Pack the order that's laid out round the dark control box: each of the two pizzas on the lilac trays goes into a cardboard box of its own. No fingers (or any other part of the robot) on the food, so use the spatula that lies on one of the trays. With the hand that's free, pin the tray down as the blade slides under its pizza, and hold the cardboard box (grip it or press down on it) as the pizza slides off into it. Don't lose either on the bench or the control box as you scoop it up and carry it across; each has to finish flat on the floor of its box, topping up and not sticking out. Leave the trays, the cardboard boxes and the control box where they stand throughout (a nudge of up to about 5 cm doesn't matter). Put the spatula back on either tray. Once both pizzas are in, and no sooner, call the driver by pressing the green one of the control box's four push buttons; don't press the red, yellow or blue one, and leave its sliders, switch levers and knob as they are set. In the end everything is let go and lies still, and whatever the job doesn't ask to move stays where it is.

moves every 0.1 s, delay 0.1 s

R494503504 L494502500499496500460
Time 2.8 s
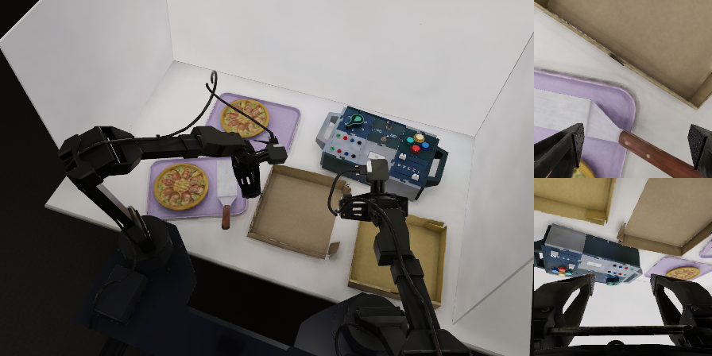C558 R561737374500579561400500499070 L490754395513599509523506403070

R489505508 L487505500498493500460
R471512518 L472509500495484498460
R458516526501497499500 L460511501494476497463
R443519532502494498500 L452514501492471496475
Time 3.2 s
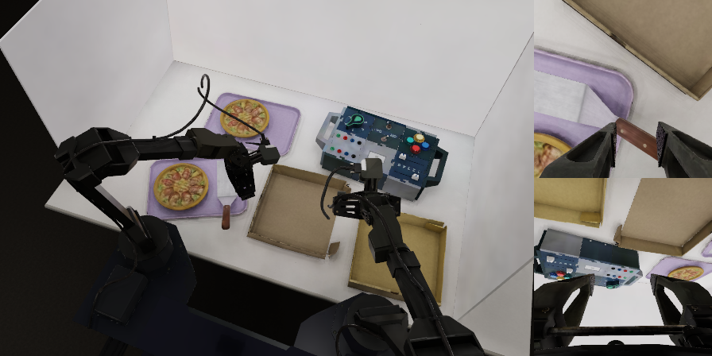C558 R556740378501580560400498503070 L483757394511599506534502406016

R436518534503494497500 L449516500492470495493
R430518530504494497500 L448517500492469494500
R427517526504494498500 L449517500493469494500
R425515520504494498500 L449517499493469494500
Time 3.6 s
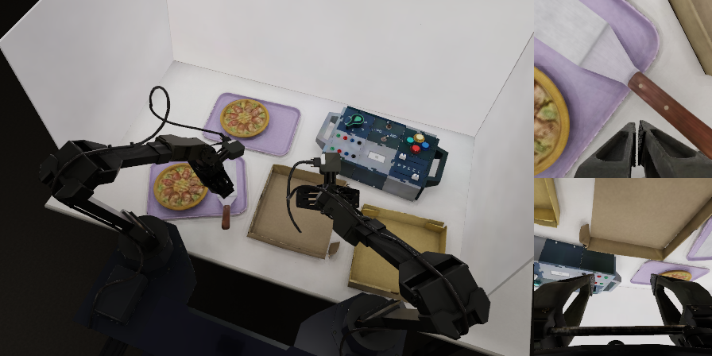C558 R535750387500580560400498502070 L465763394515599501566491425000

R424515515504495498500 L448518499493469494500
R422512507503495498500 L448518499493468493500
R421509503503495499500 L448519499494468492500
R421509496503496500500 L448518499494468492500
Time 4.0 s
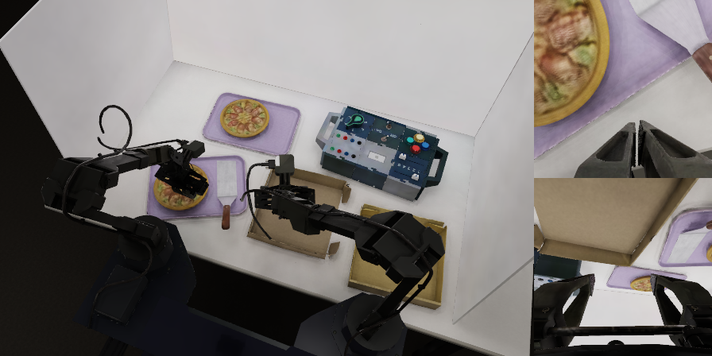C558 R509757392500580560400500499070 L447770394522597499587480455000

R422510493503497501500 L448519498494468491500
R428511489503497501500 L450519498495469491500
R434512488503497501500 L452519498495470491500
R452507490503498501500 L465515497496477493500
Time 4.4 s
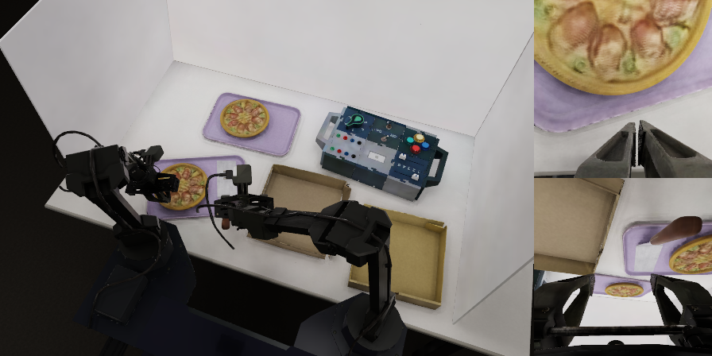C558 R484765389498579561400500497070 L428776393532595503594468492000

R466502493503498501500 L475509500498483495500
R481495498503499501500 L487504503500492498500
R489490501503499502500 L493501503501497499500
R492489501502499502500 L497500503
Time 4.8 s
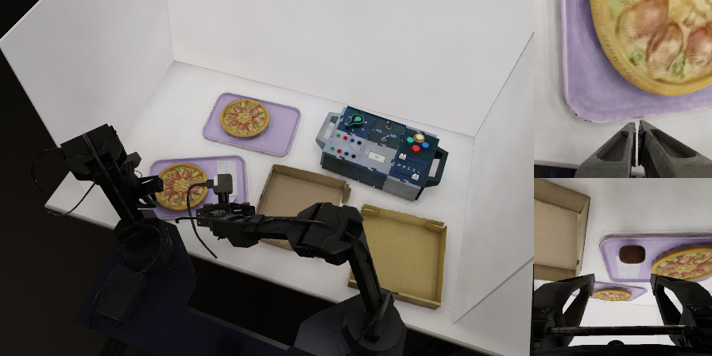C558 R474769386498579561400501496070 L421779392536593506592463511000

R493488501502499502500 L498500503
R494489501 L498500503
R494489501 L499500503
R494490500 L499499502
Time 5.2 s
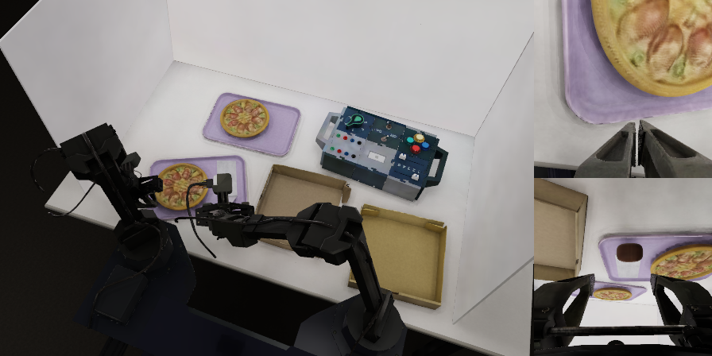C558 R474769386498579561400500497070 L420779393537593507592463510000

R496492500
R497492501
R499494501
R499497501
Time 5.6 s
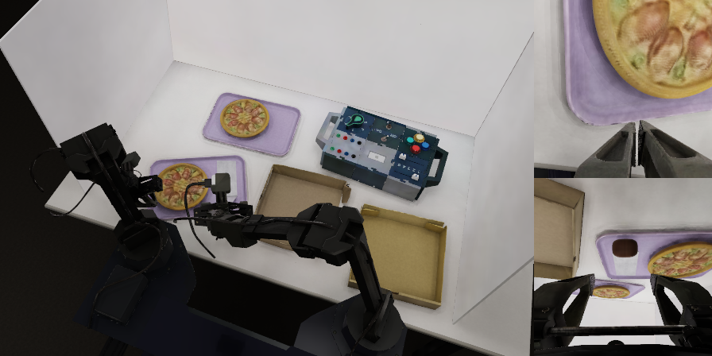C558 R473767386497578562400500496070 L420779393537593507592463510000

R500498500
hold
hold
hold
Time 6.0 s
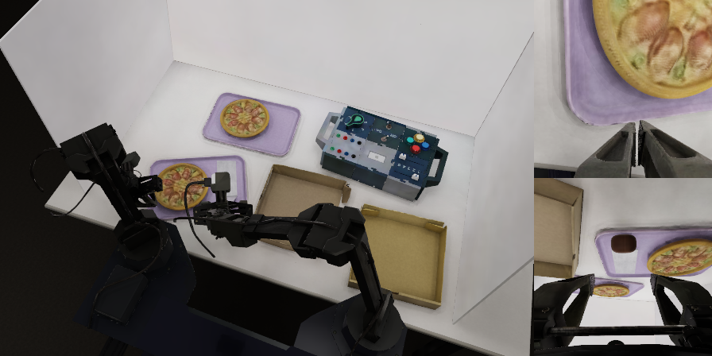C558 R473766387497578563400499496070 L420779393537593507592463510000

hold
R500505501500500499488
R500508503500499499488
R499519508500499500493
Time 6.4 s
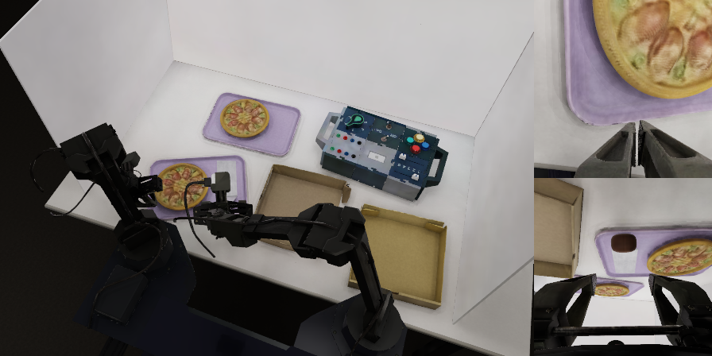C558 R473766387496578563400499495063 L420779393537593507592463510000

R499531512
R501536515
R502535517
R502530514
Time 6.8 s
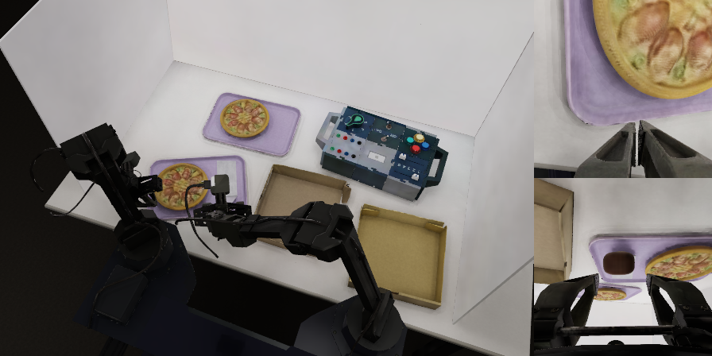C558 R471774390495577563400499494060 L420779393536593507592463510000

R501526511
R502521509
R502518507
R503513505500501499495
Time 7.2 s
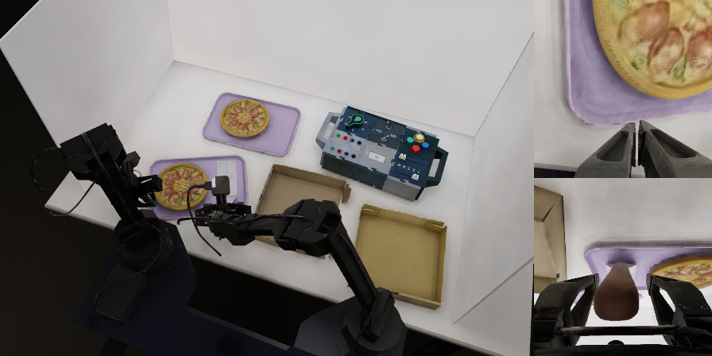C558 R471780393495577563400499493060 L420779393536593507592463510000

R503509503500501499495
R504508502499501499492
R503507502499501499494
R504507501499501499492
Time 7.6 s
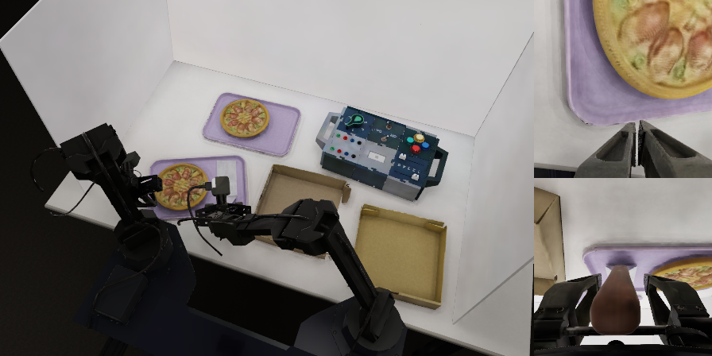C558 R471781394495577564400499493052 L420779393536593507592463510000

R504507501499501500494
R503505501499501500492
R504503500499501499494
R502502499500501499460
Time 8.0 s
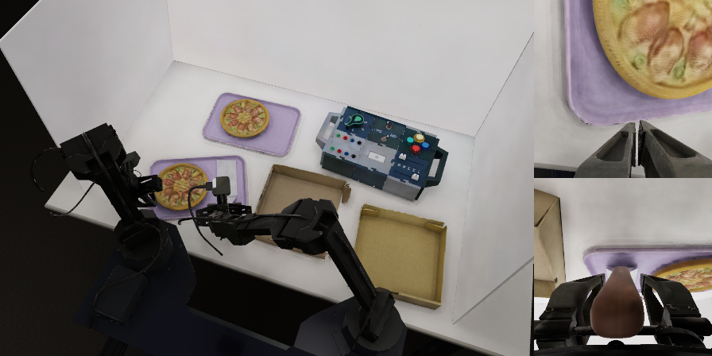C558 R471782394495577563400499494042 L420779393536593507592463510000

R501501500500500500460
R500500500500500500474
R500500500500500500480
R500500499500500500480
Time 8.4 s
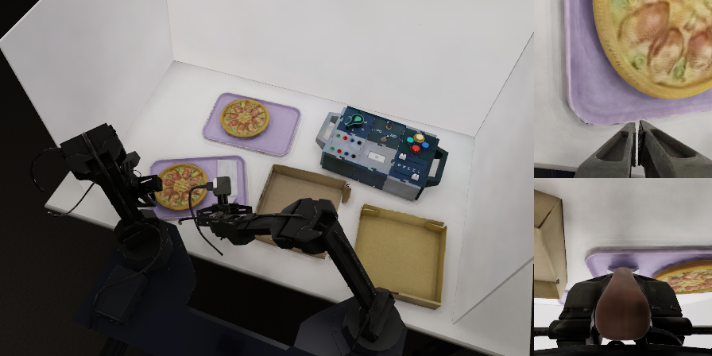C558 R472783394496577563400500494021 L420779393536593507592463510000

R500499499500500500480
R500494500499500500490
R501489500498500500490
R500474501495500500490
R499459502494500500490
R507447496492493501490 L499506500
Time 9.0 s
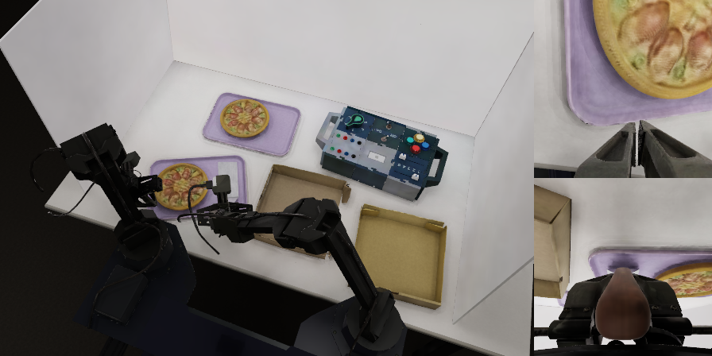C558 R472780393498581559400503493021 L420779393536593507592463510000

R515443488490486502490 L499511500
R526453479489479501490 L499523499
R532465474489475500490 L499532498
R533475474491473500490 L499531496498497500500
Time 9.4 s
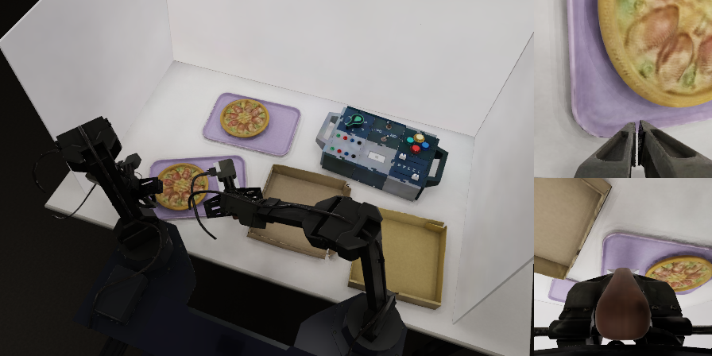C558 R479765388489588547404504471021 L419784394536593508593463508000

R531480476492472501490 L500525495498497500500
R528486479494472501490 L501517495498497500500
R526490482495472501490 L502511494498498499500
R521495485496474501490 L502507494
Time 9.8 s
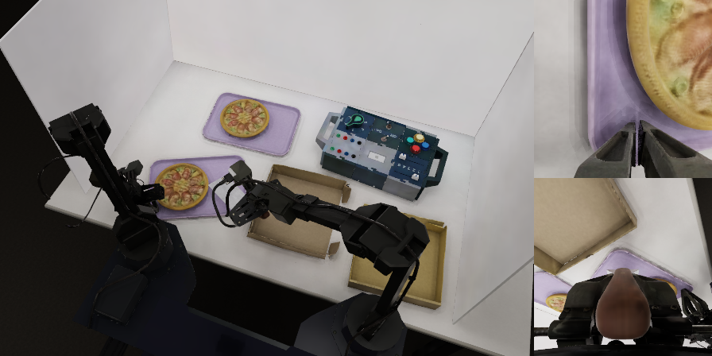C558 R491759380477592532423503436021 L418792394535593508593464509000

R516498489496475502490 L502506494
R504507496497485502490 L501505495
R495515502498493502490 L502505495
R490518503 L501505495
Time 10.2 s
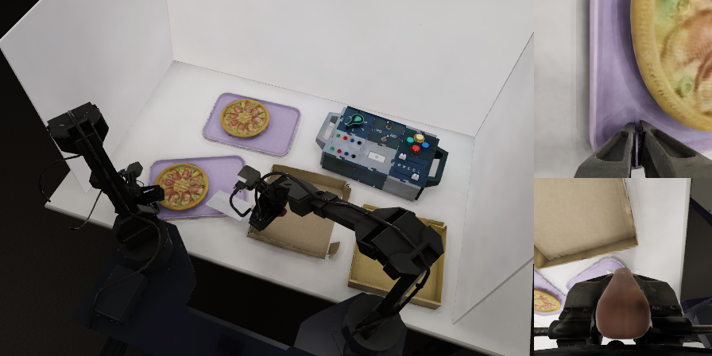C558 R496760377470593521444501417021 L419793394536593509592463509000

R490516505 L501505495
R491508504 L501505495
R493502503 L501505495
R493499502 L501505495
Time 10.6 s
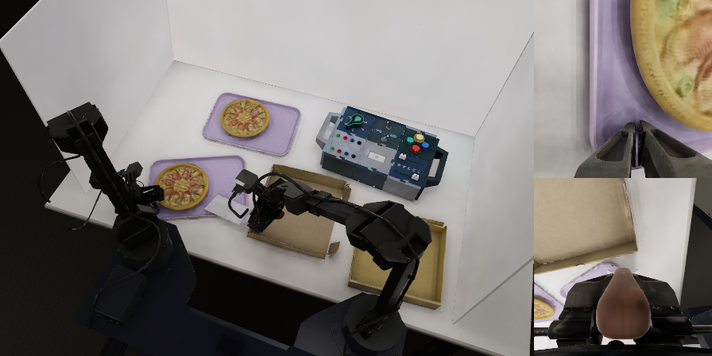C558 R495765378470593520445500417021 L419793394536593509592463509000

R494498502 L502505495
R494498502 L501505495
R494498502 L501505495
R495499501 L501505495
R496499501 L501505495
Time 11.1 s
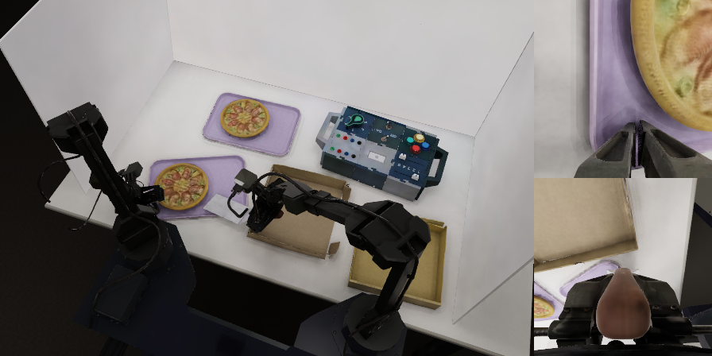C558 R494765378469593520445500417021 L419793394536593509592463509000

R498500500 L501505495
L501505495
L501505495
L502505495
L501505495
R499504500 L501505495
R497506502499500499490 L501505495
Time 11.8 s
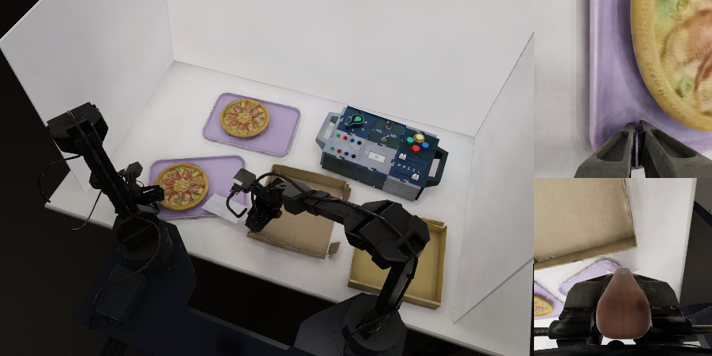C558 R493765379469593520445500417021 L419793394536593509592463509000

R495510503 L501505495
R492512503498500498490 L501505495
R490510506 L501505495
R488508508 L501505496
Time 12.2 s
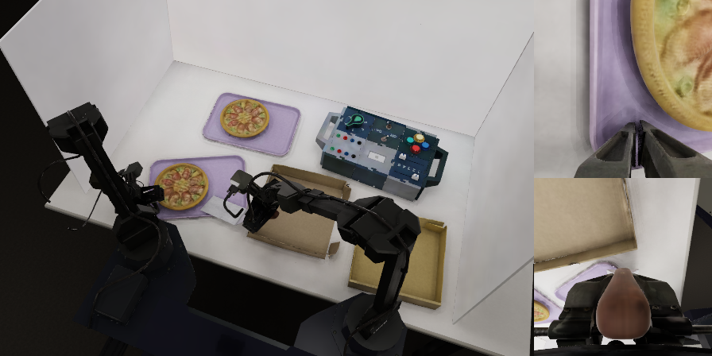C558 R491768380470594519445499416021 L419793394536593509592463509000

R486507510 L502505495
R484507512500501501490 L501505495
R480507515 L501505495
R477506517501501502490 L501505495
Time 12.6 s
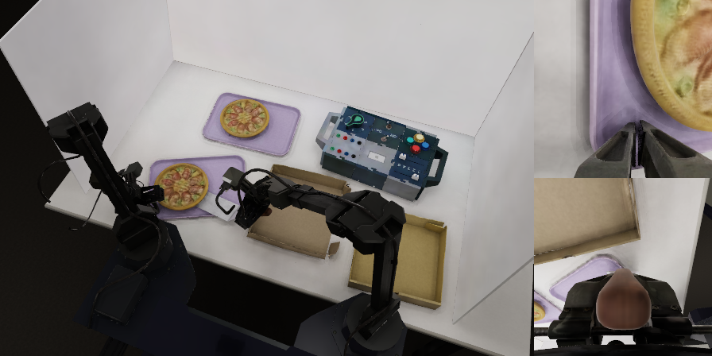C558 R486771384470594519445499416021 L419793394536593509592463509000

R475506517501500502490 L501505495
R474506518502500503490 L501505495
R473506519502501503490 L501505495
R473506519502501503490 L501505495
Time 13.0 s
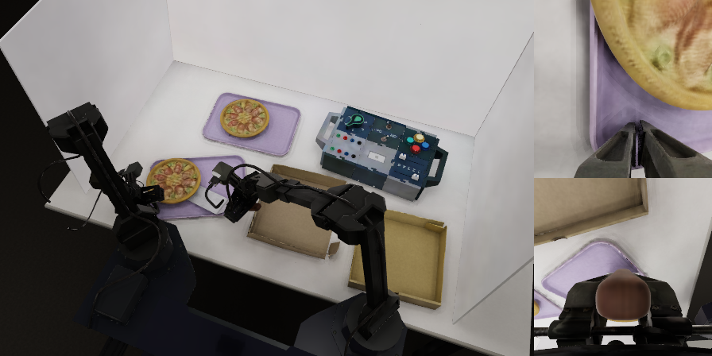C558 R478774390468592520445499416021 L419793394536593509592463509000

R473504519502500503490 L501505495
R474504519502500503490 L501505495
R474503518501500503490 L501505495
R476502517501501503490 L502505495
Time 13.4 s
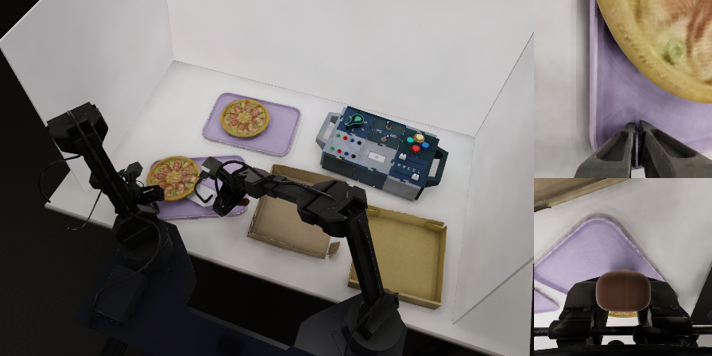C558 R469777397465591522445499416021 L419793394536593509592463509000

R478502516 L502505495
R479500516502501503490 L501505495
R482499512 L501505495
R485498510 L501505495
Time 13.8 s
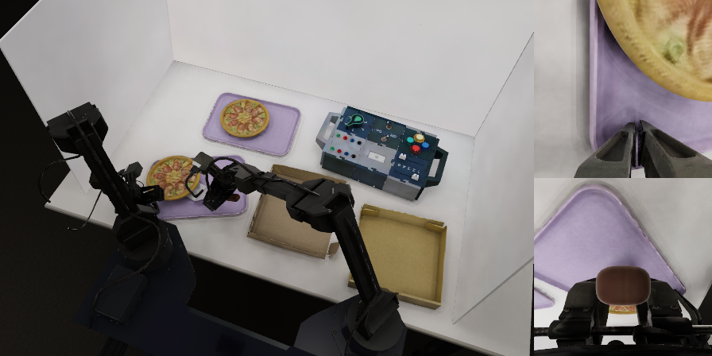C558 R461779402463590523445499416021 L419793394536593509592463509000

R490496506 L501505495
R495495504 L501505495
R497494502 L502505495
R498493502 L502505495
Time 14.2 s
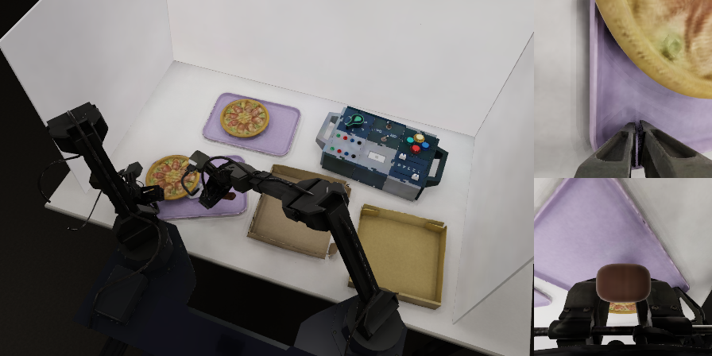C558 R459780404462590523445499416021 L419793394536593509592463509000

R499494501 L501505495
R499494501 L501505495
R498494501 L501505495
R499495501 L501505495
R499495501 L501505495
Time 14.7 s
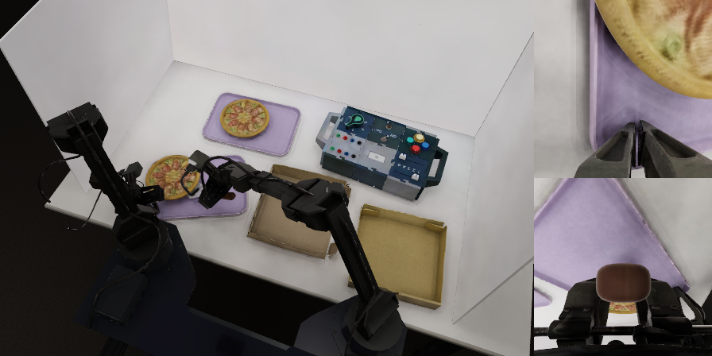C558 R459780404463590523445499417021 L419793394536593509592463509000

R499495501 L502505495
R499495501 L502505495
R499496501 L501505495
R499495501 L501505495
R499495501 L501505495
R499495501 L501505495
R500496502 L501505495
R500498501 L502505495
L502505495
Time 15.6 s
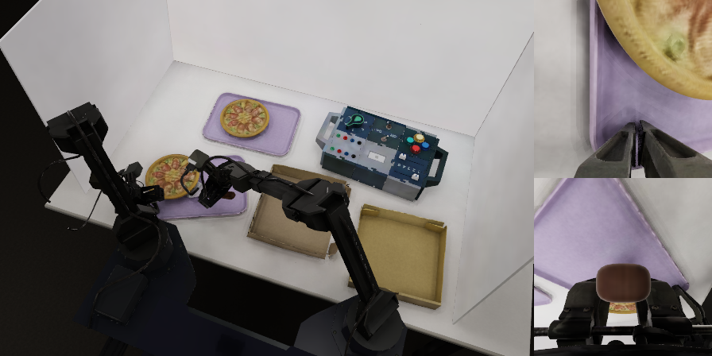C558 R458779404462590524445499417021 L419793394536593509592463509000

L501505495
L501505495
L501505495
R501498501501500501490 L501505495
R501496500502500502490 L502505495
R504493499502500504490 L501505495
R507491499503499505490 L501505495
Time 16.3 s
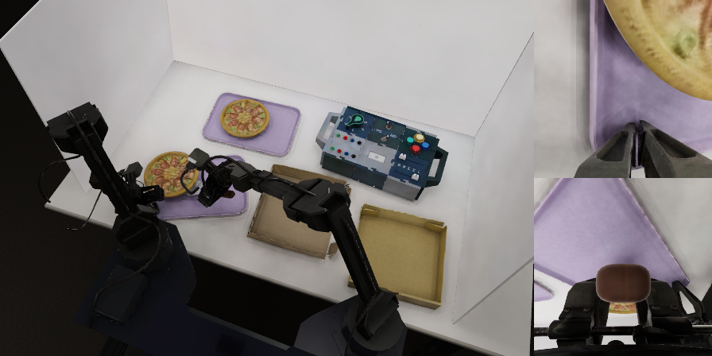C558 R458777405460588525445499417021 L419793394536593509592463509000

R509490500503500505490 L501505495
R511490501503501505490 L501505495
R511491502503502506490 L502491495
R510492501503501506490 L502476496
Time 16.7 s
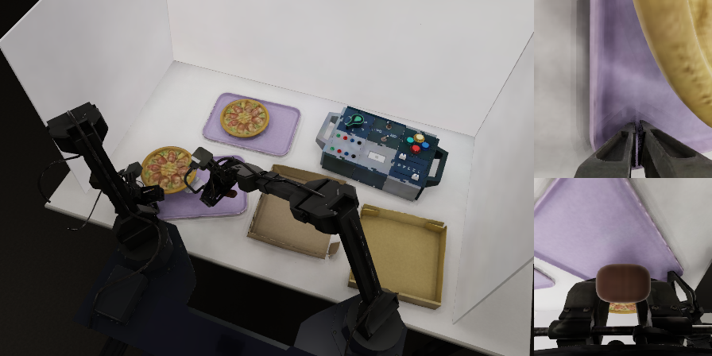C558 R459772404454584529446499416021 L418792394536593509592463510000

R509495501502501504490 L503450498
R508497501501501503490 L503432498
R507502500 L503437498500504500500
R506504501 L502449498500504501500
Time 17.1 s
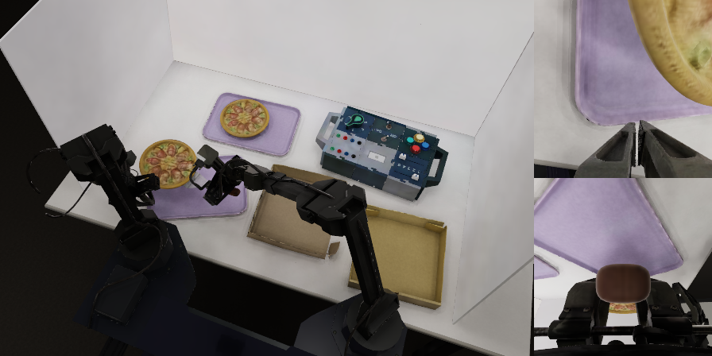C558 R460768404449580532446499416021 L419775394536593509592463513000

R506507500 L502472499
R505507500 L502488500
R505507500 L501497501
R506507500
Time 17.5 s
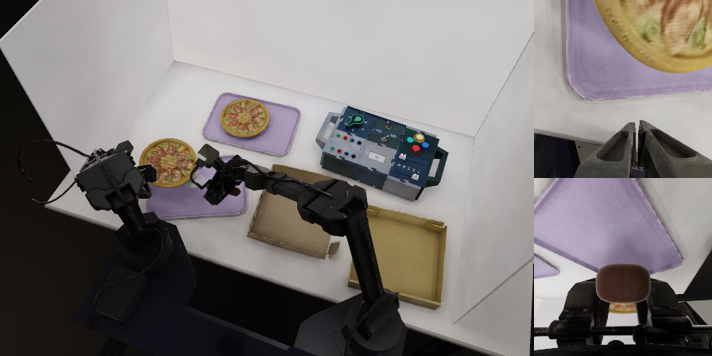C558 R460768404448579532446499416021 L419766393535593508593464511000

R505506500 L500499502
R503505500 L500499502
R501503500
R501504499
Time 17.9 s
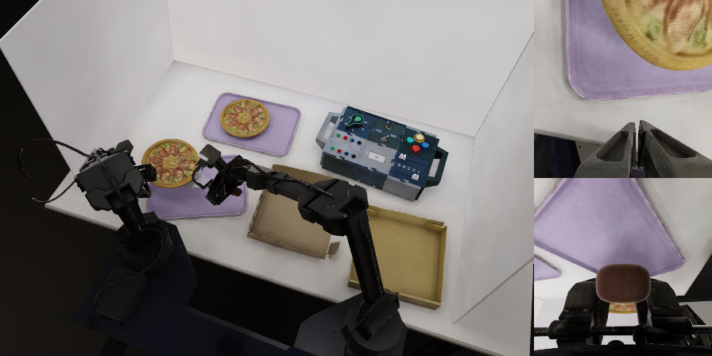C558 R461768405449580532445499416021 L419766393535593508593464510000

R500503499
R500502499
R501503499
R500502499
R500502499
R500502499
R501502500
R501502500
R500502499
R500502499
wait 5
R504498499
R509498497
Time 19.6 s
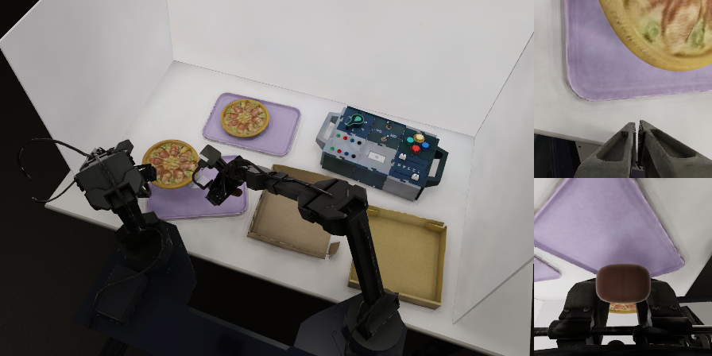C558 R462769404449580532446499416021 L419766393535593508593464510000

R522493495500499499490
R532484495
R545476493501499501490
R554475491501499501490
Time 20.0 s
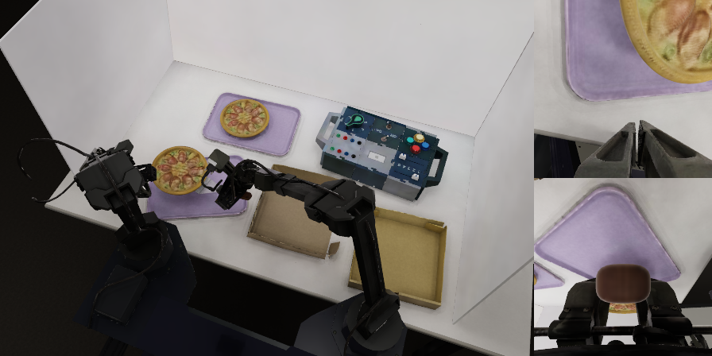C558 R470770401451582530448499415021 L419766393535593508593464510000

R559477488500499501490
R561480486500499501490
R561484486500498501490 L508501503501504500536
R562487485499498500490 L515502505502508500536
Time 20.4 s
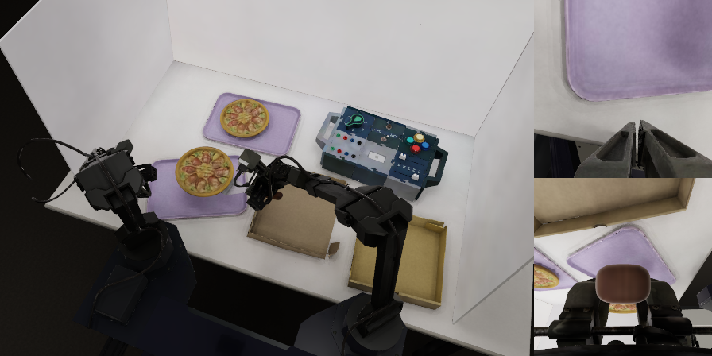C558 R491764397451582528450500413021 L419766393535593508593464510005

R562490484 L531504512504517501526
R561492483499499500490 L545506515506524502507
R561495483498498500490 L555506518507530503500
R560498483498498500490 L557505519508532502500
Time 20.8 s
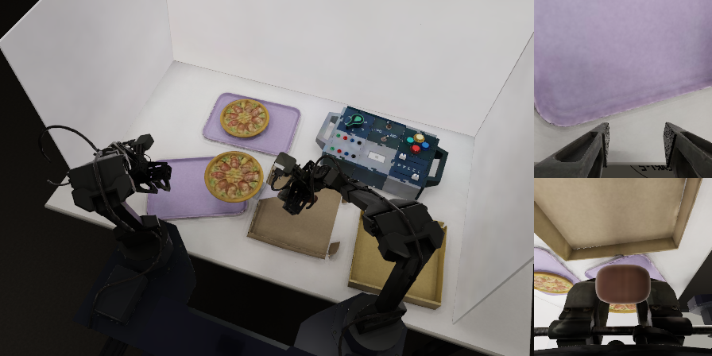C558 R514761392451583527453501412021 L430767398535593505593466487035

R561500483498498500490 L557502521509532502500
R560502482498498500490 L556499523510531502500
R559504482497498501490 L556498523510532501500
R558505481497497501490 L557498523510532500500
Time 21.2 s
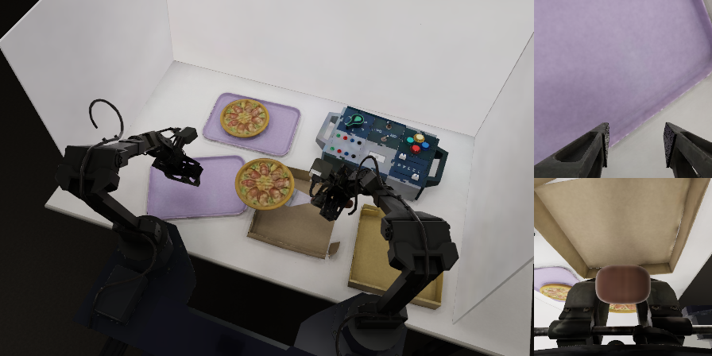C558 R537762387452584525456501410021 L450767405534594501581471448035

R550506483498498501490 L557498523510532500500
R543506485498498501490 L557498523510532500500
R528505488498498501490 L557500523510532499500
R517505491497499501490 L556501524510532498500
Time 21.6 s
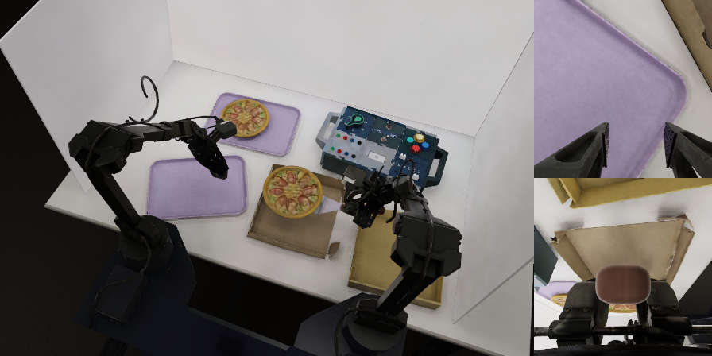C558 R556763382453585523458501409021 L470767413534594497553478418035

R506503496 L557502524510532498500
R501503497 L557503524510532497500
R498502499 L558507523510533497500
R498502500 L557511523509532496500
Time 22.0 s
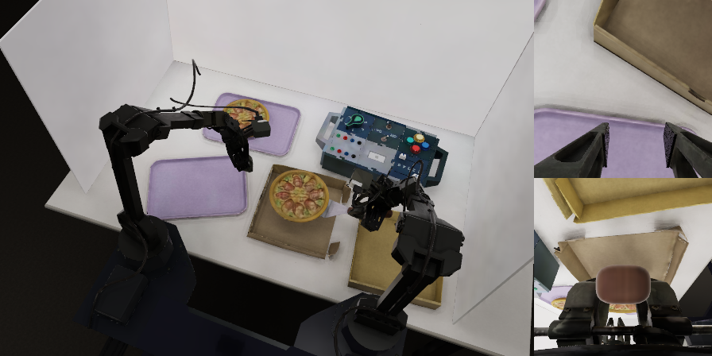C558 R559763381453585522458500409021 L490770421534594494515488402035

R497502499 L555515522509531496500
R498502499 L553518521508529496500
L541513516506521496500
L529507511505514497500
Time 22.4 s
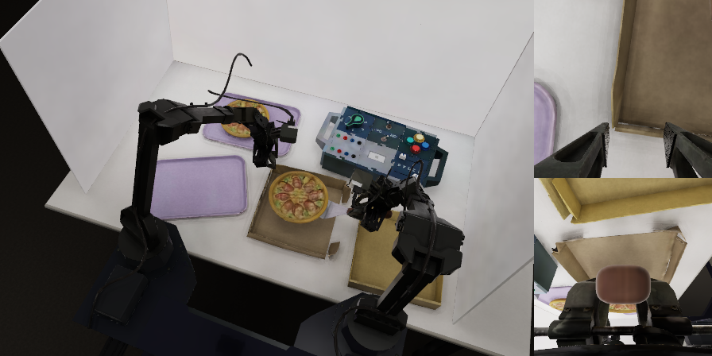C558 R558764380452585521459499409021 L509777428534593489478497403035

L515500507503507498500
L508495505502503498500
L503493503
L503491503
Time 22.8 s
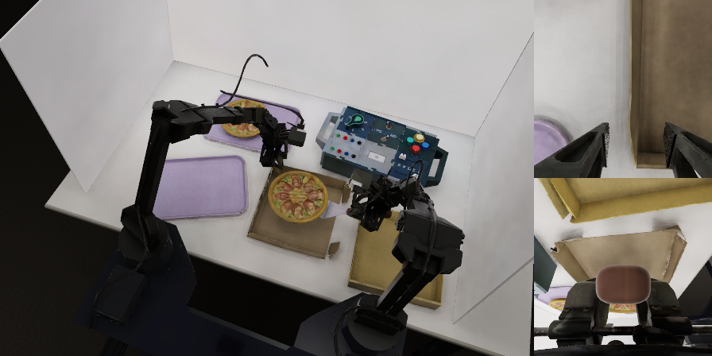C558 R558764380452585521459499409021 L514780430535593488469499405035

L502492503
L502492503
L502492503
L502493502
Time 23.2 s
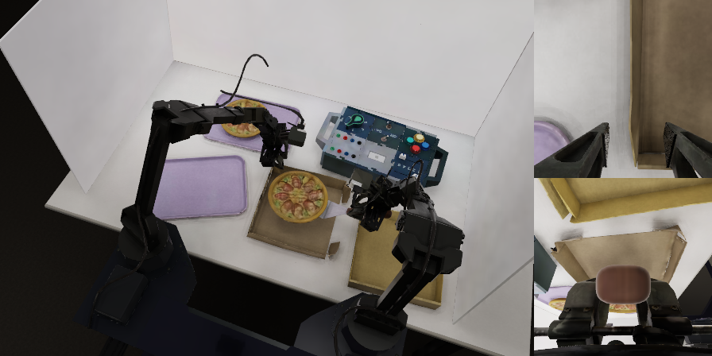C558 R558764380452585521459499409021 L514780430535593488469499405035

L501493502
L501493502
L500495501
L500498500
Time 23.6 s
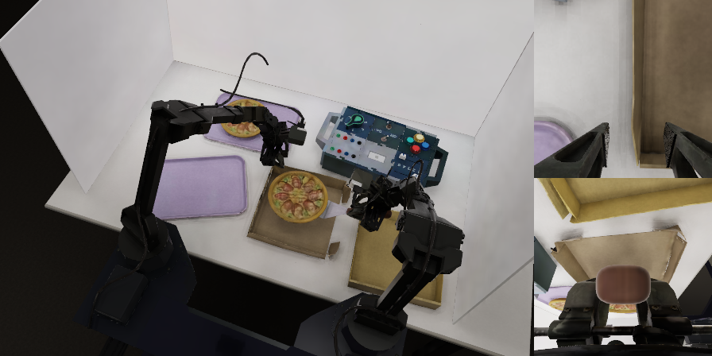C558 R558764380452585521459499409021 L514779431536593488469500405035

hold
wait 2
L500506500
L499512500
R499502500499500499490 L499522499
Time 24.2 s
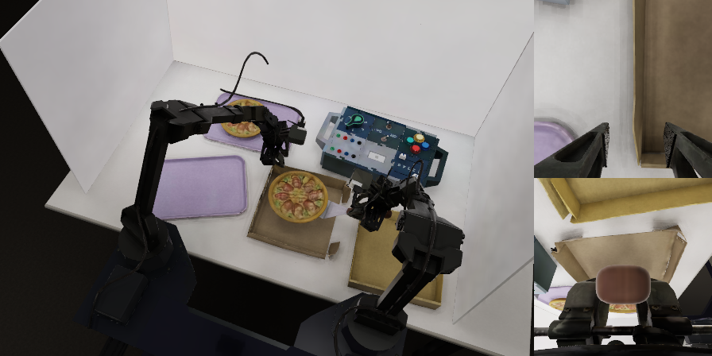C558 R558764380452585521459499409021 L515778431536593489468501405035

R498503500499499498490 L497531498
R498507501498500495490 L496533496
R496510501497500492490 L496531496498499502500
R494512502496499490490 L496522496
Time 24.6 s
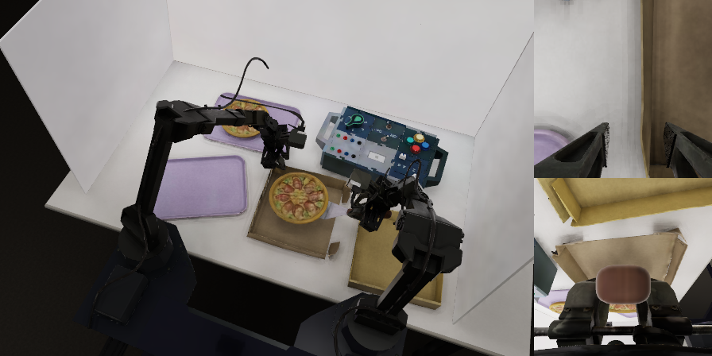C558 R558765381455587520458499409021 L516784432537592490468503405035

R494513501496499490490 L495516495498500502500
R494511502496499491490 L495513495498500502500
R495509503497499491490 L495512494498500502500
R494504503497499490490 L495512495498500502464
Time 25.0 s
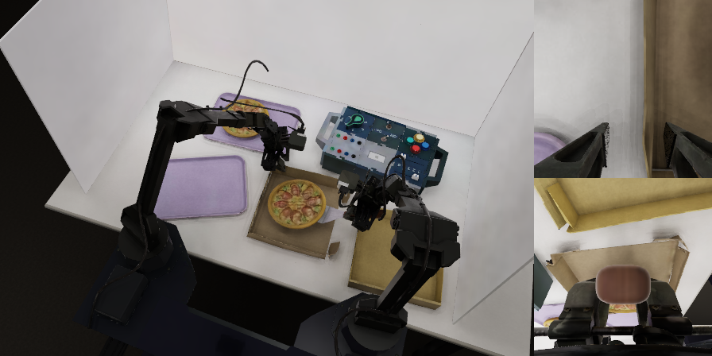C558 R556770381464592515457498410021 L516786432537592490468503405035

R494501504497499489490 L495512495498500502464
R493499504497498490490 L497510496498500502478
R494498505498498491490 L498507498
R501496502498499493490 L498507498
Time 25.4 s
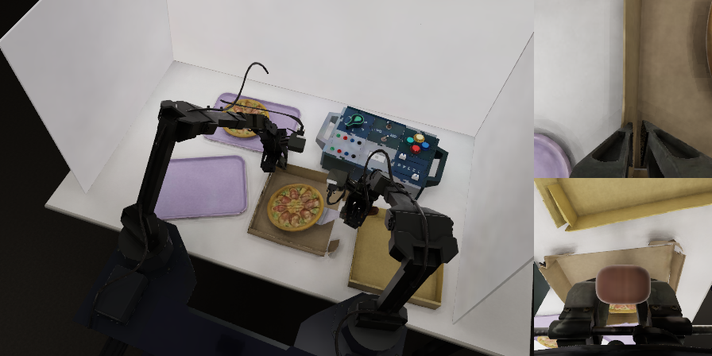C558 R554770381475596510457498410021 L515788431537592490468502405004

R507494499499499494490 L498507498
R514492496499499494490 L498507498
R519489494498499493490 L497507498
R522486494498499491490 L498507498
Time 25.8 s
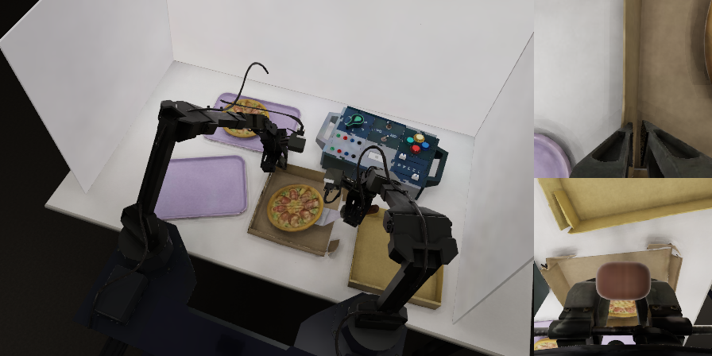C558 R555769381480598507458498409021 L515788431537592490468502405004

R523484493498500490490 L498507498
R523482494498500489490 L498506498
R522481495498500489490 L498507498
R523481495498500489490 L498507498
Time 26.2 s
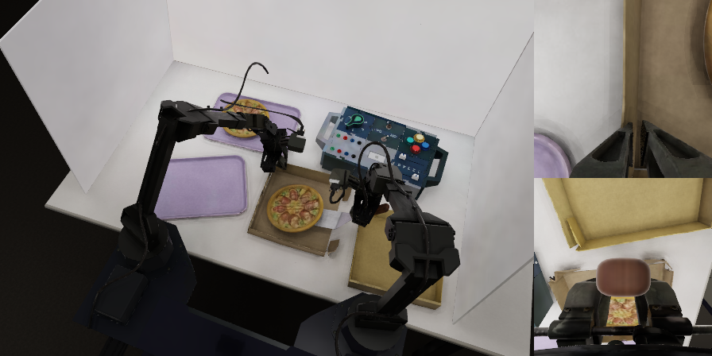C558 R563764377491600501458497409021 L515788431537592489468502405004

R522481496498500489490 L498507498
R526478494499500491490 L498507498
R529476492500500494490 L498507498
R533473491503500501490 L498507498
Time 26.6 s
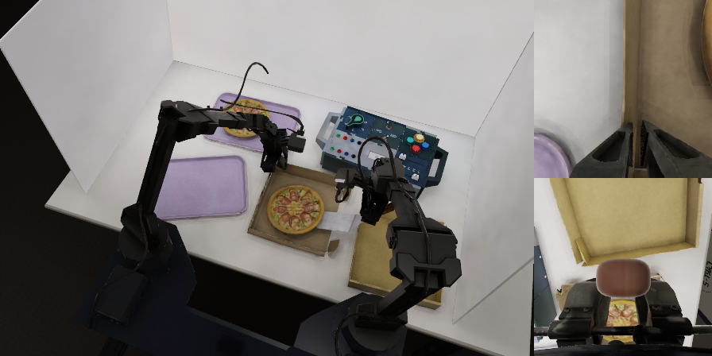C558 R570758373501600496458497409021 L515788431537592489468502405004

R534472490505500506490 L498507498
R531474491508501511490 L498507498
R528476492509502514490 L498507498
R519483495507502512490 L498505498499500501533
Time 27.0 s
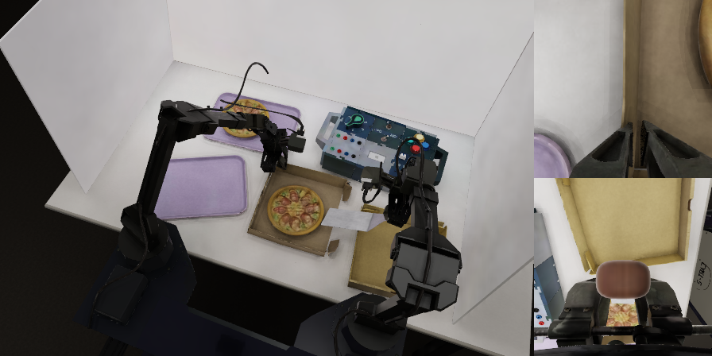C558 R581750369492600501459498409021 L515788431537592489468502405004

R512488498505502508490 L498504498499500501533
R501492505503501504490 L499494499500500501524
R495494510502501501490 L500483500500500500505
R484494521502504500490 L496462503500497500500
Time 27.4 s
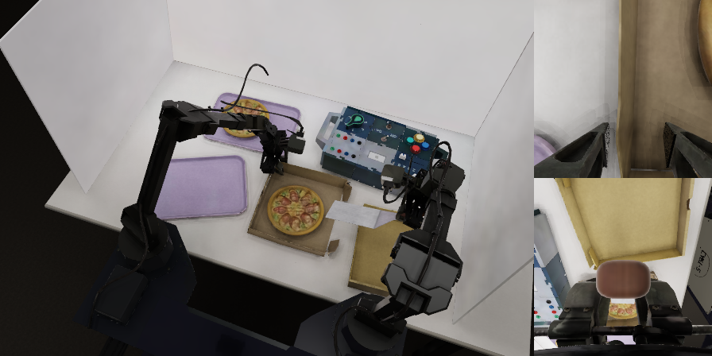C558 R585746368482598506457498410021 L514789430535593488468500405035

R473494529502506500490 L493442508501493499500
R463494539502507500490 L478443518500483500500
R459495544502508500490 L464455527499473501500
R456496547502509501490 L454468533498468502500
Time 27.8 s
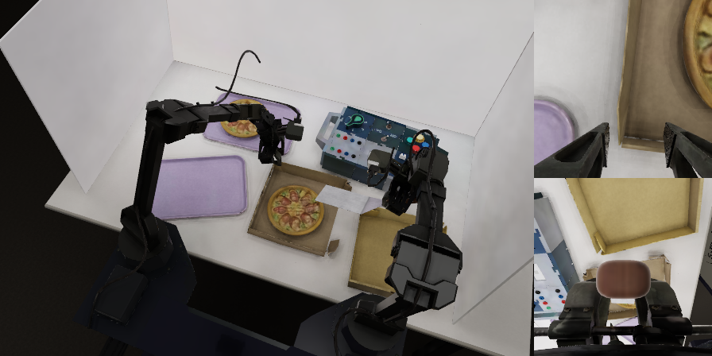C558 R576744378482598509449499414021 L510775432535593490481497402035

R455497549503509501490 L452475534498466502500
R454499550503510501490 L453481533498467502500
R454500550503510500490 L453485533498467502500
R453503550503510500490 L453489533498467502500
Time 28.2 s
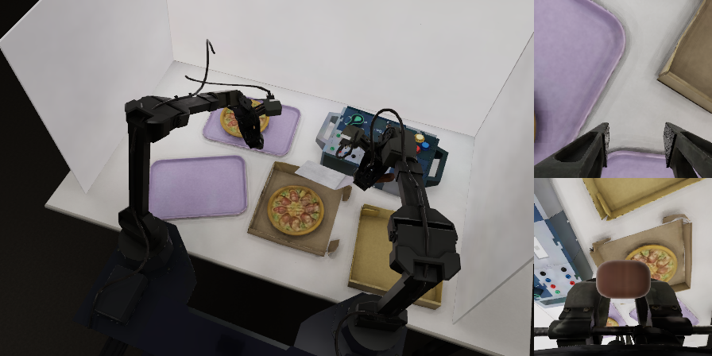C558 R560744395481597512438498422021 L494770443533594500524491403035

R454505551503510501490 L452491533498466502500
R454512551504510501490 L452492533498466502465
R454517551504509501490 L452494533498467502465
R458522545504508500490 L453498534499467502479
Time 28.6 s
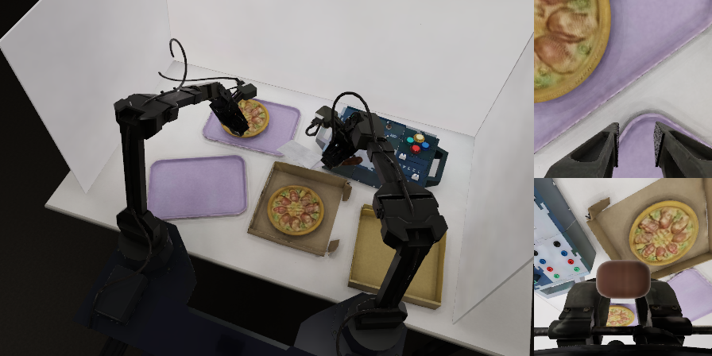C558 R544748411481597516427497431021 L477770453528596507562488423012

R463523540504507500490 L453501536499467502500
R474517530504505500490 L453510535498467502500
R482510521503503500490 L454514535498468501500
R491501513503501500490 L464512528499476501500
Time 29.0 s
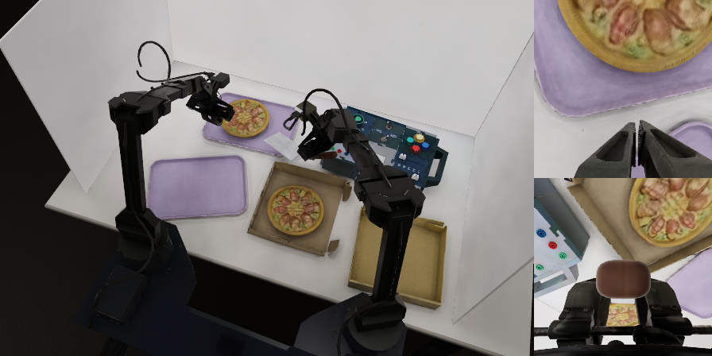C558 R533757423482597518422497438021 L461772463521597512588487455000

R495496509503501500490 L473509522500483501500
R497494506503500500490 L487503514501491501500
R497493506504500500490 L495498510502496500500
R497493505504500500490 L498495508
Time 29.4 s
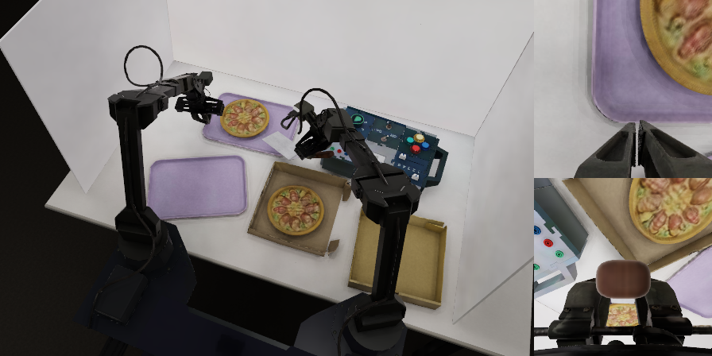C558 R532759424482597518421497438021 L453777468517598513596487474000

R497493505503500499490 L498495507
R497494503 L498495507
R498494502 L498495507
R499496501 L498496506
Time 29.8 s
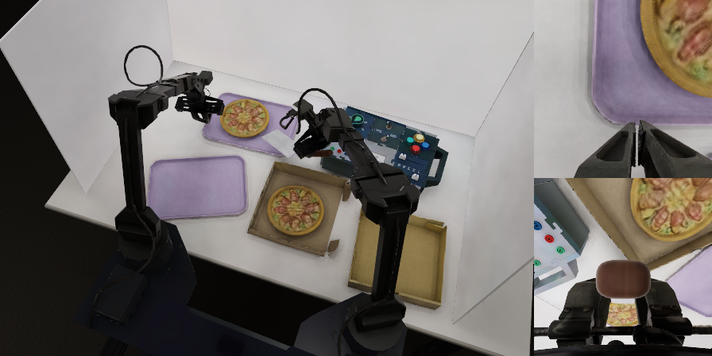C558 R531758425483597519421498438021 L453776469517597514596487474000

R501496501 L499497504
R500496501 L499498502
R500496501
R501497501
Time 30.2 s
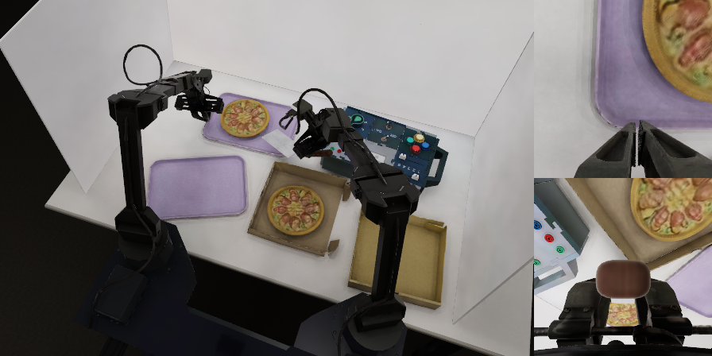C558 R531758425483597519421499438021 L453776470517597515596487474000

R500497501
hold
hold
hold
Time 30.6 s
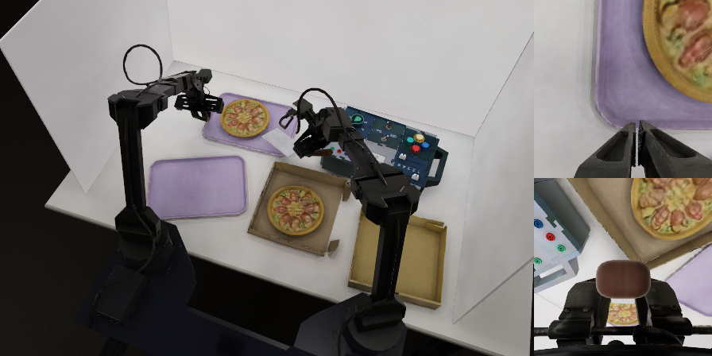C558 R531757425483596520421499438021 L453776470517597515596487474000

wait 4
L500505500
L500511499
L499524500
L499537499
R499505502 L499540497
R499509506500498500490 L498539496
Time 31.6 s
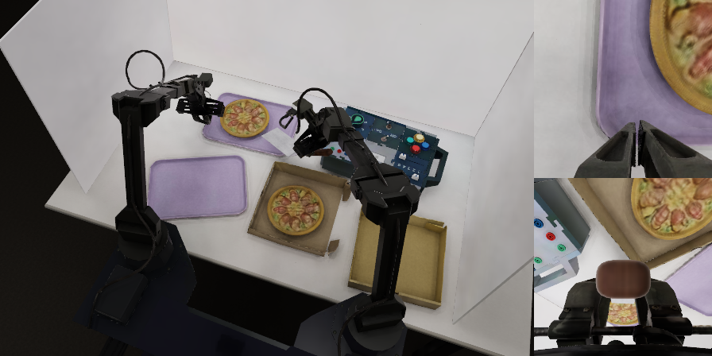C558 R531757426483596520421499438021 L453783471517597517596487475000

R497521513500497500490 L498529495
R496534518499496499490 L498521493
R496536516498496499490 L498514493
R496532513498496499490 L498512493
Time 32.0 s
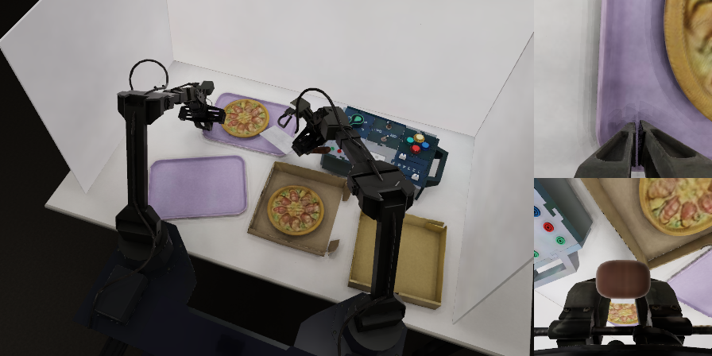C558 R530761431483596522423500436021 L453790472518597517596487475000

R495527509497498499490 L498511492
R495524507497499498490 L498510492
R492522507497499498490 L498508493
R490520507 L498508493
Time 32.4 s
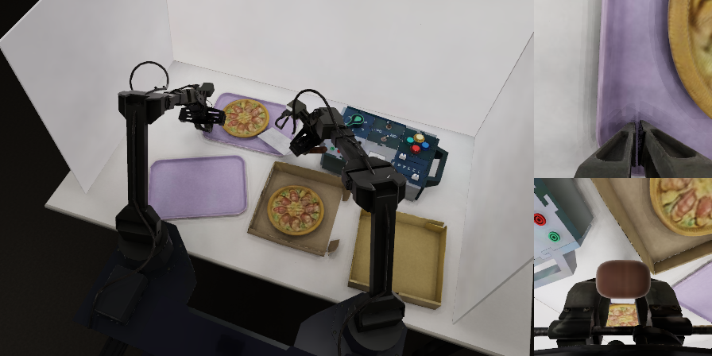C558 R529767434483596521424501434021 L453792471518597517596487475000

R488518509498499500490 L498507493
R486516511499499501490 L498507493
R484515515500500501490 L498505495
R480516517500500502490 L499504496
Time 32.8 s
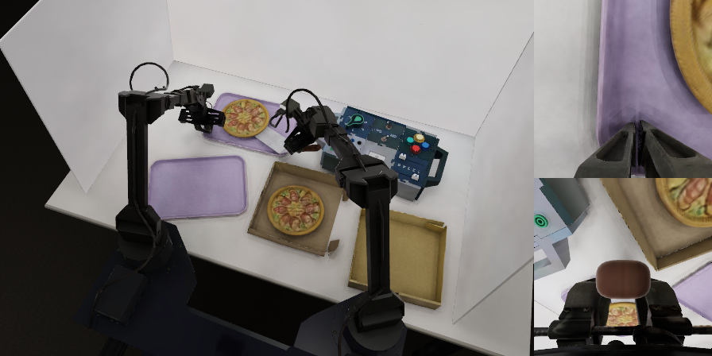C558 R525771439483596521425501434021 L453793471518597517596487474000

R478516519501500502490 L499503496
R477516520501500503490 L499503496
R477516520501500502490 L499503497
R477516520501500502490 L499503497
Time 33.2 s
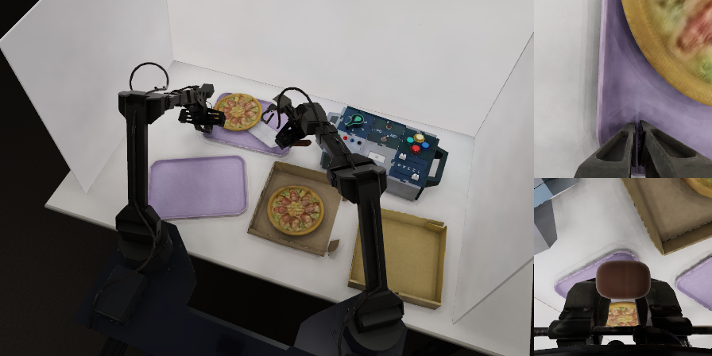C558 R518774447480595524425501434021 L453793471518597517596487474000

R477515520501500502490 L499503497
R477515520501500503490 L499503496
R478515519 L499503496
R479515517501500502490 L499503497
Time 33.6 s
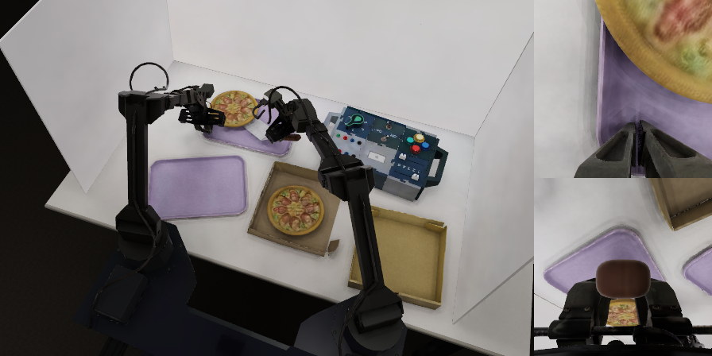C558 R510776455477594527425501434021 L453793471518597517596487474000

R480513515 L499504497
R481513514501499502490 L499503497
R485512512 L499504496
R488511509 L499503496
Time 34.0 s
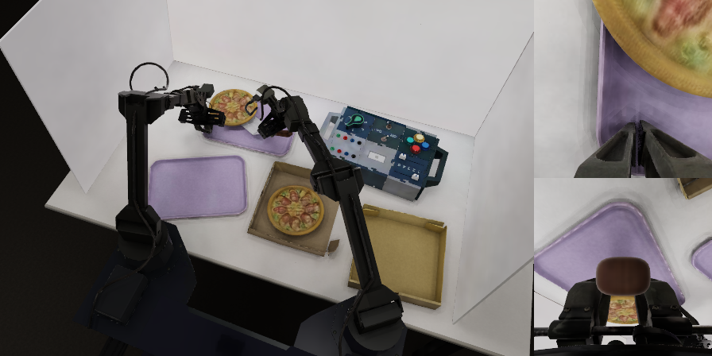C558 R504779462475592529425501434021 L453793471518597517596487474000

R493509504 L499503496
R496508500 L499503496
R498508498 L499504497
R498508497 L499503497
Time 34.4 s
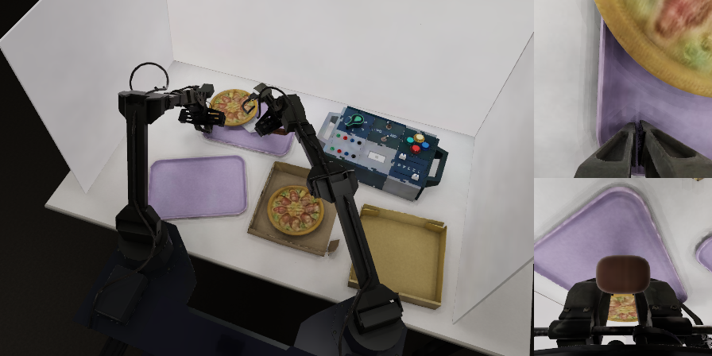C558 R502779464474592530425500434021 L453793471518597517596487474000

R498507497 L499503496
R499507498 L499503496
R499508498 L499503496
R499506497 L499504496
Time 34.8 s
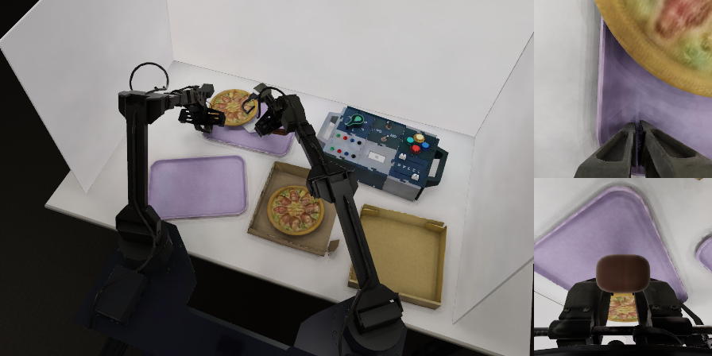C558 R502780464474592530425500434021 L453793471518597517596487474000

R500505497 L499503497
R500503498 L499503497
R499503498 L499503497
R499503498 L499503496
L499504496
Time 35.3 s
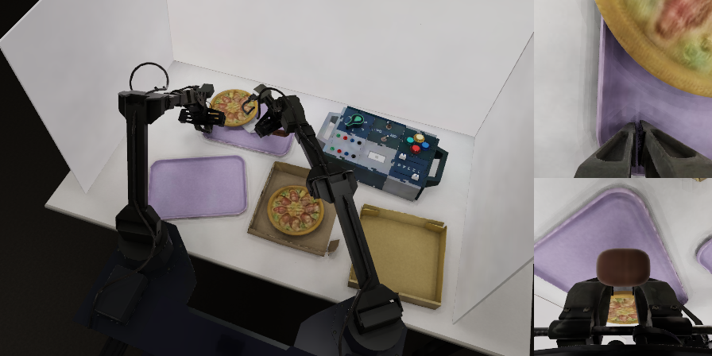C558 R502781464474592529425500434021 L453793471518597517596487474000

L499503496
L499504496
L499503497
L499504496
L499504496
R501499499501500501490 L499503497
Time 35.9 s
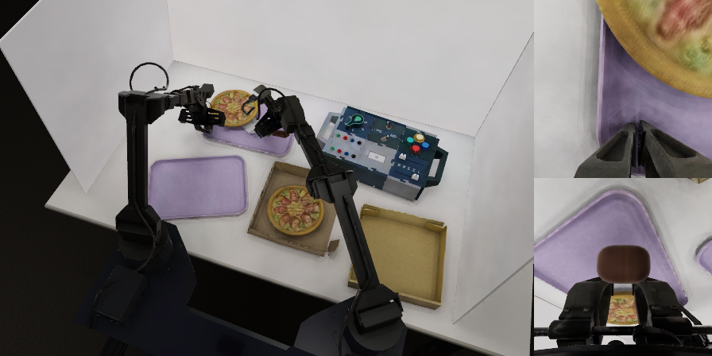C558 R502781464475592529425500434021 L453793471518597517596487474000

R502497499 L499503497
R506486501504500504490 L499503496
R510481501505500505490 L499504496
R511480503505501505490 L499503496
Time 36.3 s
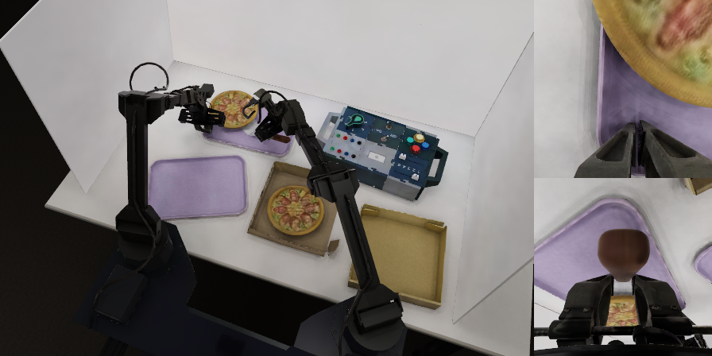C558 R502784462473592528426499433021 L453793471518597517596487474000

R512478506505502504490 L499504496
R510479508504502503490 L499503497
R509478510504502502490 L499503497
R508477511504502502490 L499503496
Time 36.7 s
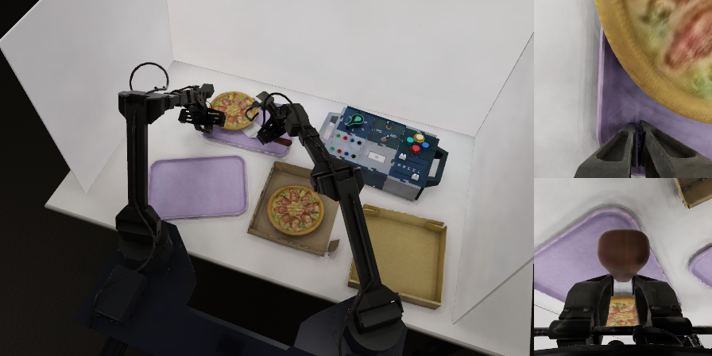C558 R502784460471591529426497433021 L453793471518597517596487474000

R509477511504502502490 L499503496
R509477511504502502490 L499504496
R508478511505502502490 L499503497
R506479510504501501490 L499504496
R503485507503501501490 L499504496
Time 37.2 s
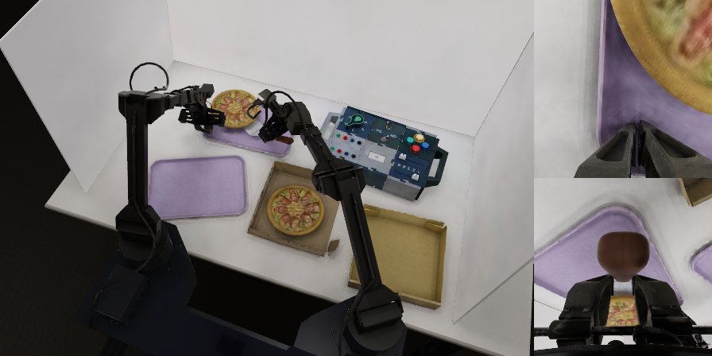C558 R504781461470591530425498434021 L453793471518597517596487474000

R500491504 L499504496
R498494503 L499503496
R498496502 L499504496
R498497501 L499504496
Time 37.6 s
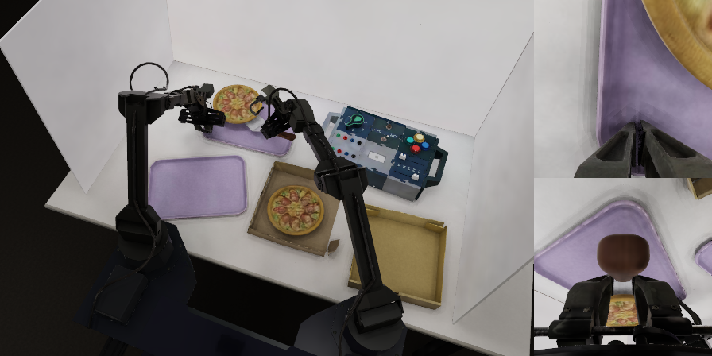C558 R505779462470590532425498434021 L453793471518597517596487474000

R498498501 L499503497
L499504496
L499504496
L499504496
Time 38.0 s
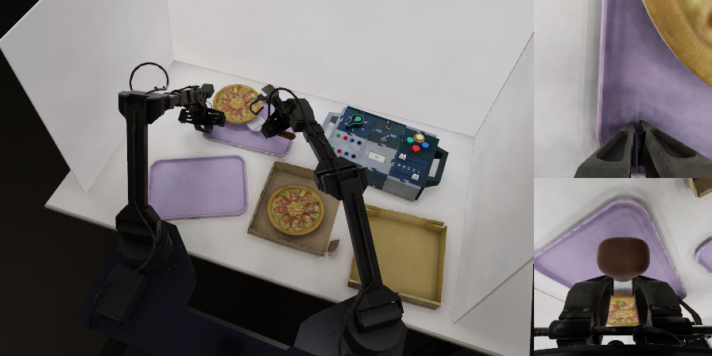C558 R505778463470590532425499434021 L453793471518597517596487474000

L499503497
L499504496
L499503496
L499504496
L499504496
L499503497
L499503497
L499503496
L498504496
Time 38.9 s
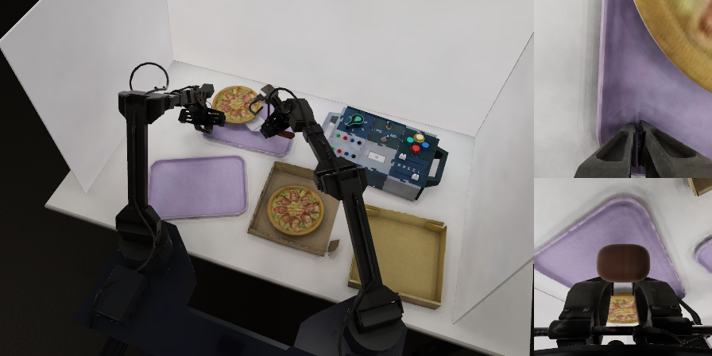C558 R505778463470590532425499434021 L453793471518597517596487474000

L499504496
L499504496
L499503496
L499504496
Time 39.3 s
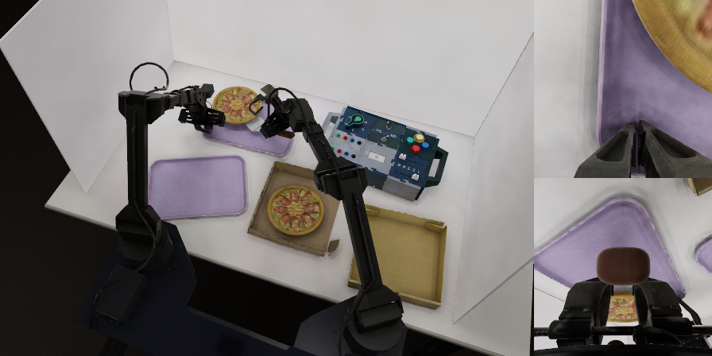C558 R505778463470590532425499434021 L453793471518597517596487474000

L499504496
L499503497
L499503497
L499504496
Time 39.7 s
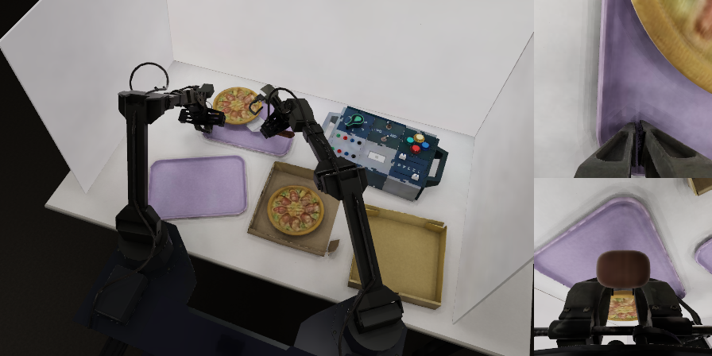C558 R505778463470590532425499434021 L453793471518597517596487474000

L499503496
L499504496
L499504496
L499503497
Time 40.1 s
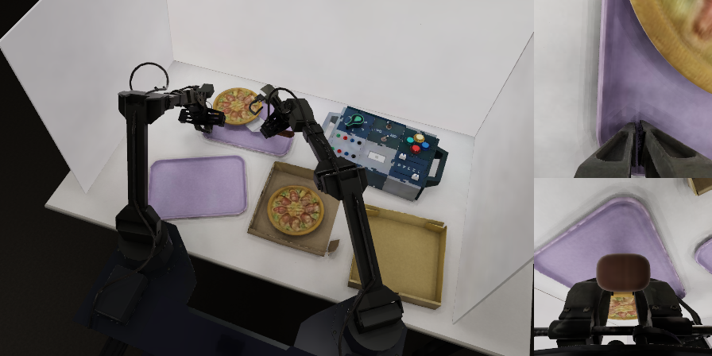C558 R505778463470590532425499434021 L453793471518597517596487474000

L499504496
L499504496
L499503496
L499503496
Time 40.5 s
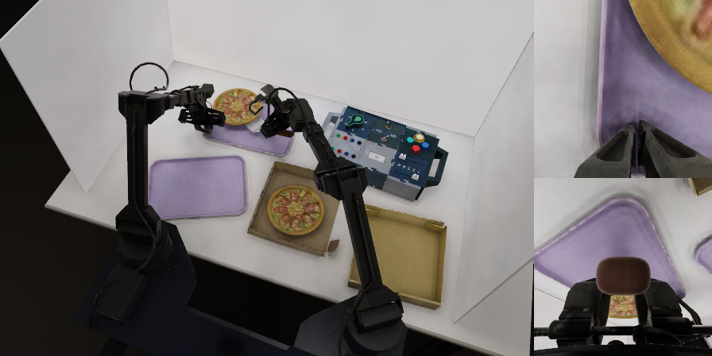C558 R505778463470590532425499434021 L453793471518597517596487474000

L499503496
L499504496
L499504496
L499503497
L499503497
L499503496
L499504496
L499504496
L499503497
L499504496
L499504496
L499504496
L499504496
L499504496
L499504496
L499504496
L499504496
L499504496
R502495500 L499490496
R504490499 L499477496
R507481497 L499449498
R511476496500501500490 L501425503
R515474487500505500490 L501427504
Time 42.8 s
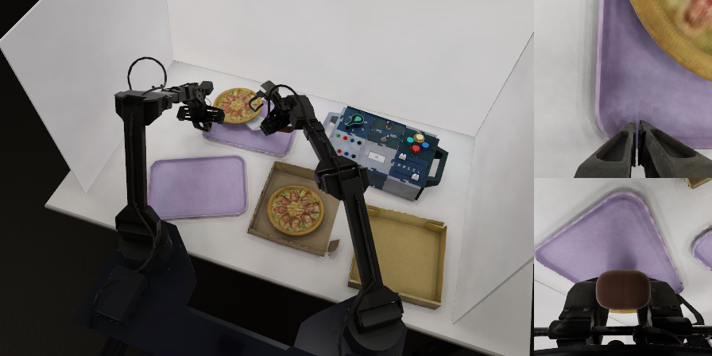C558 R505773462470589533425499434021 L452785468517598513596487475000

R517475478499509499490 L501438506
R519471468499515499490 L501462505
R520469460498520500490 L501477506
R519471454499521499490 L501486506
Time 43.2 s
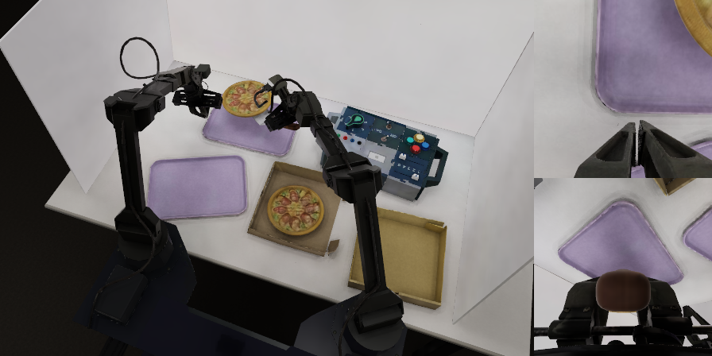C558 R511761455474589538416499445021 L452769468517598513596487474000

R516477450499521499490 L501488506
R515487448498521498490 L501488506
R516493448498521498490 L501488506
R517501449498521498490 L501490504
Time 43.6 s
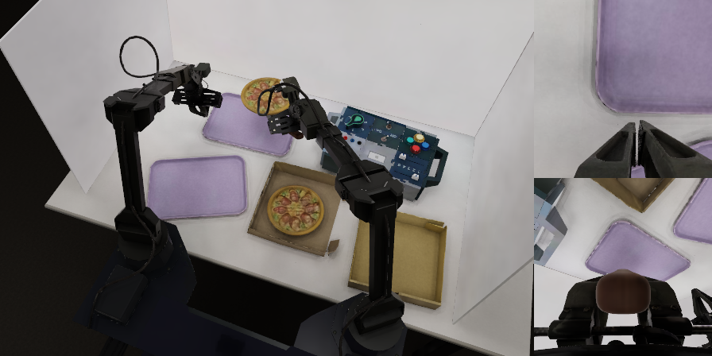C558 R517749439485589544404497473021 L452768469517598514596487474000

R518507451498521497490 L501494503
R518510453498520497490 L501497501
R519512453497519496490
R518513454497519496490 L506497497500503500536
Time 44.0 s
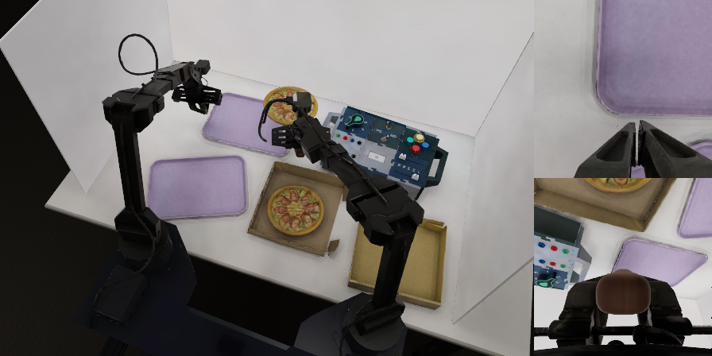C558 R523745423497588546400496502021 L452766470517597515596487475000

R518514455497518496490 L512495493501505500536
R518515456496518496490 L528488485502510500526
R518515456496517496490 L544484474503515500507
R519517457496517495490 L559483465503520500500
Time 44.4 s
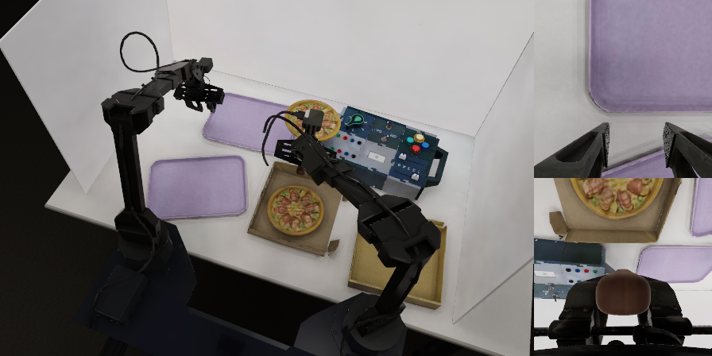C558 R527744409507589546404494527021 L457762468518597517594488469035

R519517458496517495490 L566483460503523499500
R520518459495517494490 L567487458503523499500
R519517459495517494490 L567490457503523499500
R520518459495517494490 L567495456504523499500
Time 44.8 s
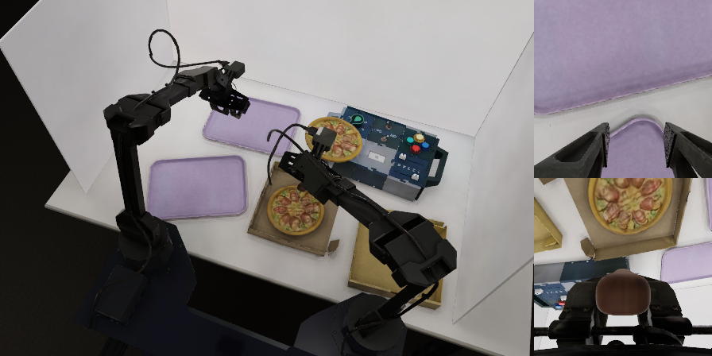C558 R532745395517589542414493550021 L479755456524596517583489446035

R520518459495517494490 L567499455504524498500
R521518459495516494490 L567502456503524498500
R521518460495516494490 L567503456503523498500
R521519461495516493490 L568504456503523498500
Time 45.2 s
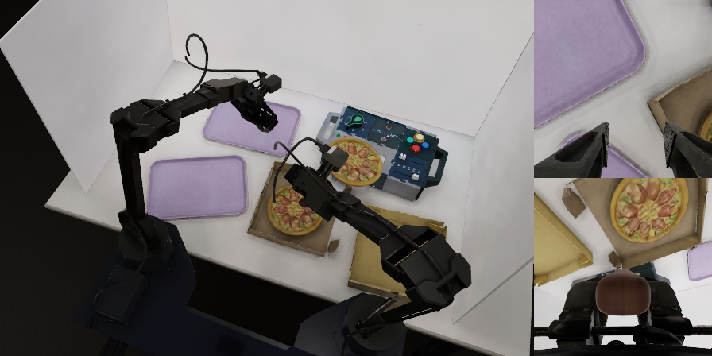C558 R537745382524590536428492568021 L502752442531594514565491424035

R522521461495517493490 L569506458503524498500
R522524461495516493490 L568509458503524498500
R522526461494516493490 L568511457503523498500
R522530461494516493490 L569512457503523498500
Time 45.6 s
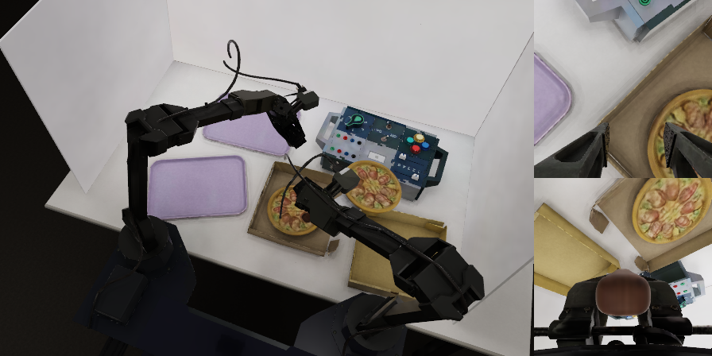C558 R541748370531591529445492583021 L525751428538592510541493409035

R522532461494516493490 L570513456502523498500
R522535461494515493490 L568516456502523498500
R524536461494515492490 L567519456502523497500
R523534464493513492490 L564528457502523497500
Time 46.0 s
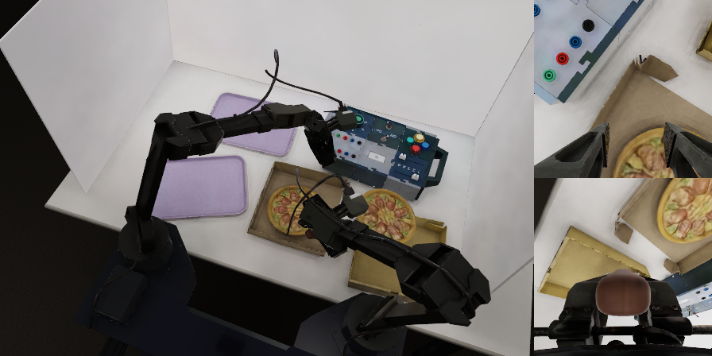C558 R545755359535591521464492593021 L549753415543590503515497401035

R523531468493511492490 L562536458501522497500
R520525475494507492490 L558545460501520498500
R518520480494504492490 L556549461501519498500
R516516485494502492490 L549551464501517498500
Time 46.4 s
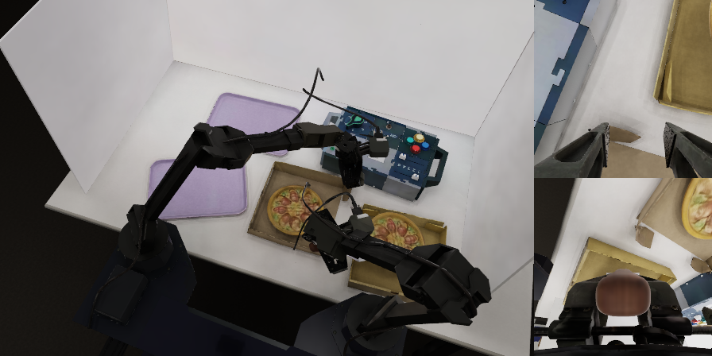C558 R548761351536592515477493597021 L570763403547588494489500401035

R514513488494500492490 L542549467500515498500
R513512489494499492490 L530539475500511499500
R514511490494499491490 L520528481500508499500
R513511490494499492490 L511516487500505499500
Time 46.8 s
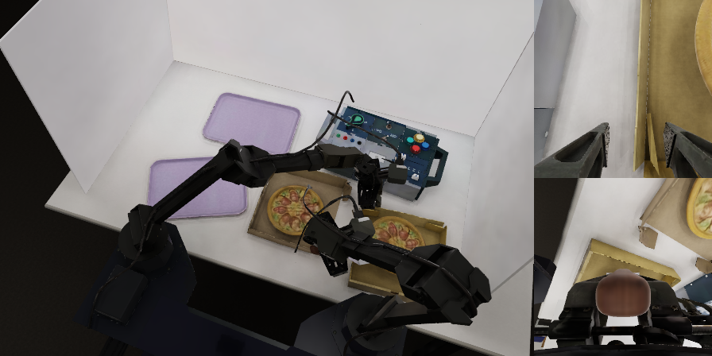C558 R549762350536592515479493597021 L583777395548587488474501404035

R513511490494499492490 L505510490
R511508493495500493490 L502507492
R507505496497500495490 L502506493
R504502498 L501507492
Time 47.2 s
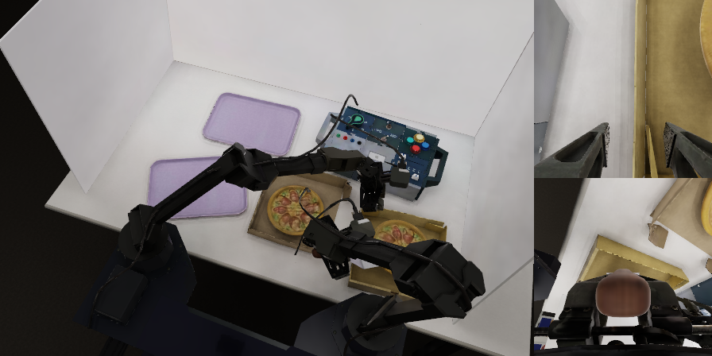C558 R551765348541590511478498598021 L585779394548587487472502404035

R502501499 L501505494
L501503495
L500502497
hold
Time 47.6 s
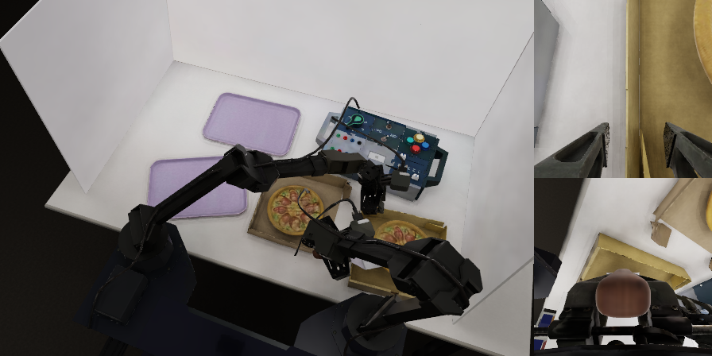C558 R552765348543590510478499598021 L585780392548587486470501405035

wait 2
L500505500
L499510500
L499516500500499501500
L498523499
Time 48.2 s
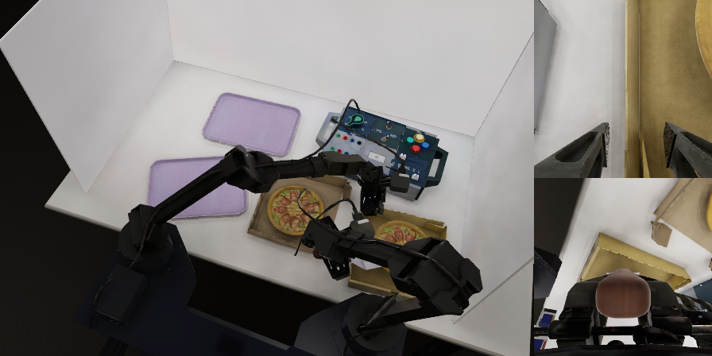C558 R552765348543590510478500598021 L585782392548587486470502405035

L498522499
L499518498
L499511499
L499504499
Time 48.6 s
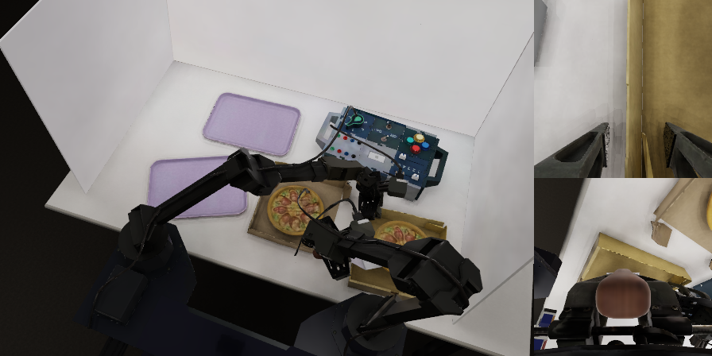C558 R552765348543590510478500598021 L585788392548587487471501404035

R501503500499500501490 L499501499500500500465
R502506500499499503490 L499501499499499500465
R505510500498499505490 L498502499499500500478
R507512500497499507490 L498504499
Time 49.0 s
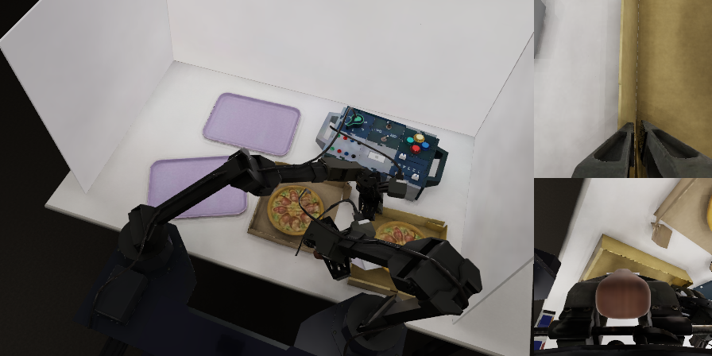C558 R552766348541591510477500597021 L586789392548587487471501404002

R507508501497500508490 L498503500
R506505502498500509490 L498503500
R505502502498500509490 L497503500
R504500501499500509490 L498503500
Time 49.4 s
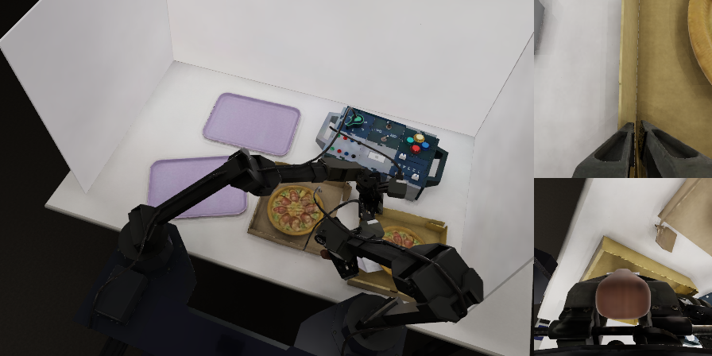C558 R555769348534594507476502597021 L586789392548586486471501404002

R499496501499501508490 L498503500
R494493500499501508490 L498503501
R489488498498500510490 L498503501
R484482500498500513490 L498503500
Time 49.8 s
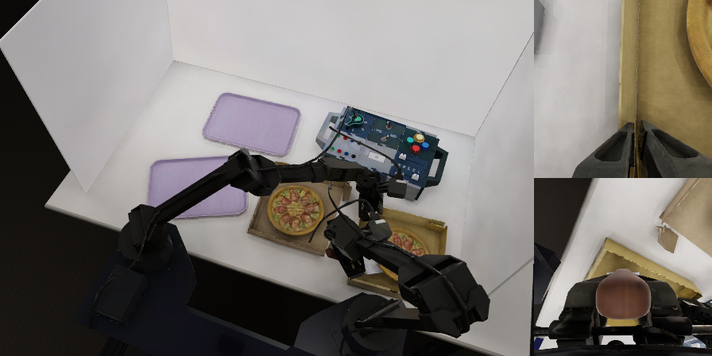C558 R556768348527596504477502597021 L586789392549586486471501404002

R481478501498501516490 L498503500
R481477501498501517490 L498502500
R481476502498502516490 L498502500
R482476501498502515490 L498502500
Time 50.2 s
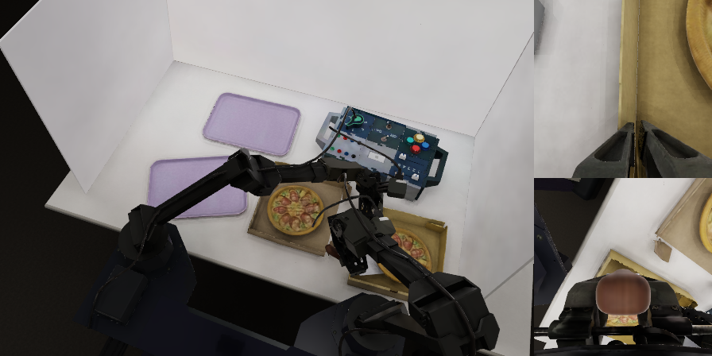C558 R551762345510600499475503597021 L586789392549586486471501404002

R476475501499501511490 L498502500
R471473500501501508490 L498502500
R463473498504499499490 L498502500
R460474496505499491490 L498502500
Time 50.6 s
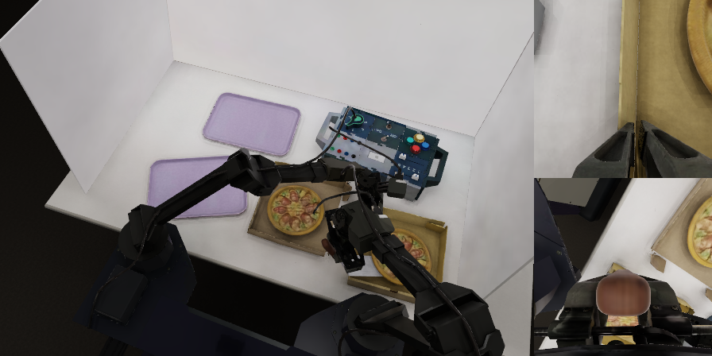C558 R544754344500600496478503598021 L586789392549586486472501404002

R461478496507497485490 L498502500
R466482498507497482490 L499502500
R475487500506497486490 L499501500500500501535
R482491501504498491490 L498501500500500501535
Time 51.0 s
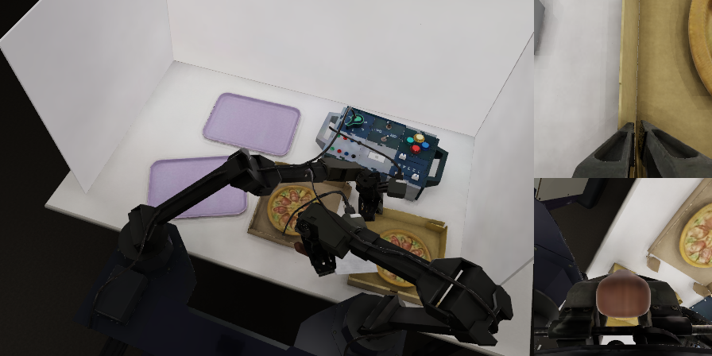C558 R533748341518598502478502597021 L585789392548586486471501404006

R489494503503499496490 L500491500500500500525
R493496503 L501483501501500500506
R494497503 L503465501
R494497503 L505447502
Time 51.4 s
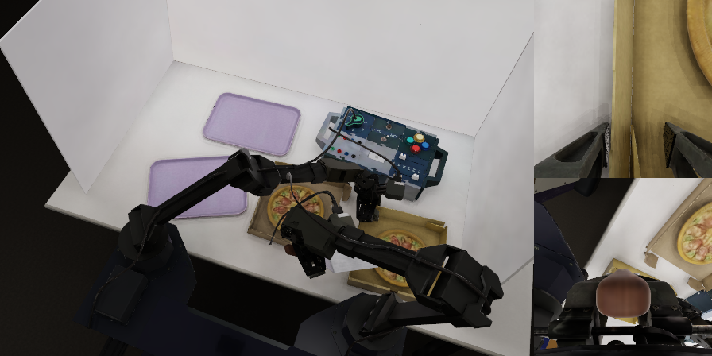C558 R530747341526597504477502597021 L583791391545588486471499404035

R495497502 L507443502501499496500
R494497502 L509448501501499495500
R496498502 L508462501501500495500
R497499501 L508472501501500496500
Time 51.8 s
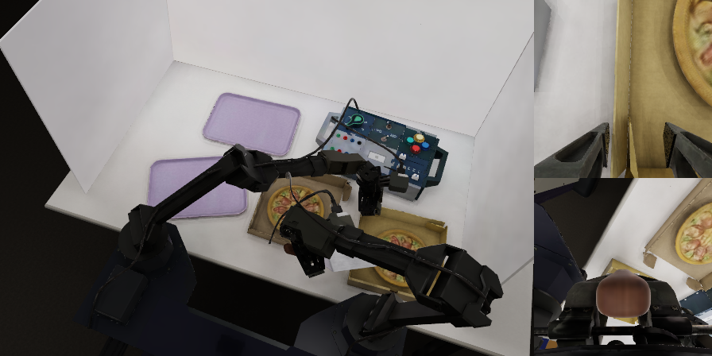C558 R530746341525597505476501597021 L583780391545588486471499404035

L508477501501500496500
L508478501501500496500
L508478501501500496500
L509478501501499496500
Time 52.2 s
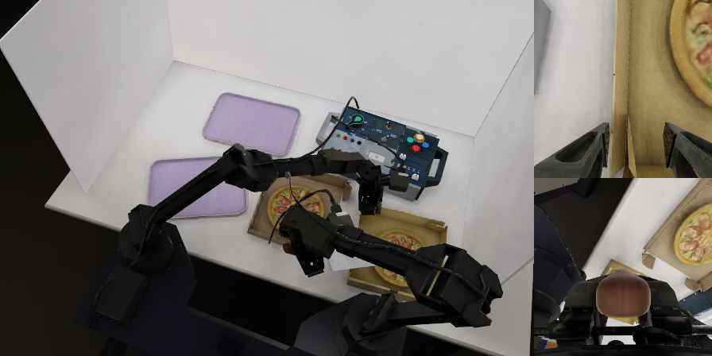C558 R529746342525597505476501597021 L583779391544588486471499404035

L507480501501499496500
L505487501
L502494500
hold
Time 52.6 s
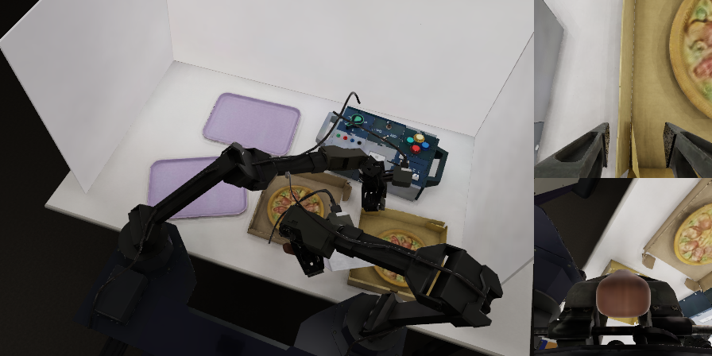C558 R529746342524597505476501597021 L585774392547587487472501404035

hold
hold
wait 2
L493499501500498501500
L487497503500496501500
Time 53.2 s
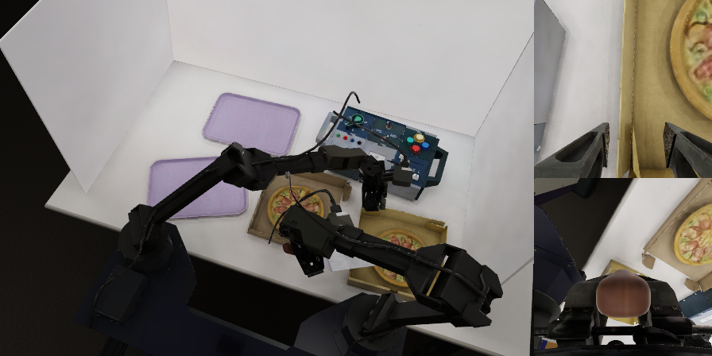C558 R529746342524597505476501597021 L585774392548587487472501404035

L469492508500491502500
L453489513500486502500
L438487518500481503500
L429488524500479504500
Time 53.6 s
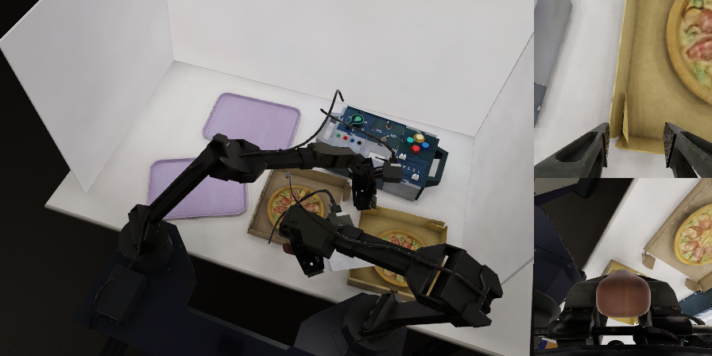C558 R529746342524597505476501597021 L574769392548587492483500401035

R499499504500499500490 L424491526500478504535
R497498508500497500490 L422496526499477505535
R494494519501492500490 L421498524499477505522
R492491529503488500490 L421500522499478505500
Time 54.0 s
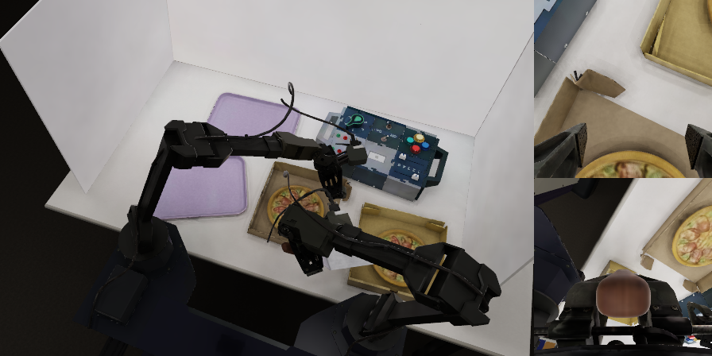C558 R528746343524597506473501596021 L550762400547588505511500401067

R491490537504485499490 L420500521499478505500
R490489542505483499490 L420500521499478506500
R490490545505481499490 L420499520498478506500
R490492545505481499490 L420499520498478506500
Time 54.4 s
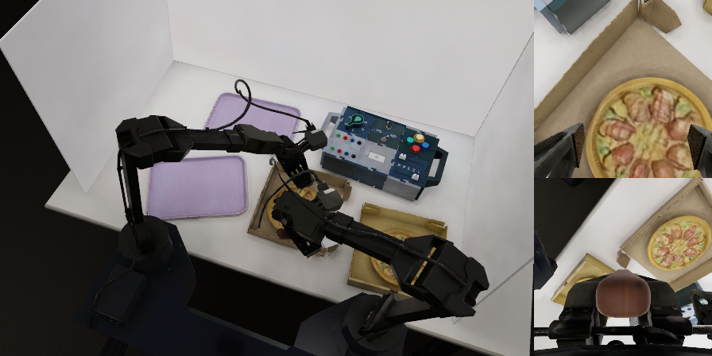C558 R524743355523596514455498589021 L525757406542589517539499408069

R490494546505481499490 L419499520497478507500
R490497546505481499490 L419500519496478507500
R490498548505481499490 L418501518496477507500
R490499548505481499490 L419501517496477507500
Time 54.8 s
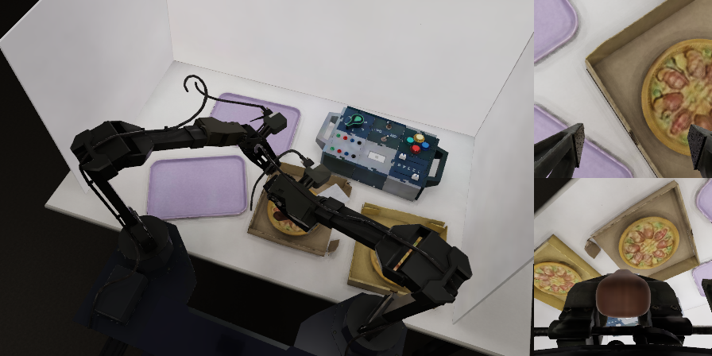C558 R521742370520595523435495576021 L499751414534590526562499422069

R490500549506481499490 L420501516495478507500
R490500550506480499490 L420501516494478507500
R489500550506479499490 L425502514494479506500
R489501550506480499490 L431503512494480506500
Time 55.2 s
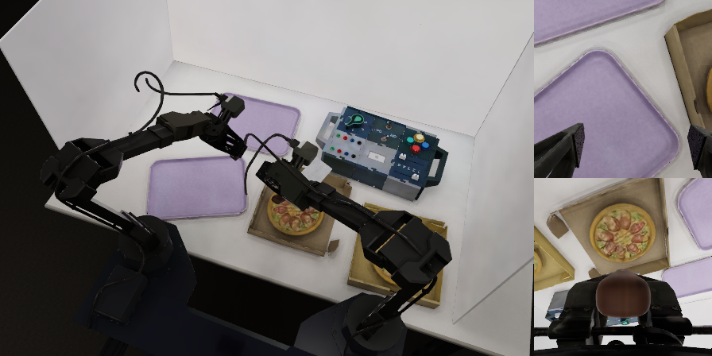C558 R517744386515594532418494557021 L473745421524591533581500442069

R489501551506480500490 L449508507494486505500
R488501552507479500490 L464510503494491504500
R489502553507479500490 L480513500494496504500
R488502554507478500490 L489515498494498504500
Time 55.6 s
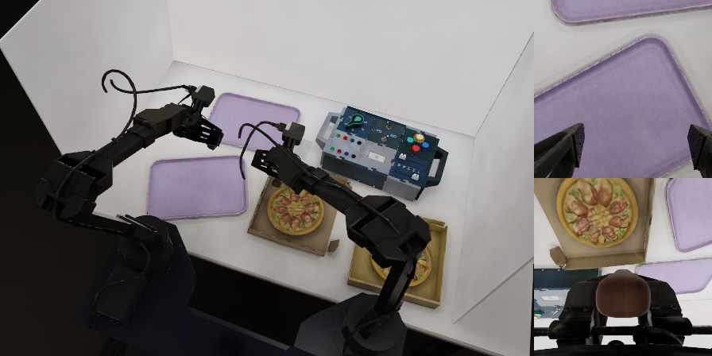C558 R513747402508592539406494533021 L458742424517592535590500456069

R487502555506478500490 L493516498495499503500
R487503556506478500490 L494515498495499503500
R487508557507478501490 L494515498495499503500
R487512558507478501490 L494516498495500503500
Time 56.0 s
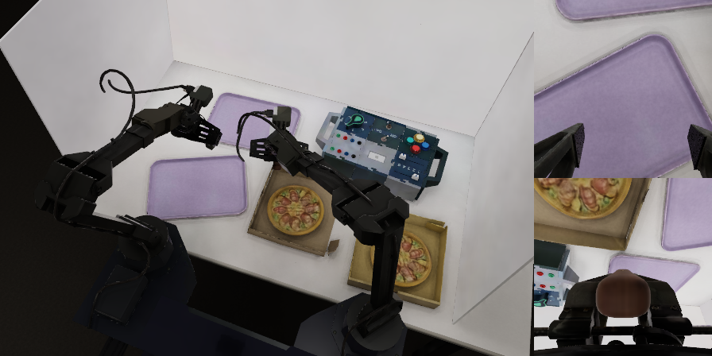C558 R508753420498590544400496504021 L457742424516592535590500457069

R487520558508479501490 L495514498496500503500
R486526557508479501490 L497509499497500502500
R488528552507481501490 L499504500
R489527548506484501490 L499503500
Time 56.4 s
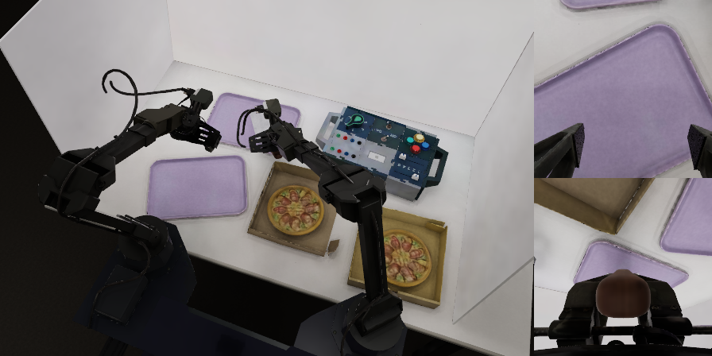C558 R504766438487588546403498476021 L456745423514594531590501457069

R491514538506489502490
R494504528506493503490
R496491519505497503490
R498484513505499502490
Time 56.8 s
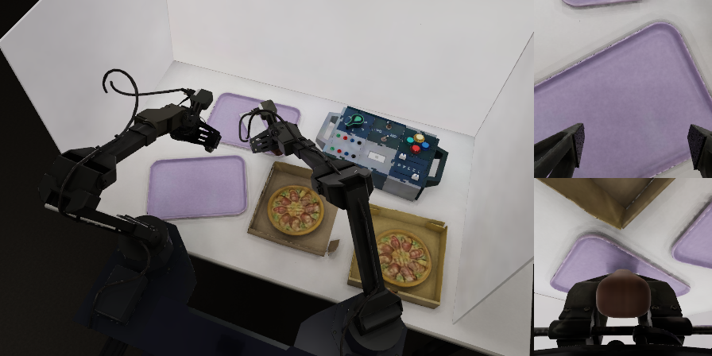C558 R502777448481587545407499463021 L456746423514594531590501457069

R498481510505500502490
R499481509504500502490
R498481508504500502490
R499481508504500502490
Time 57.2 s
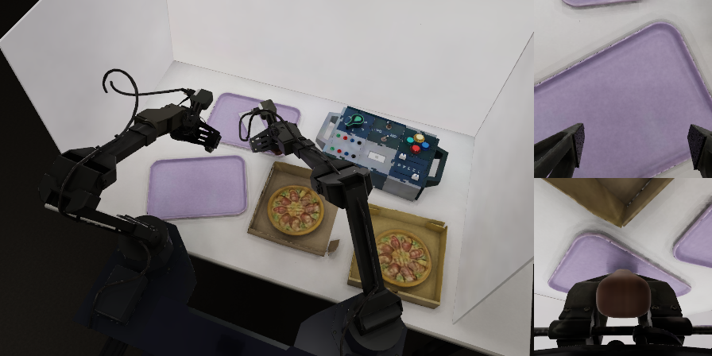C558 R502778449481587545407499462021 L456746423514594531590501457069

R499483507504500501490
R500484506504500501490
R499486505503500501490
R499488503
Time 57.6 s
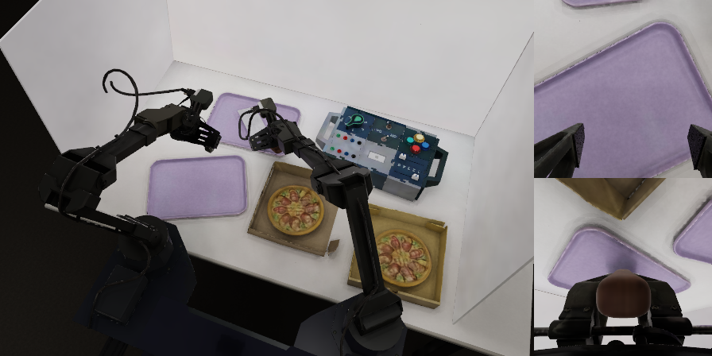C558 R501775450480586547407499462021 L456746423514594531590501457069

R500493502
R500497501
hold
hold
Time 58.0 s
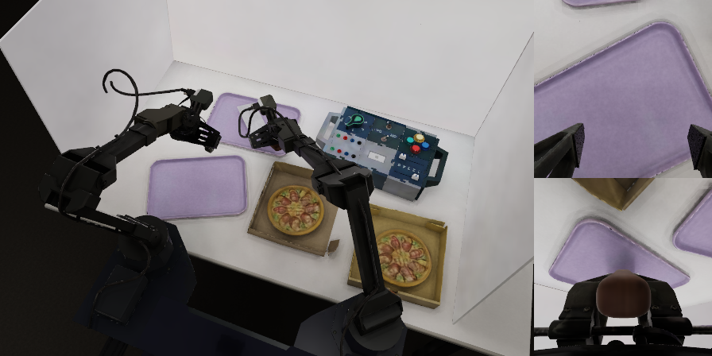C558 R501773451480585548407499462021 L456746423514594531590501457069

hold
R501505500
R501512499
R501520499
R501531496
R502536494
R503536492497500499490
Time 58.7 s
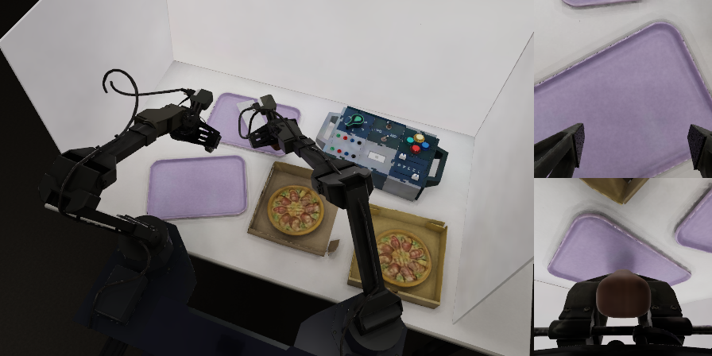C558 R501774452478583551407499462021 L456746423514594531590501457069

R503529492497500499490
R503525492496500499490
R502522492496500499490
R503521493496500498490
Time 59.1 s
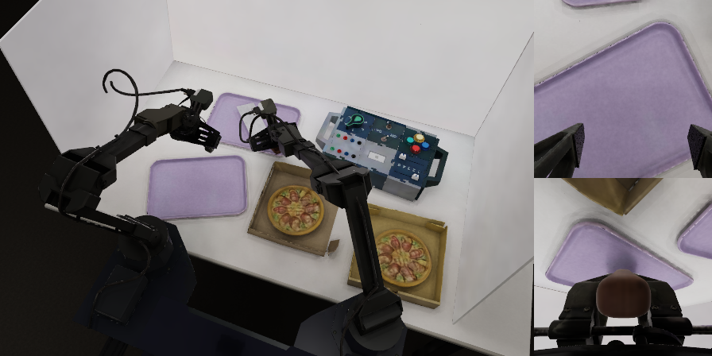C558 R501777452478583552407499462021 L456746423514594531590501457069

R503520493496500498533
R502520493496500498533
R502515494497500499527
R501511496498500499508
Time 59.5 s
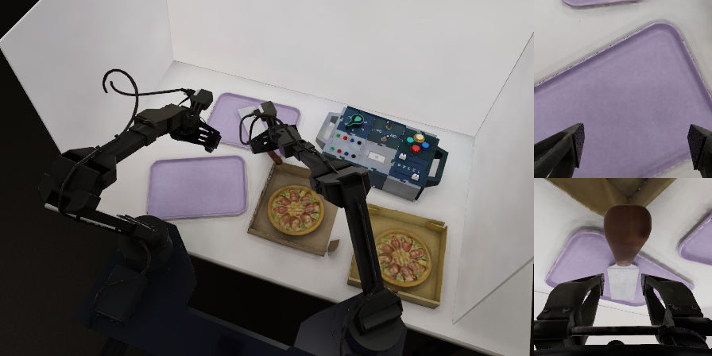C558 R501780451479584550407499462049 L456746423514594531590501457069

R501506497
R500504498
R500502499
R502495497500500500517
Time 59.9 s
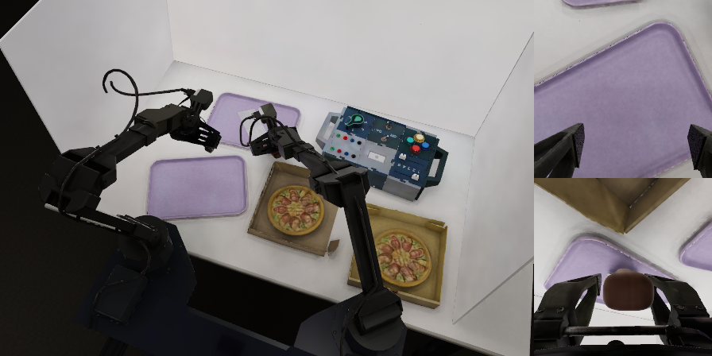C558 R502782451480585549407500462053 L456746423514594531590501457069

R502488495500500500517
R502474494500500501509
R502459495
R502447496
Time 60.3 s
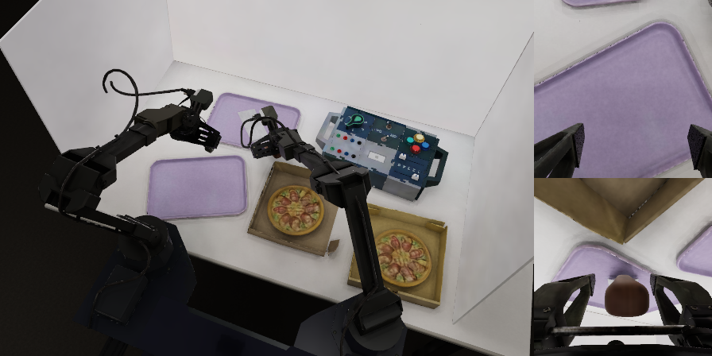C558 R503781448480586547407499462069 L456746423514594531590501457069

R503442495
R515437496501502500500
R526435497500504499500
R548445500498509499460
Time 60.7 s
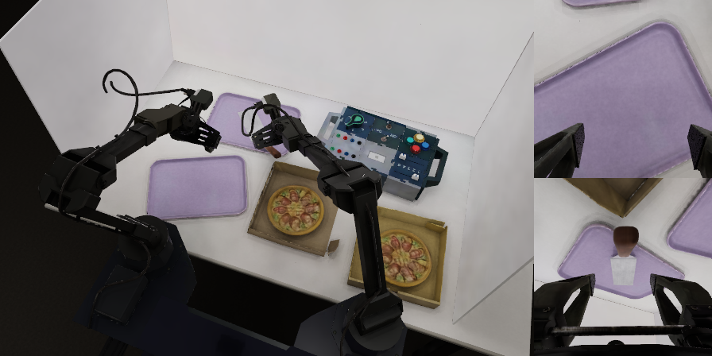C558 R505765445481586546407499463069 L456746423514594531590501457069

R564456503496512498460
R574469504495515498460
R577475505494515498463
R576477505495515499476
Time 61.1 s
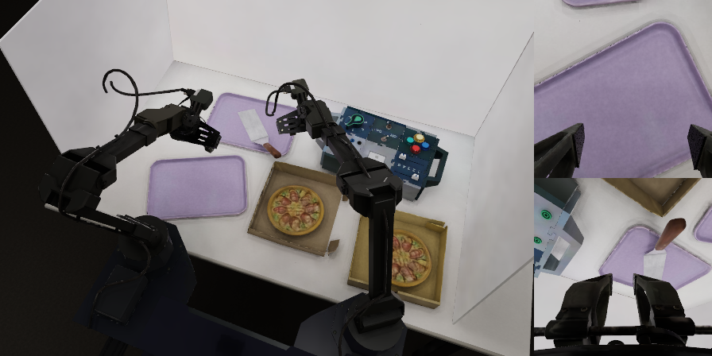C558 R527755445490590541403499477016 L456746423514594531590501457069

R574479505495515499494
R574481506495514500500
R573483506495514500500
R574490506494514500500
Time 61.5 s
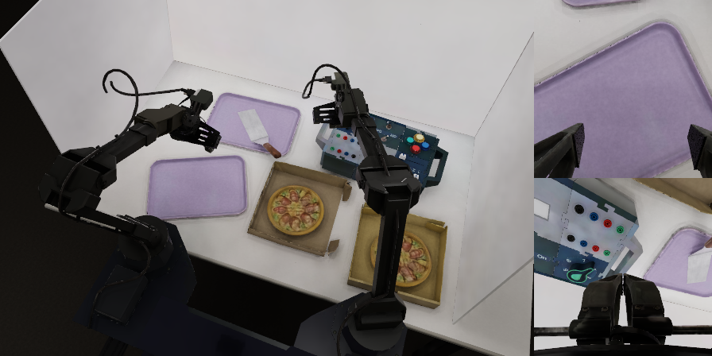C558 R554751445498594534400499496000 L456746423514594531590501457069

R573498505493514500500
R574502504493514500500
R574505504493514501500
R572512504493513501500
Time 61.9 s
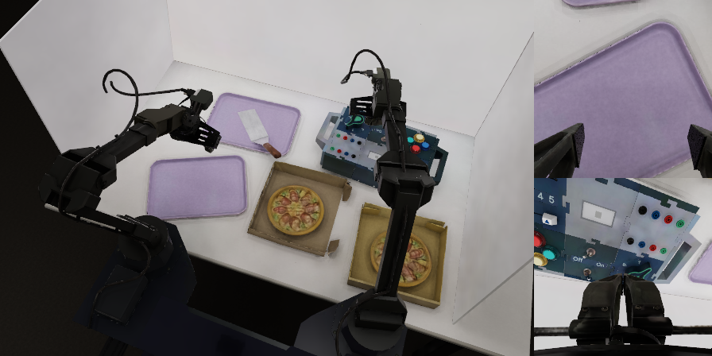C558 R581751446503597525401500515000 L456746423514594531590501457069

R570520504493513502500
R562525504494511502500
R554527504495510501500
R538519504498506500500
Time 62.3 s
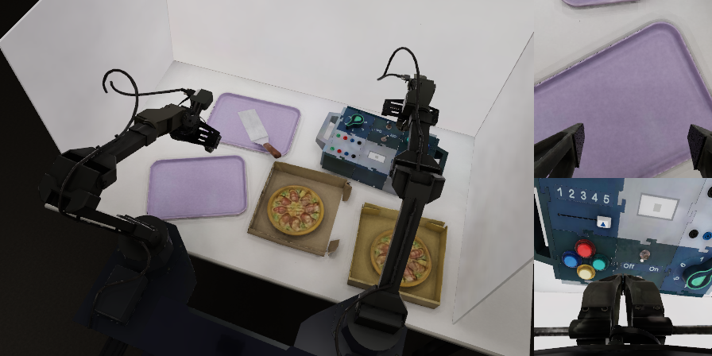C558 R605760446504599515405500531000 L456746423514594531590501457069

R523511504499504500500
R511501504
R504497504
R502494503
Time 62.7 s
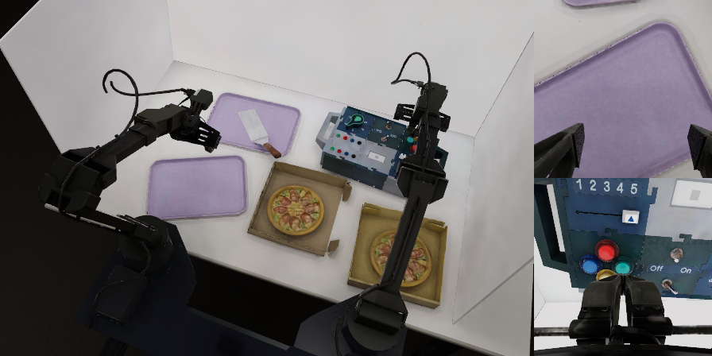C558 R613766447504599512406500535000 L456746423514594531590501457069

R501494503
R500494503
R500494503
R501495502
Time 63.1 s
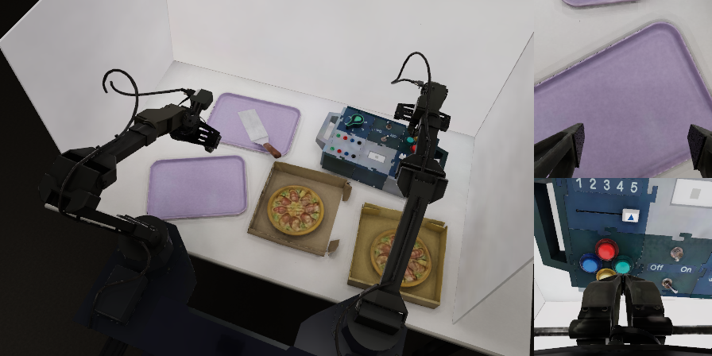C558 R613766447505599512406500535000 L456746423514594531590501457069

R501496501
R501497501
R501498501
hold
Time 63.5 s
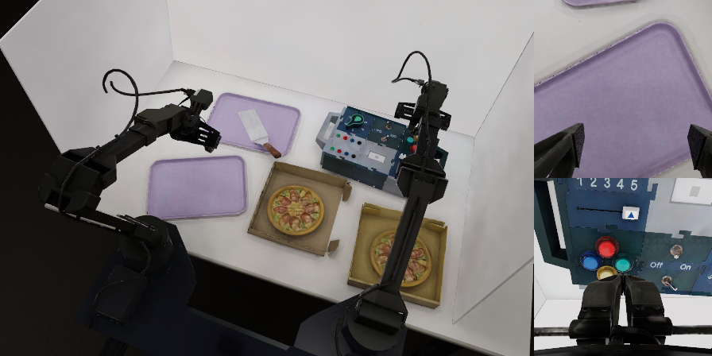C558 R614765447505599513406500535000 L456746423514594531590501457069

hold
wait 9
R500506499
R499512499
R499519498
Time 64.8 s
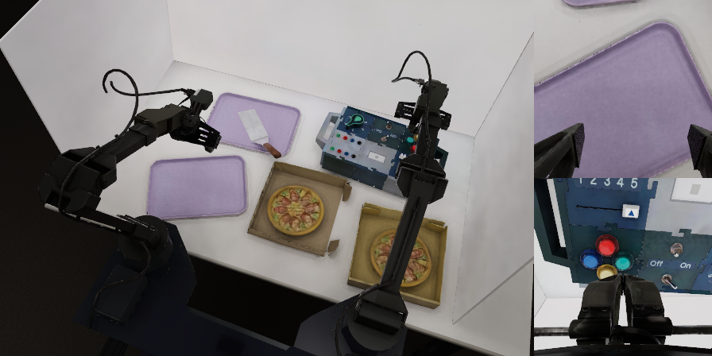C558 R614765448505599514406500535000 L456746423514594531590501457069

R499520497
R499519497
R499516496
R499513497
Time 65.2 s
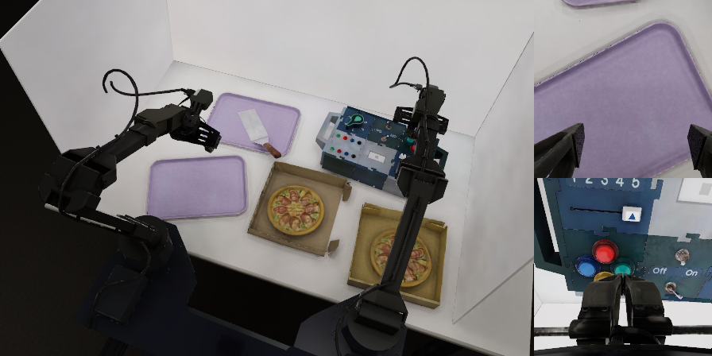C558 R614770448505599514406500535000 L456746423514594531590501457069

R499511496
R499508497
R499507497
R499506496
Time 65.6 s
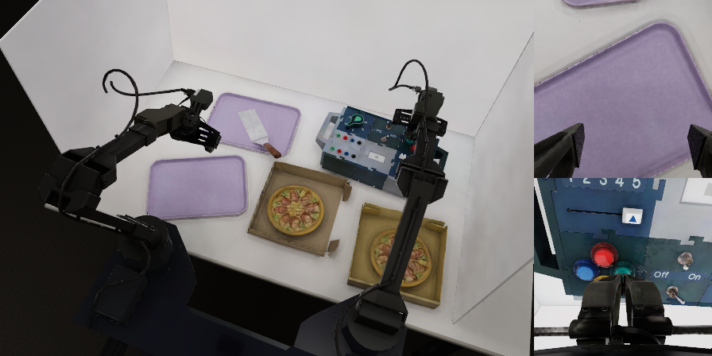C558 R614772448505599514406500535000 L456746423514594531590501457069

R499507496
R499506497
R499506497
R499505497
R499506496
R499505497
R499506497
R498505497
R499506496
R499506496
R499505497
R499506496
R498506497
R499506496
R499506496
R498506497
R498500497
R499493497
R499479495
R499463496
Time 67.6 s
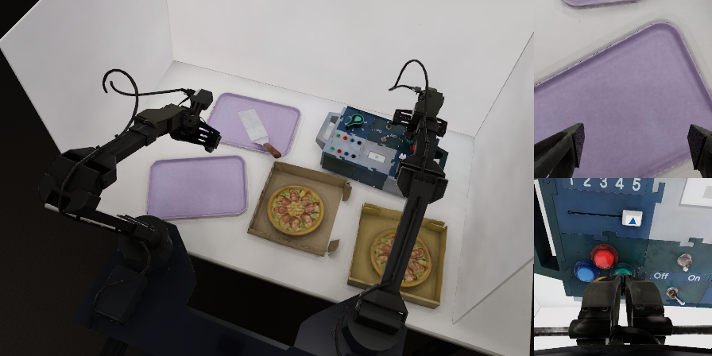C558 R613772447505599513406500535000 L456746423514594531590501457069

R495450486501500500540
R492441475502500499540
R487441462503500499540
R484447453502500500540
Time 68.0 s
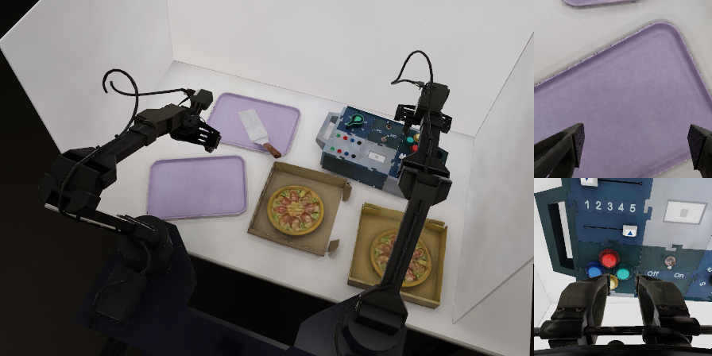C558 R611759440504599511406500535037 L456746423514594531590501457069

R484454454502500500527
R485461457501500500512
R489472468
R492480478
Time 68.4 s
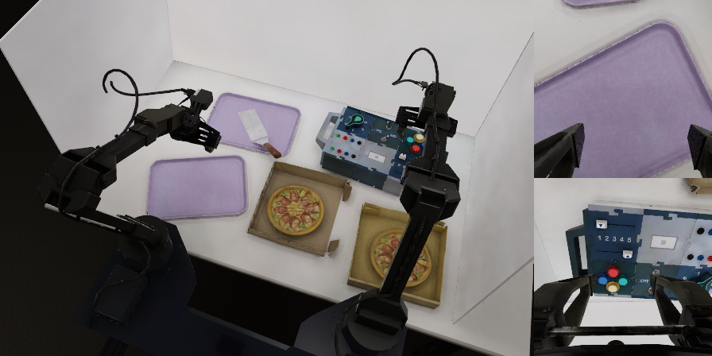C558 R606745425504599512406500535070 L456746423514594531590501457069

R495490489
R497494495
R498497497
R499497498
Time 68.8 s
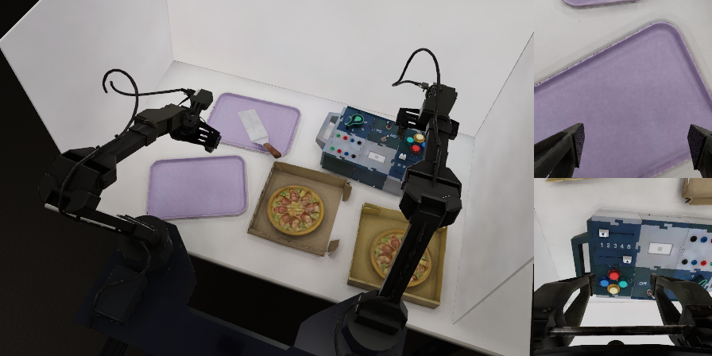C558 R604742422504599512406500535070 L456746423514594531590501457069

R499496498
R500496499
R500497499
hold
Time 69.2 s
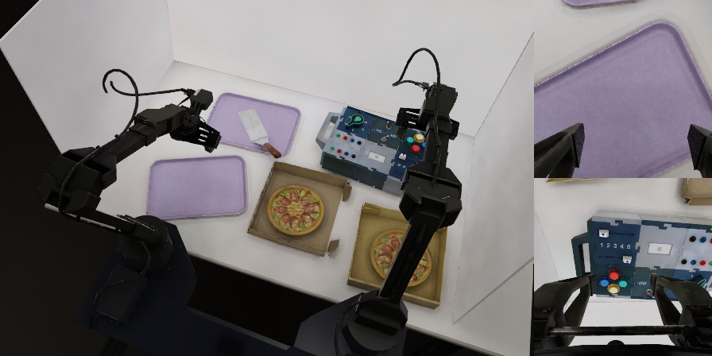C558 R604741421504599512406500535070 L456746423514594531590501457069

hold
hold
hold
hold
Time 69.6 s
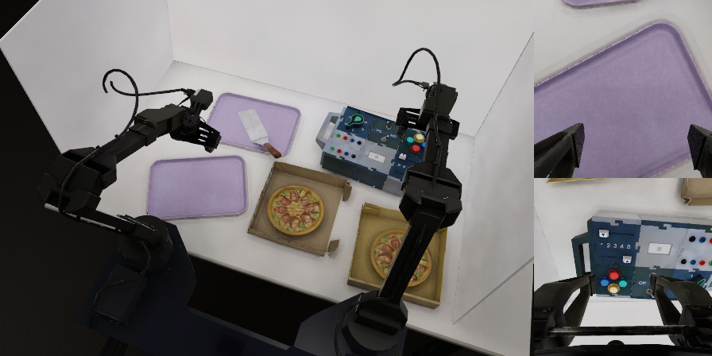C558 R604741421504599512406500535070 L456746423514594531590501457069

hold
hold
hold
hold
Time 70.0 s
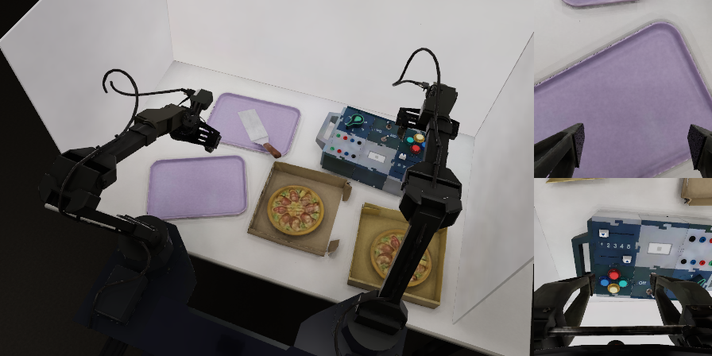C558 R604741421504599512406500535070 L456746423514594531590501457069

hold
hold
hold
hold
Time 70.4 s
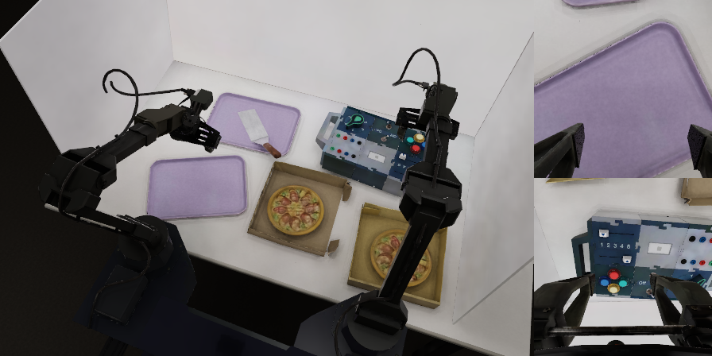C558 R604741421504599512406500535070 L456746423514594531590501457069

done
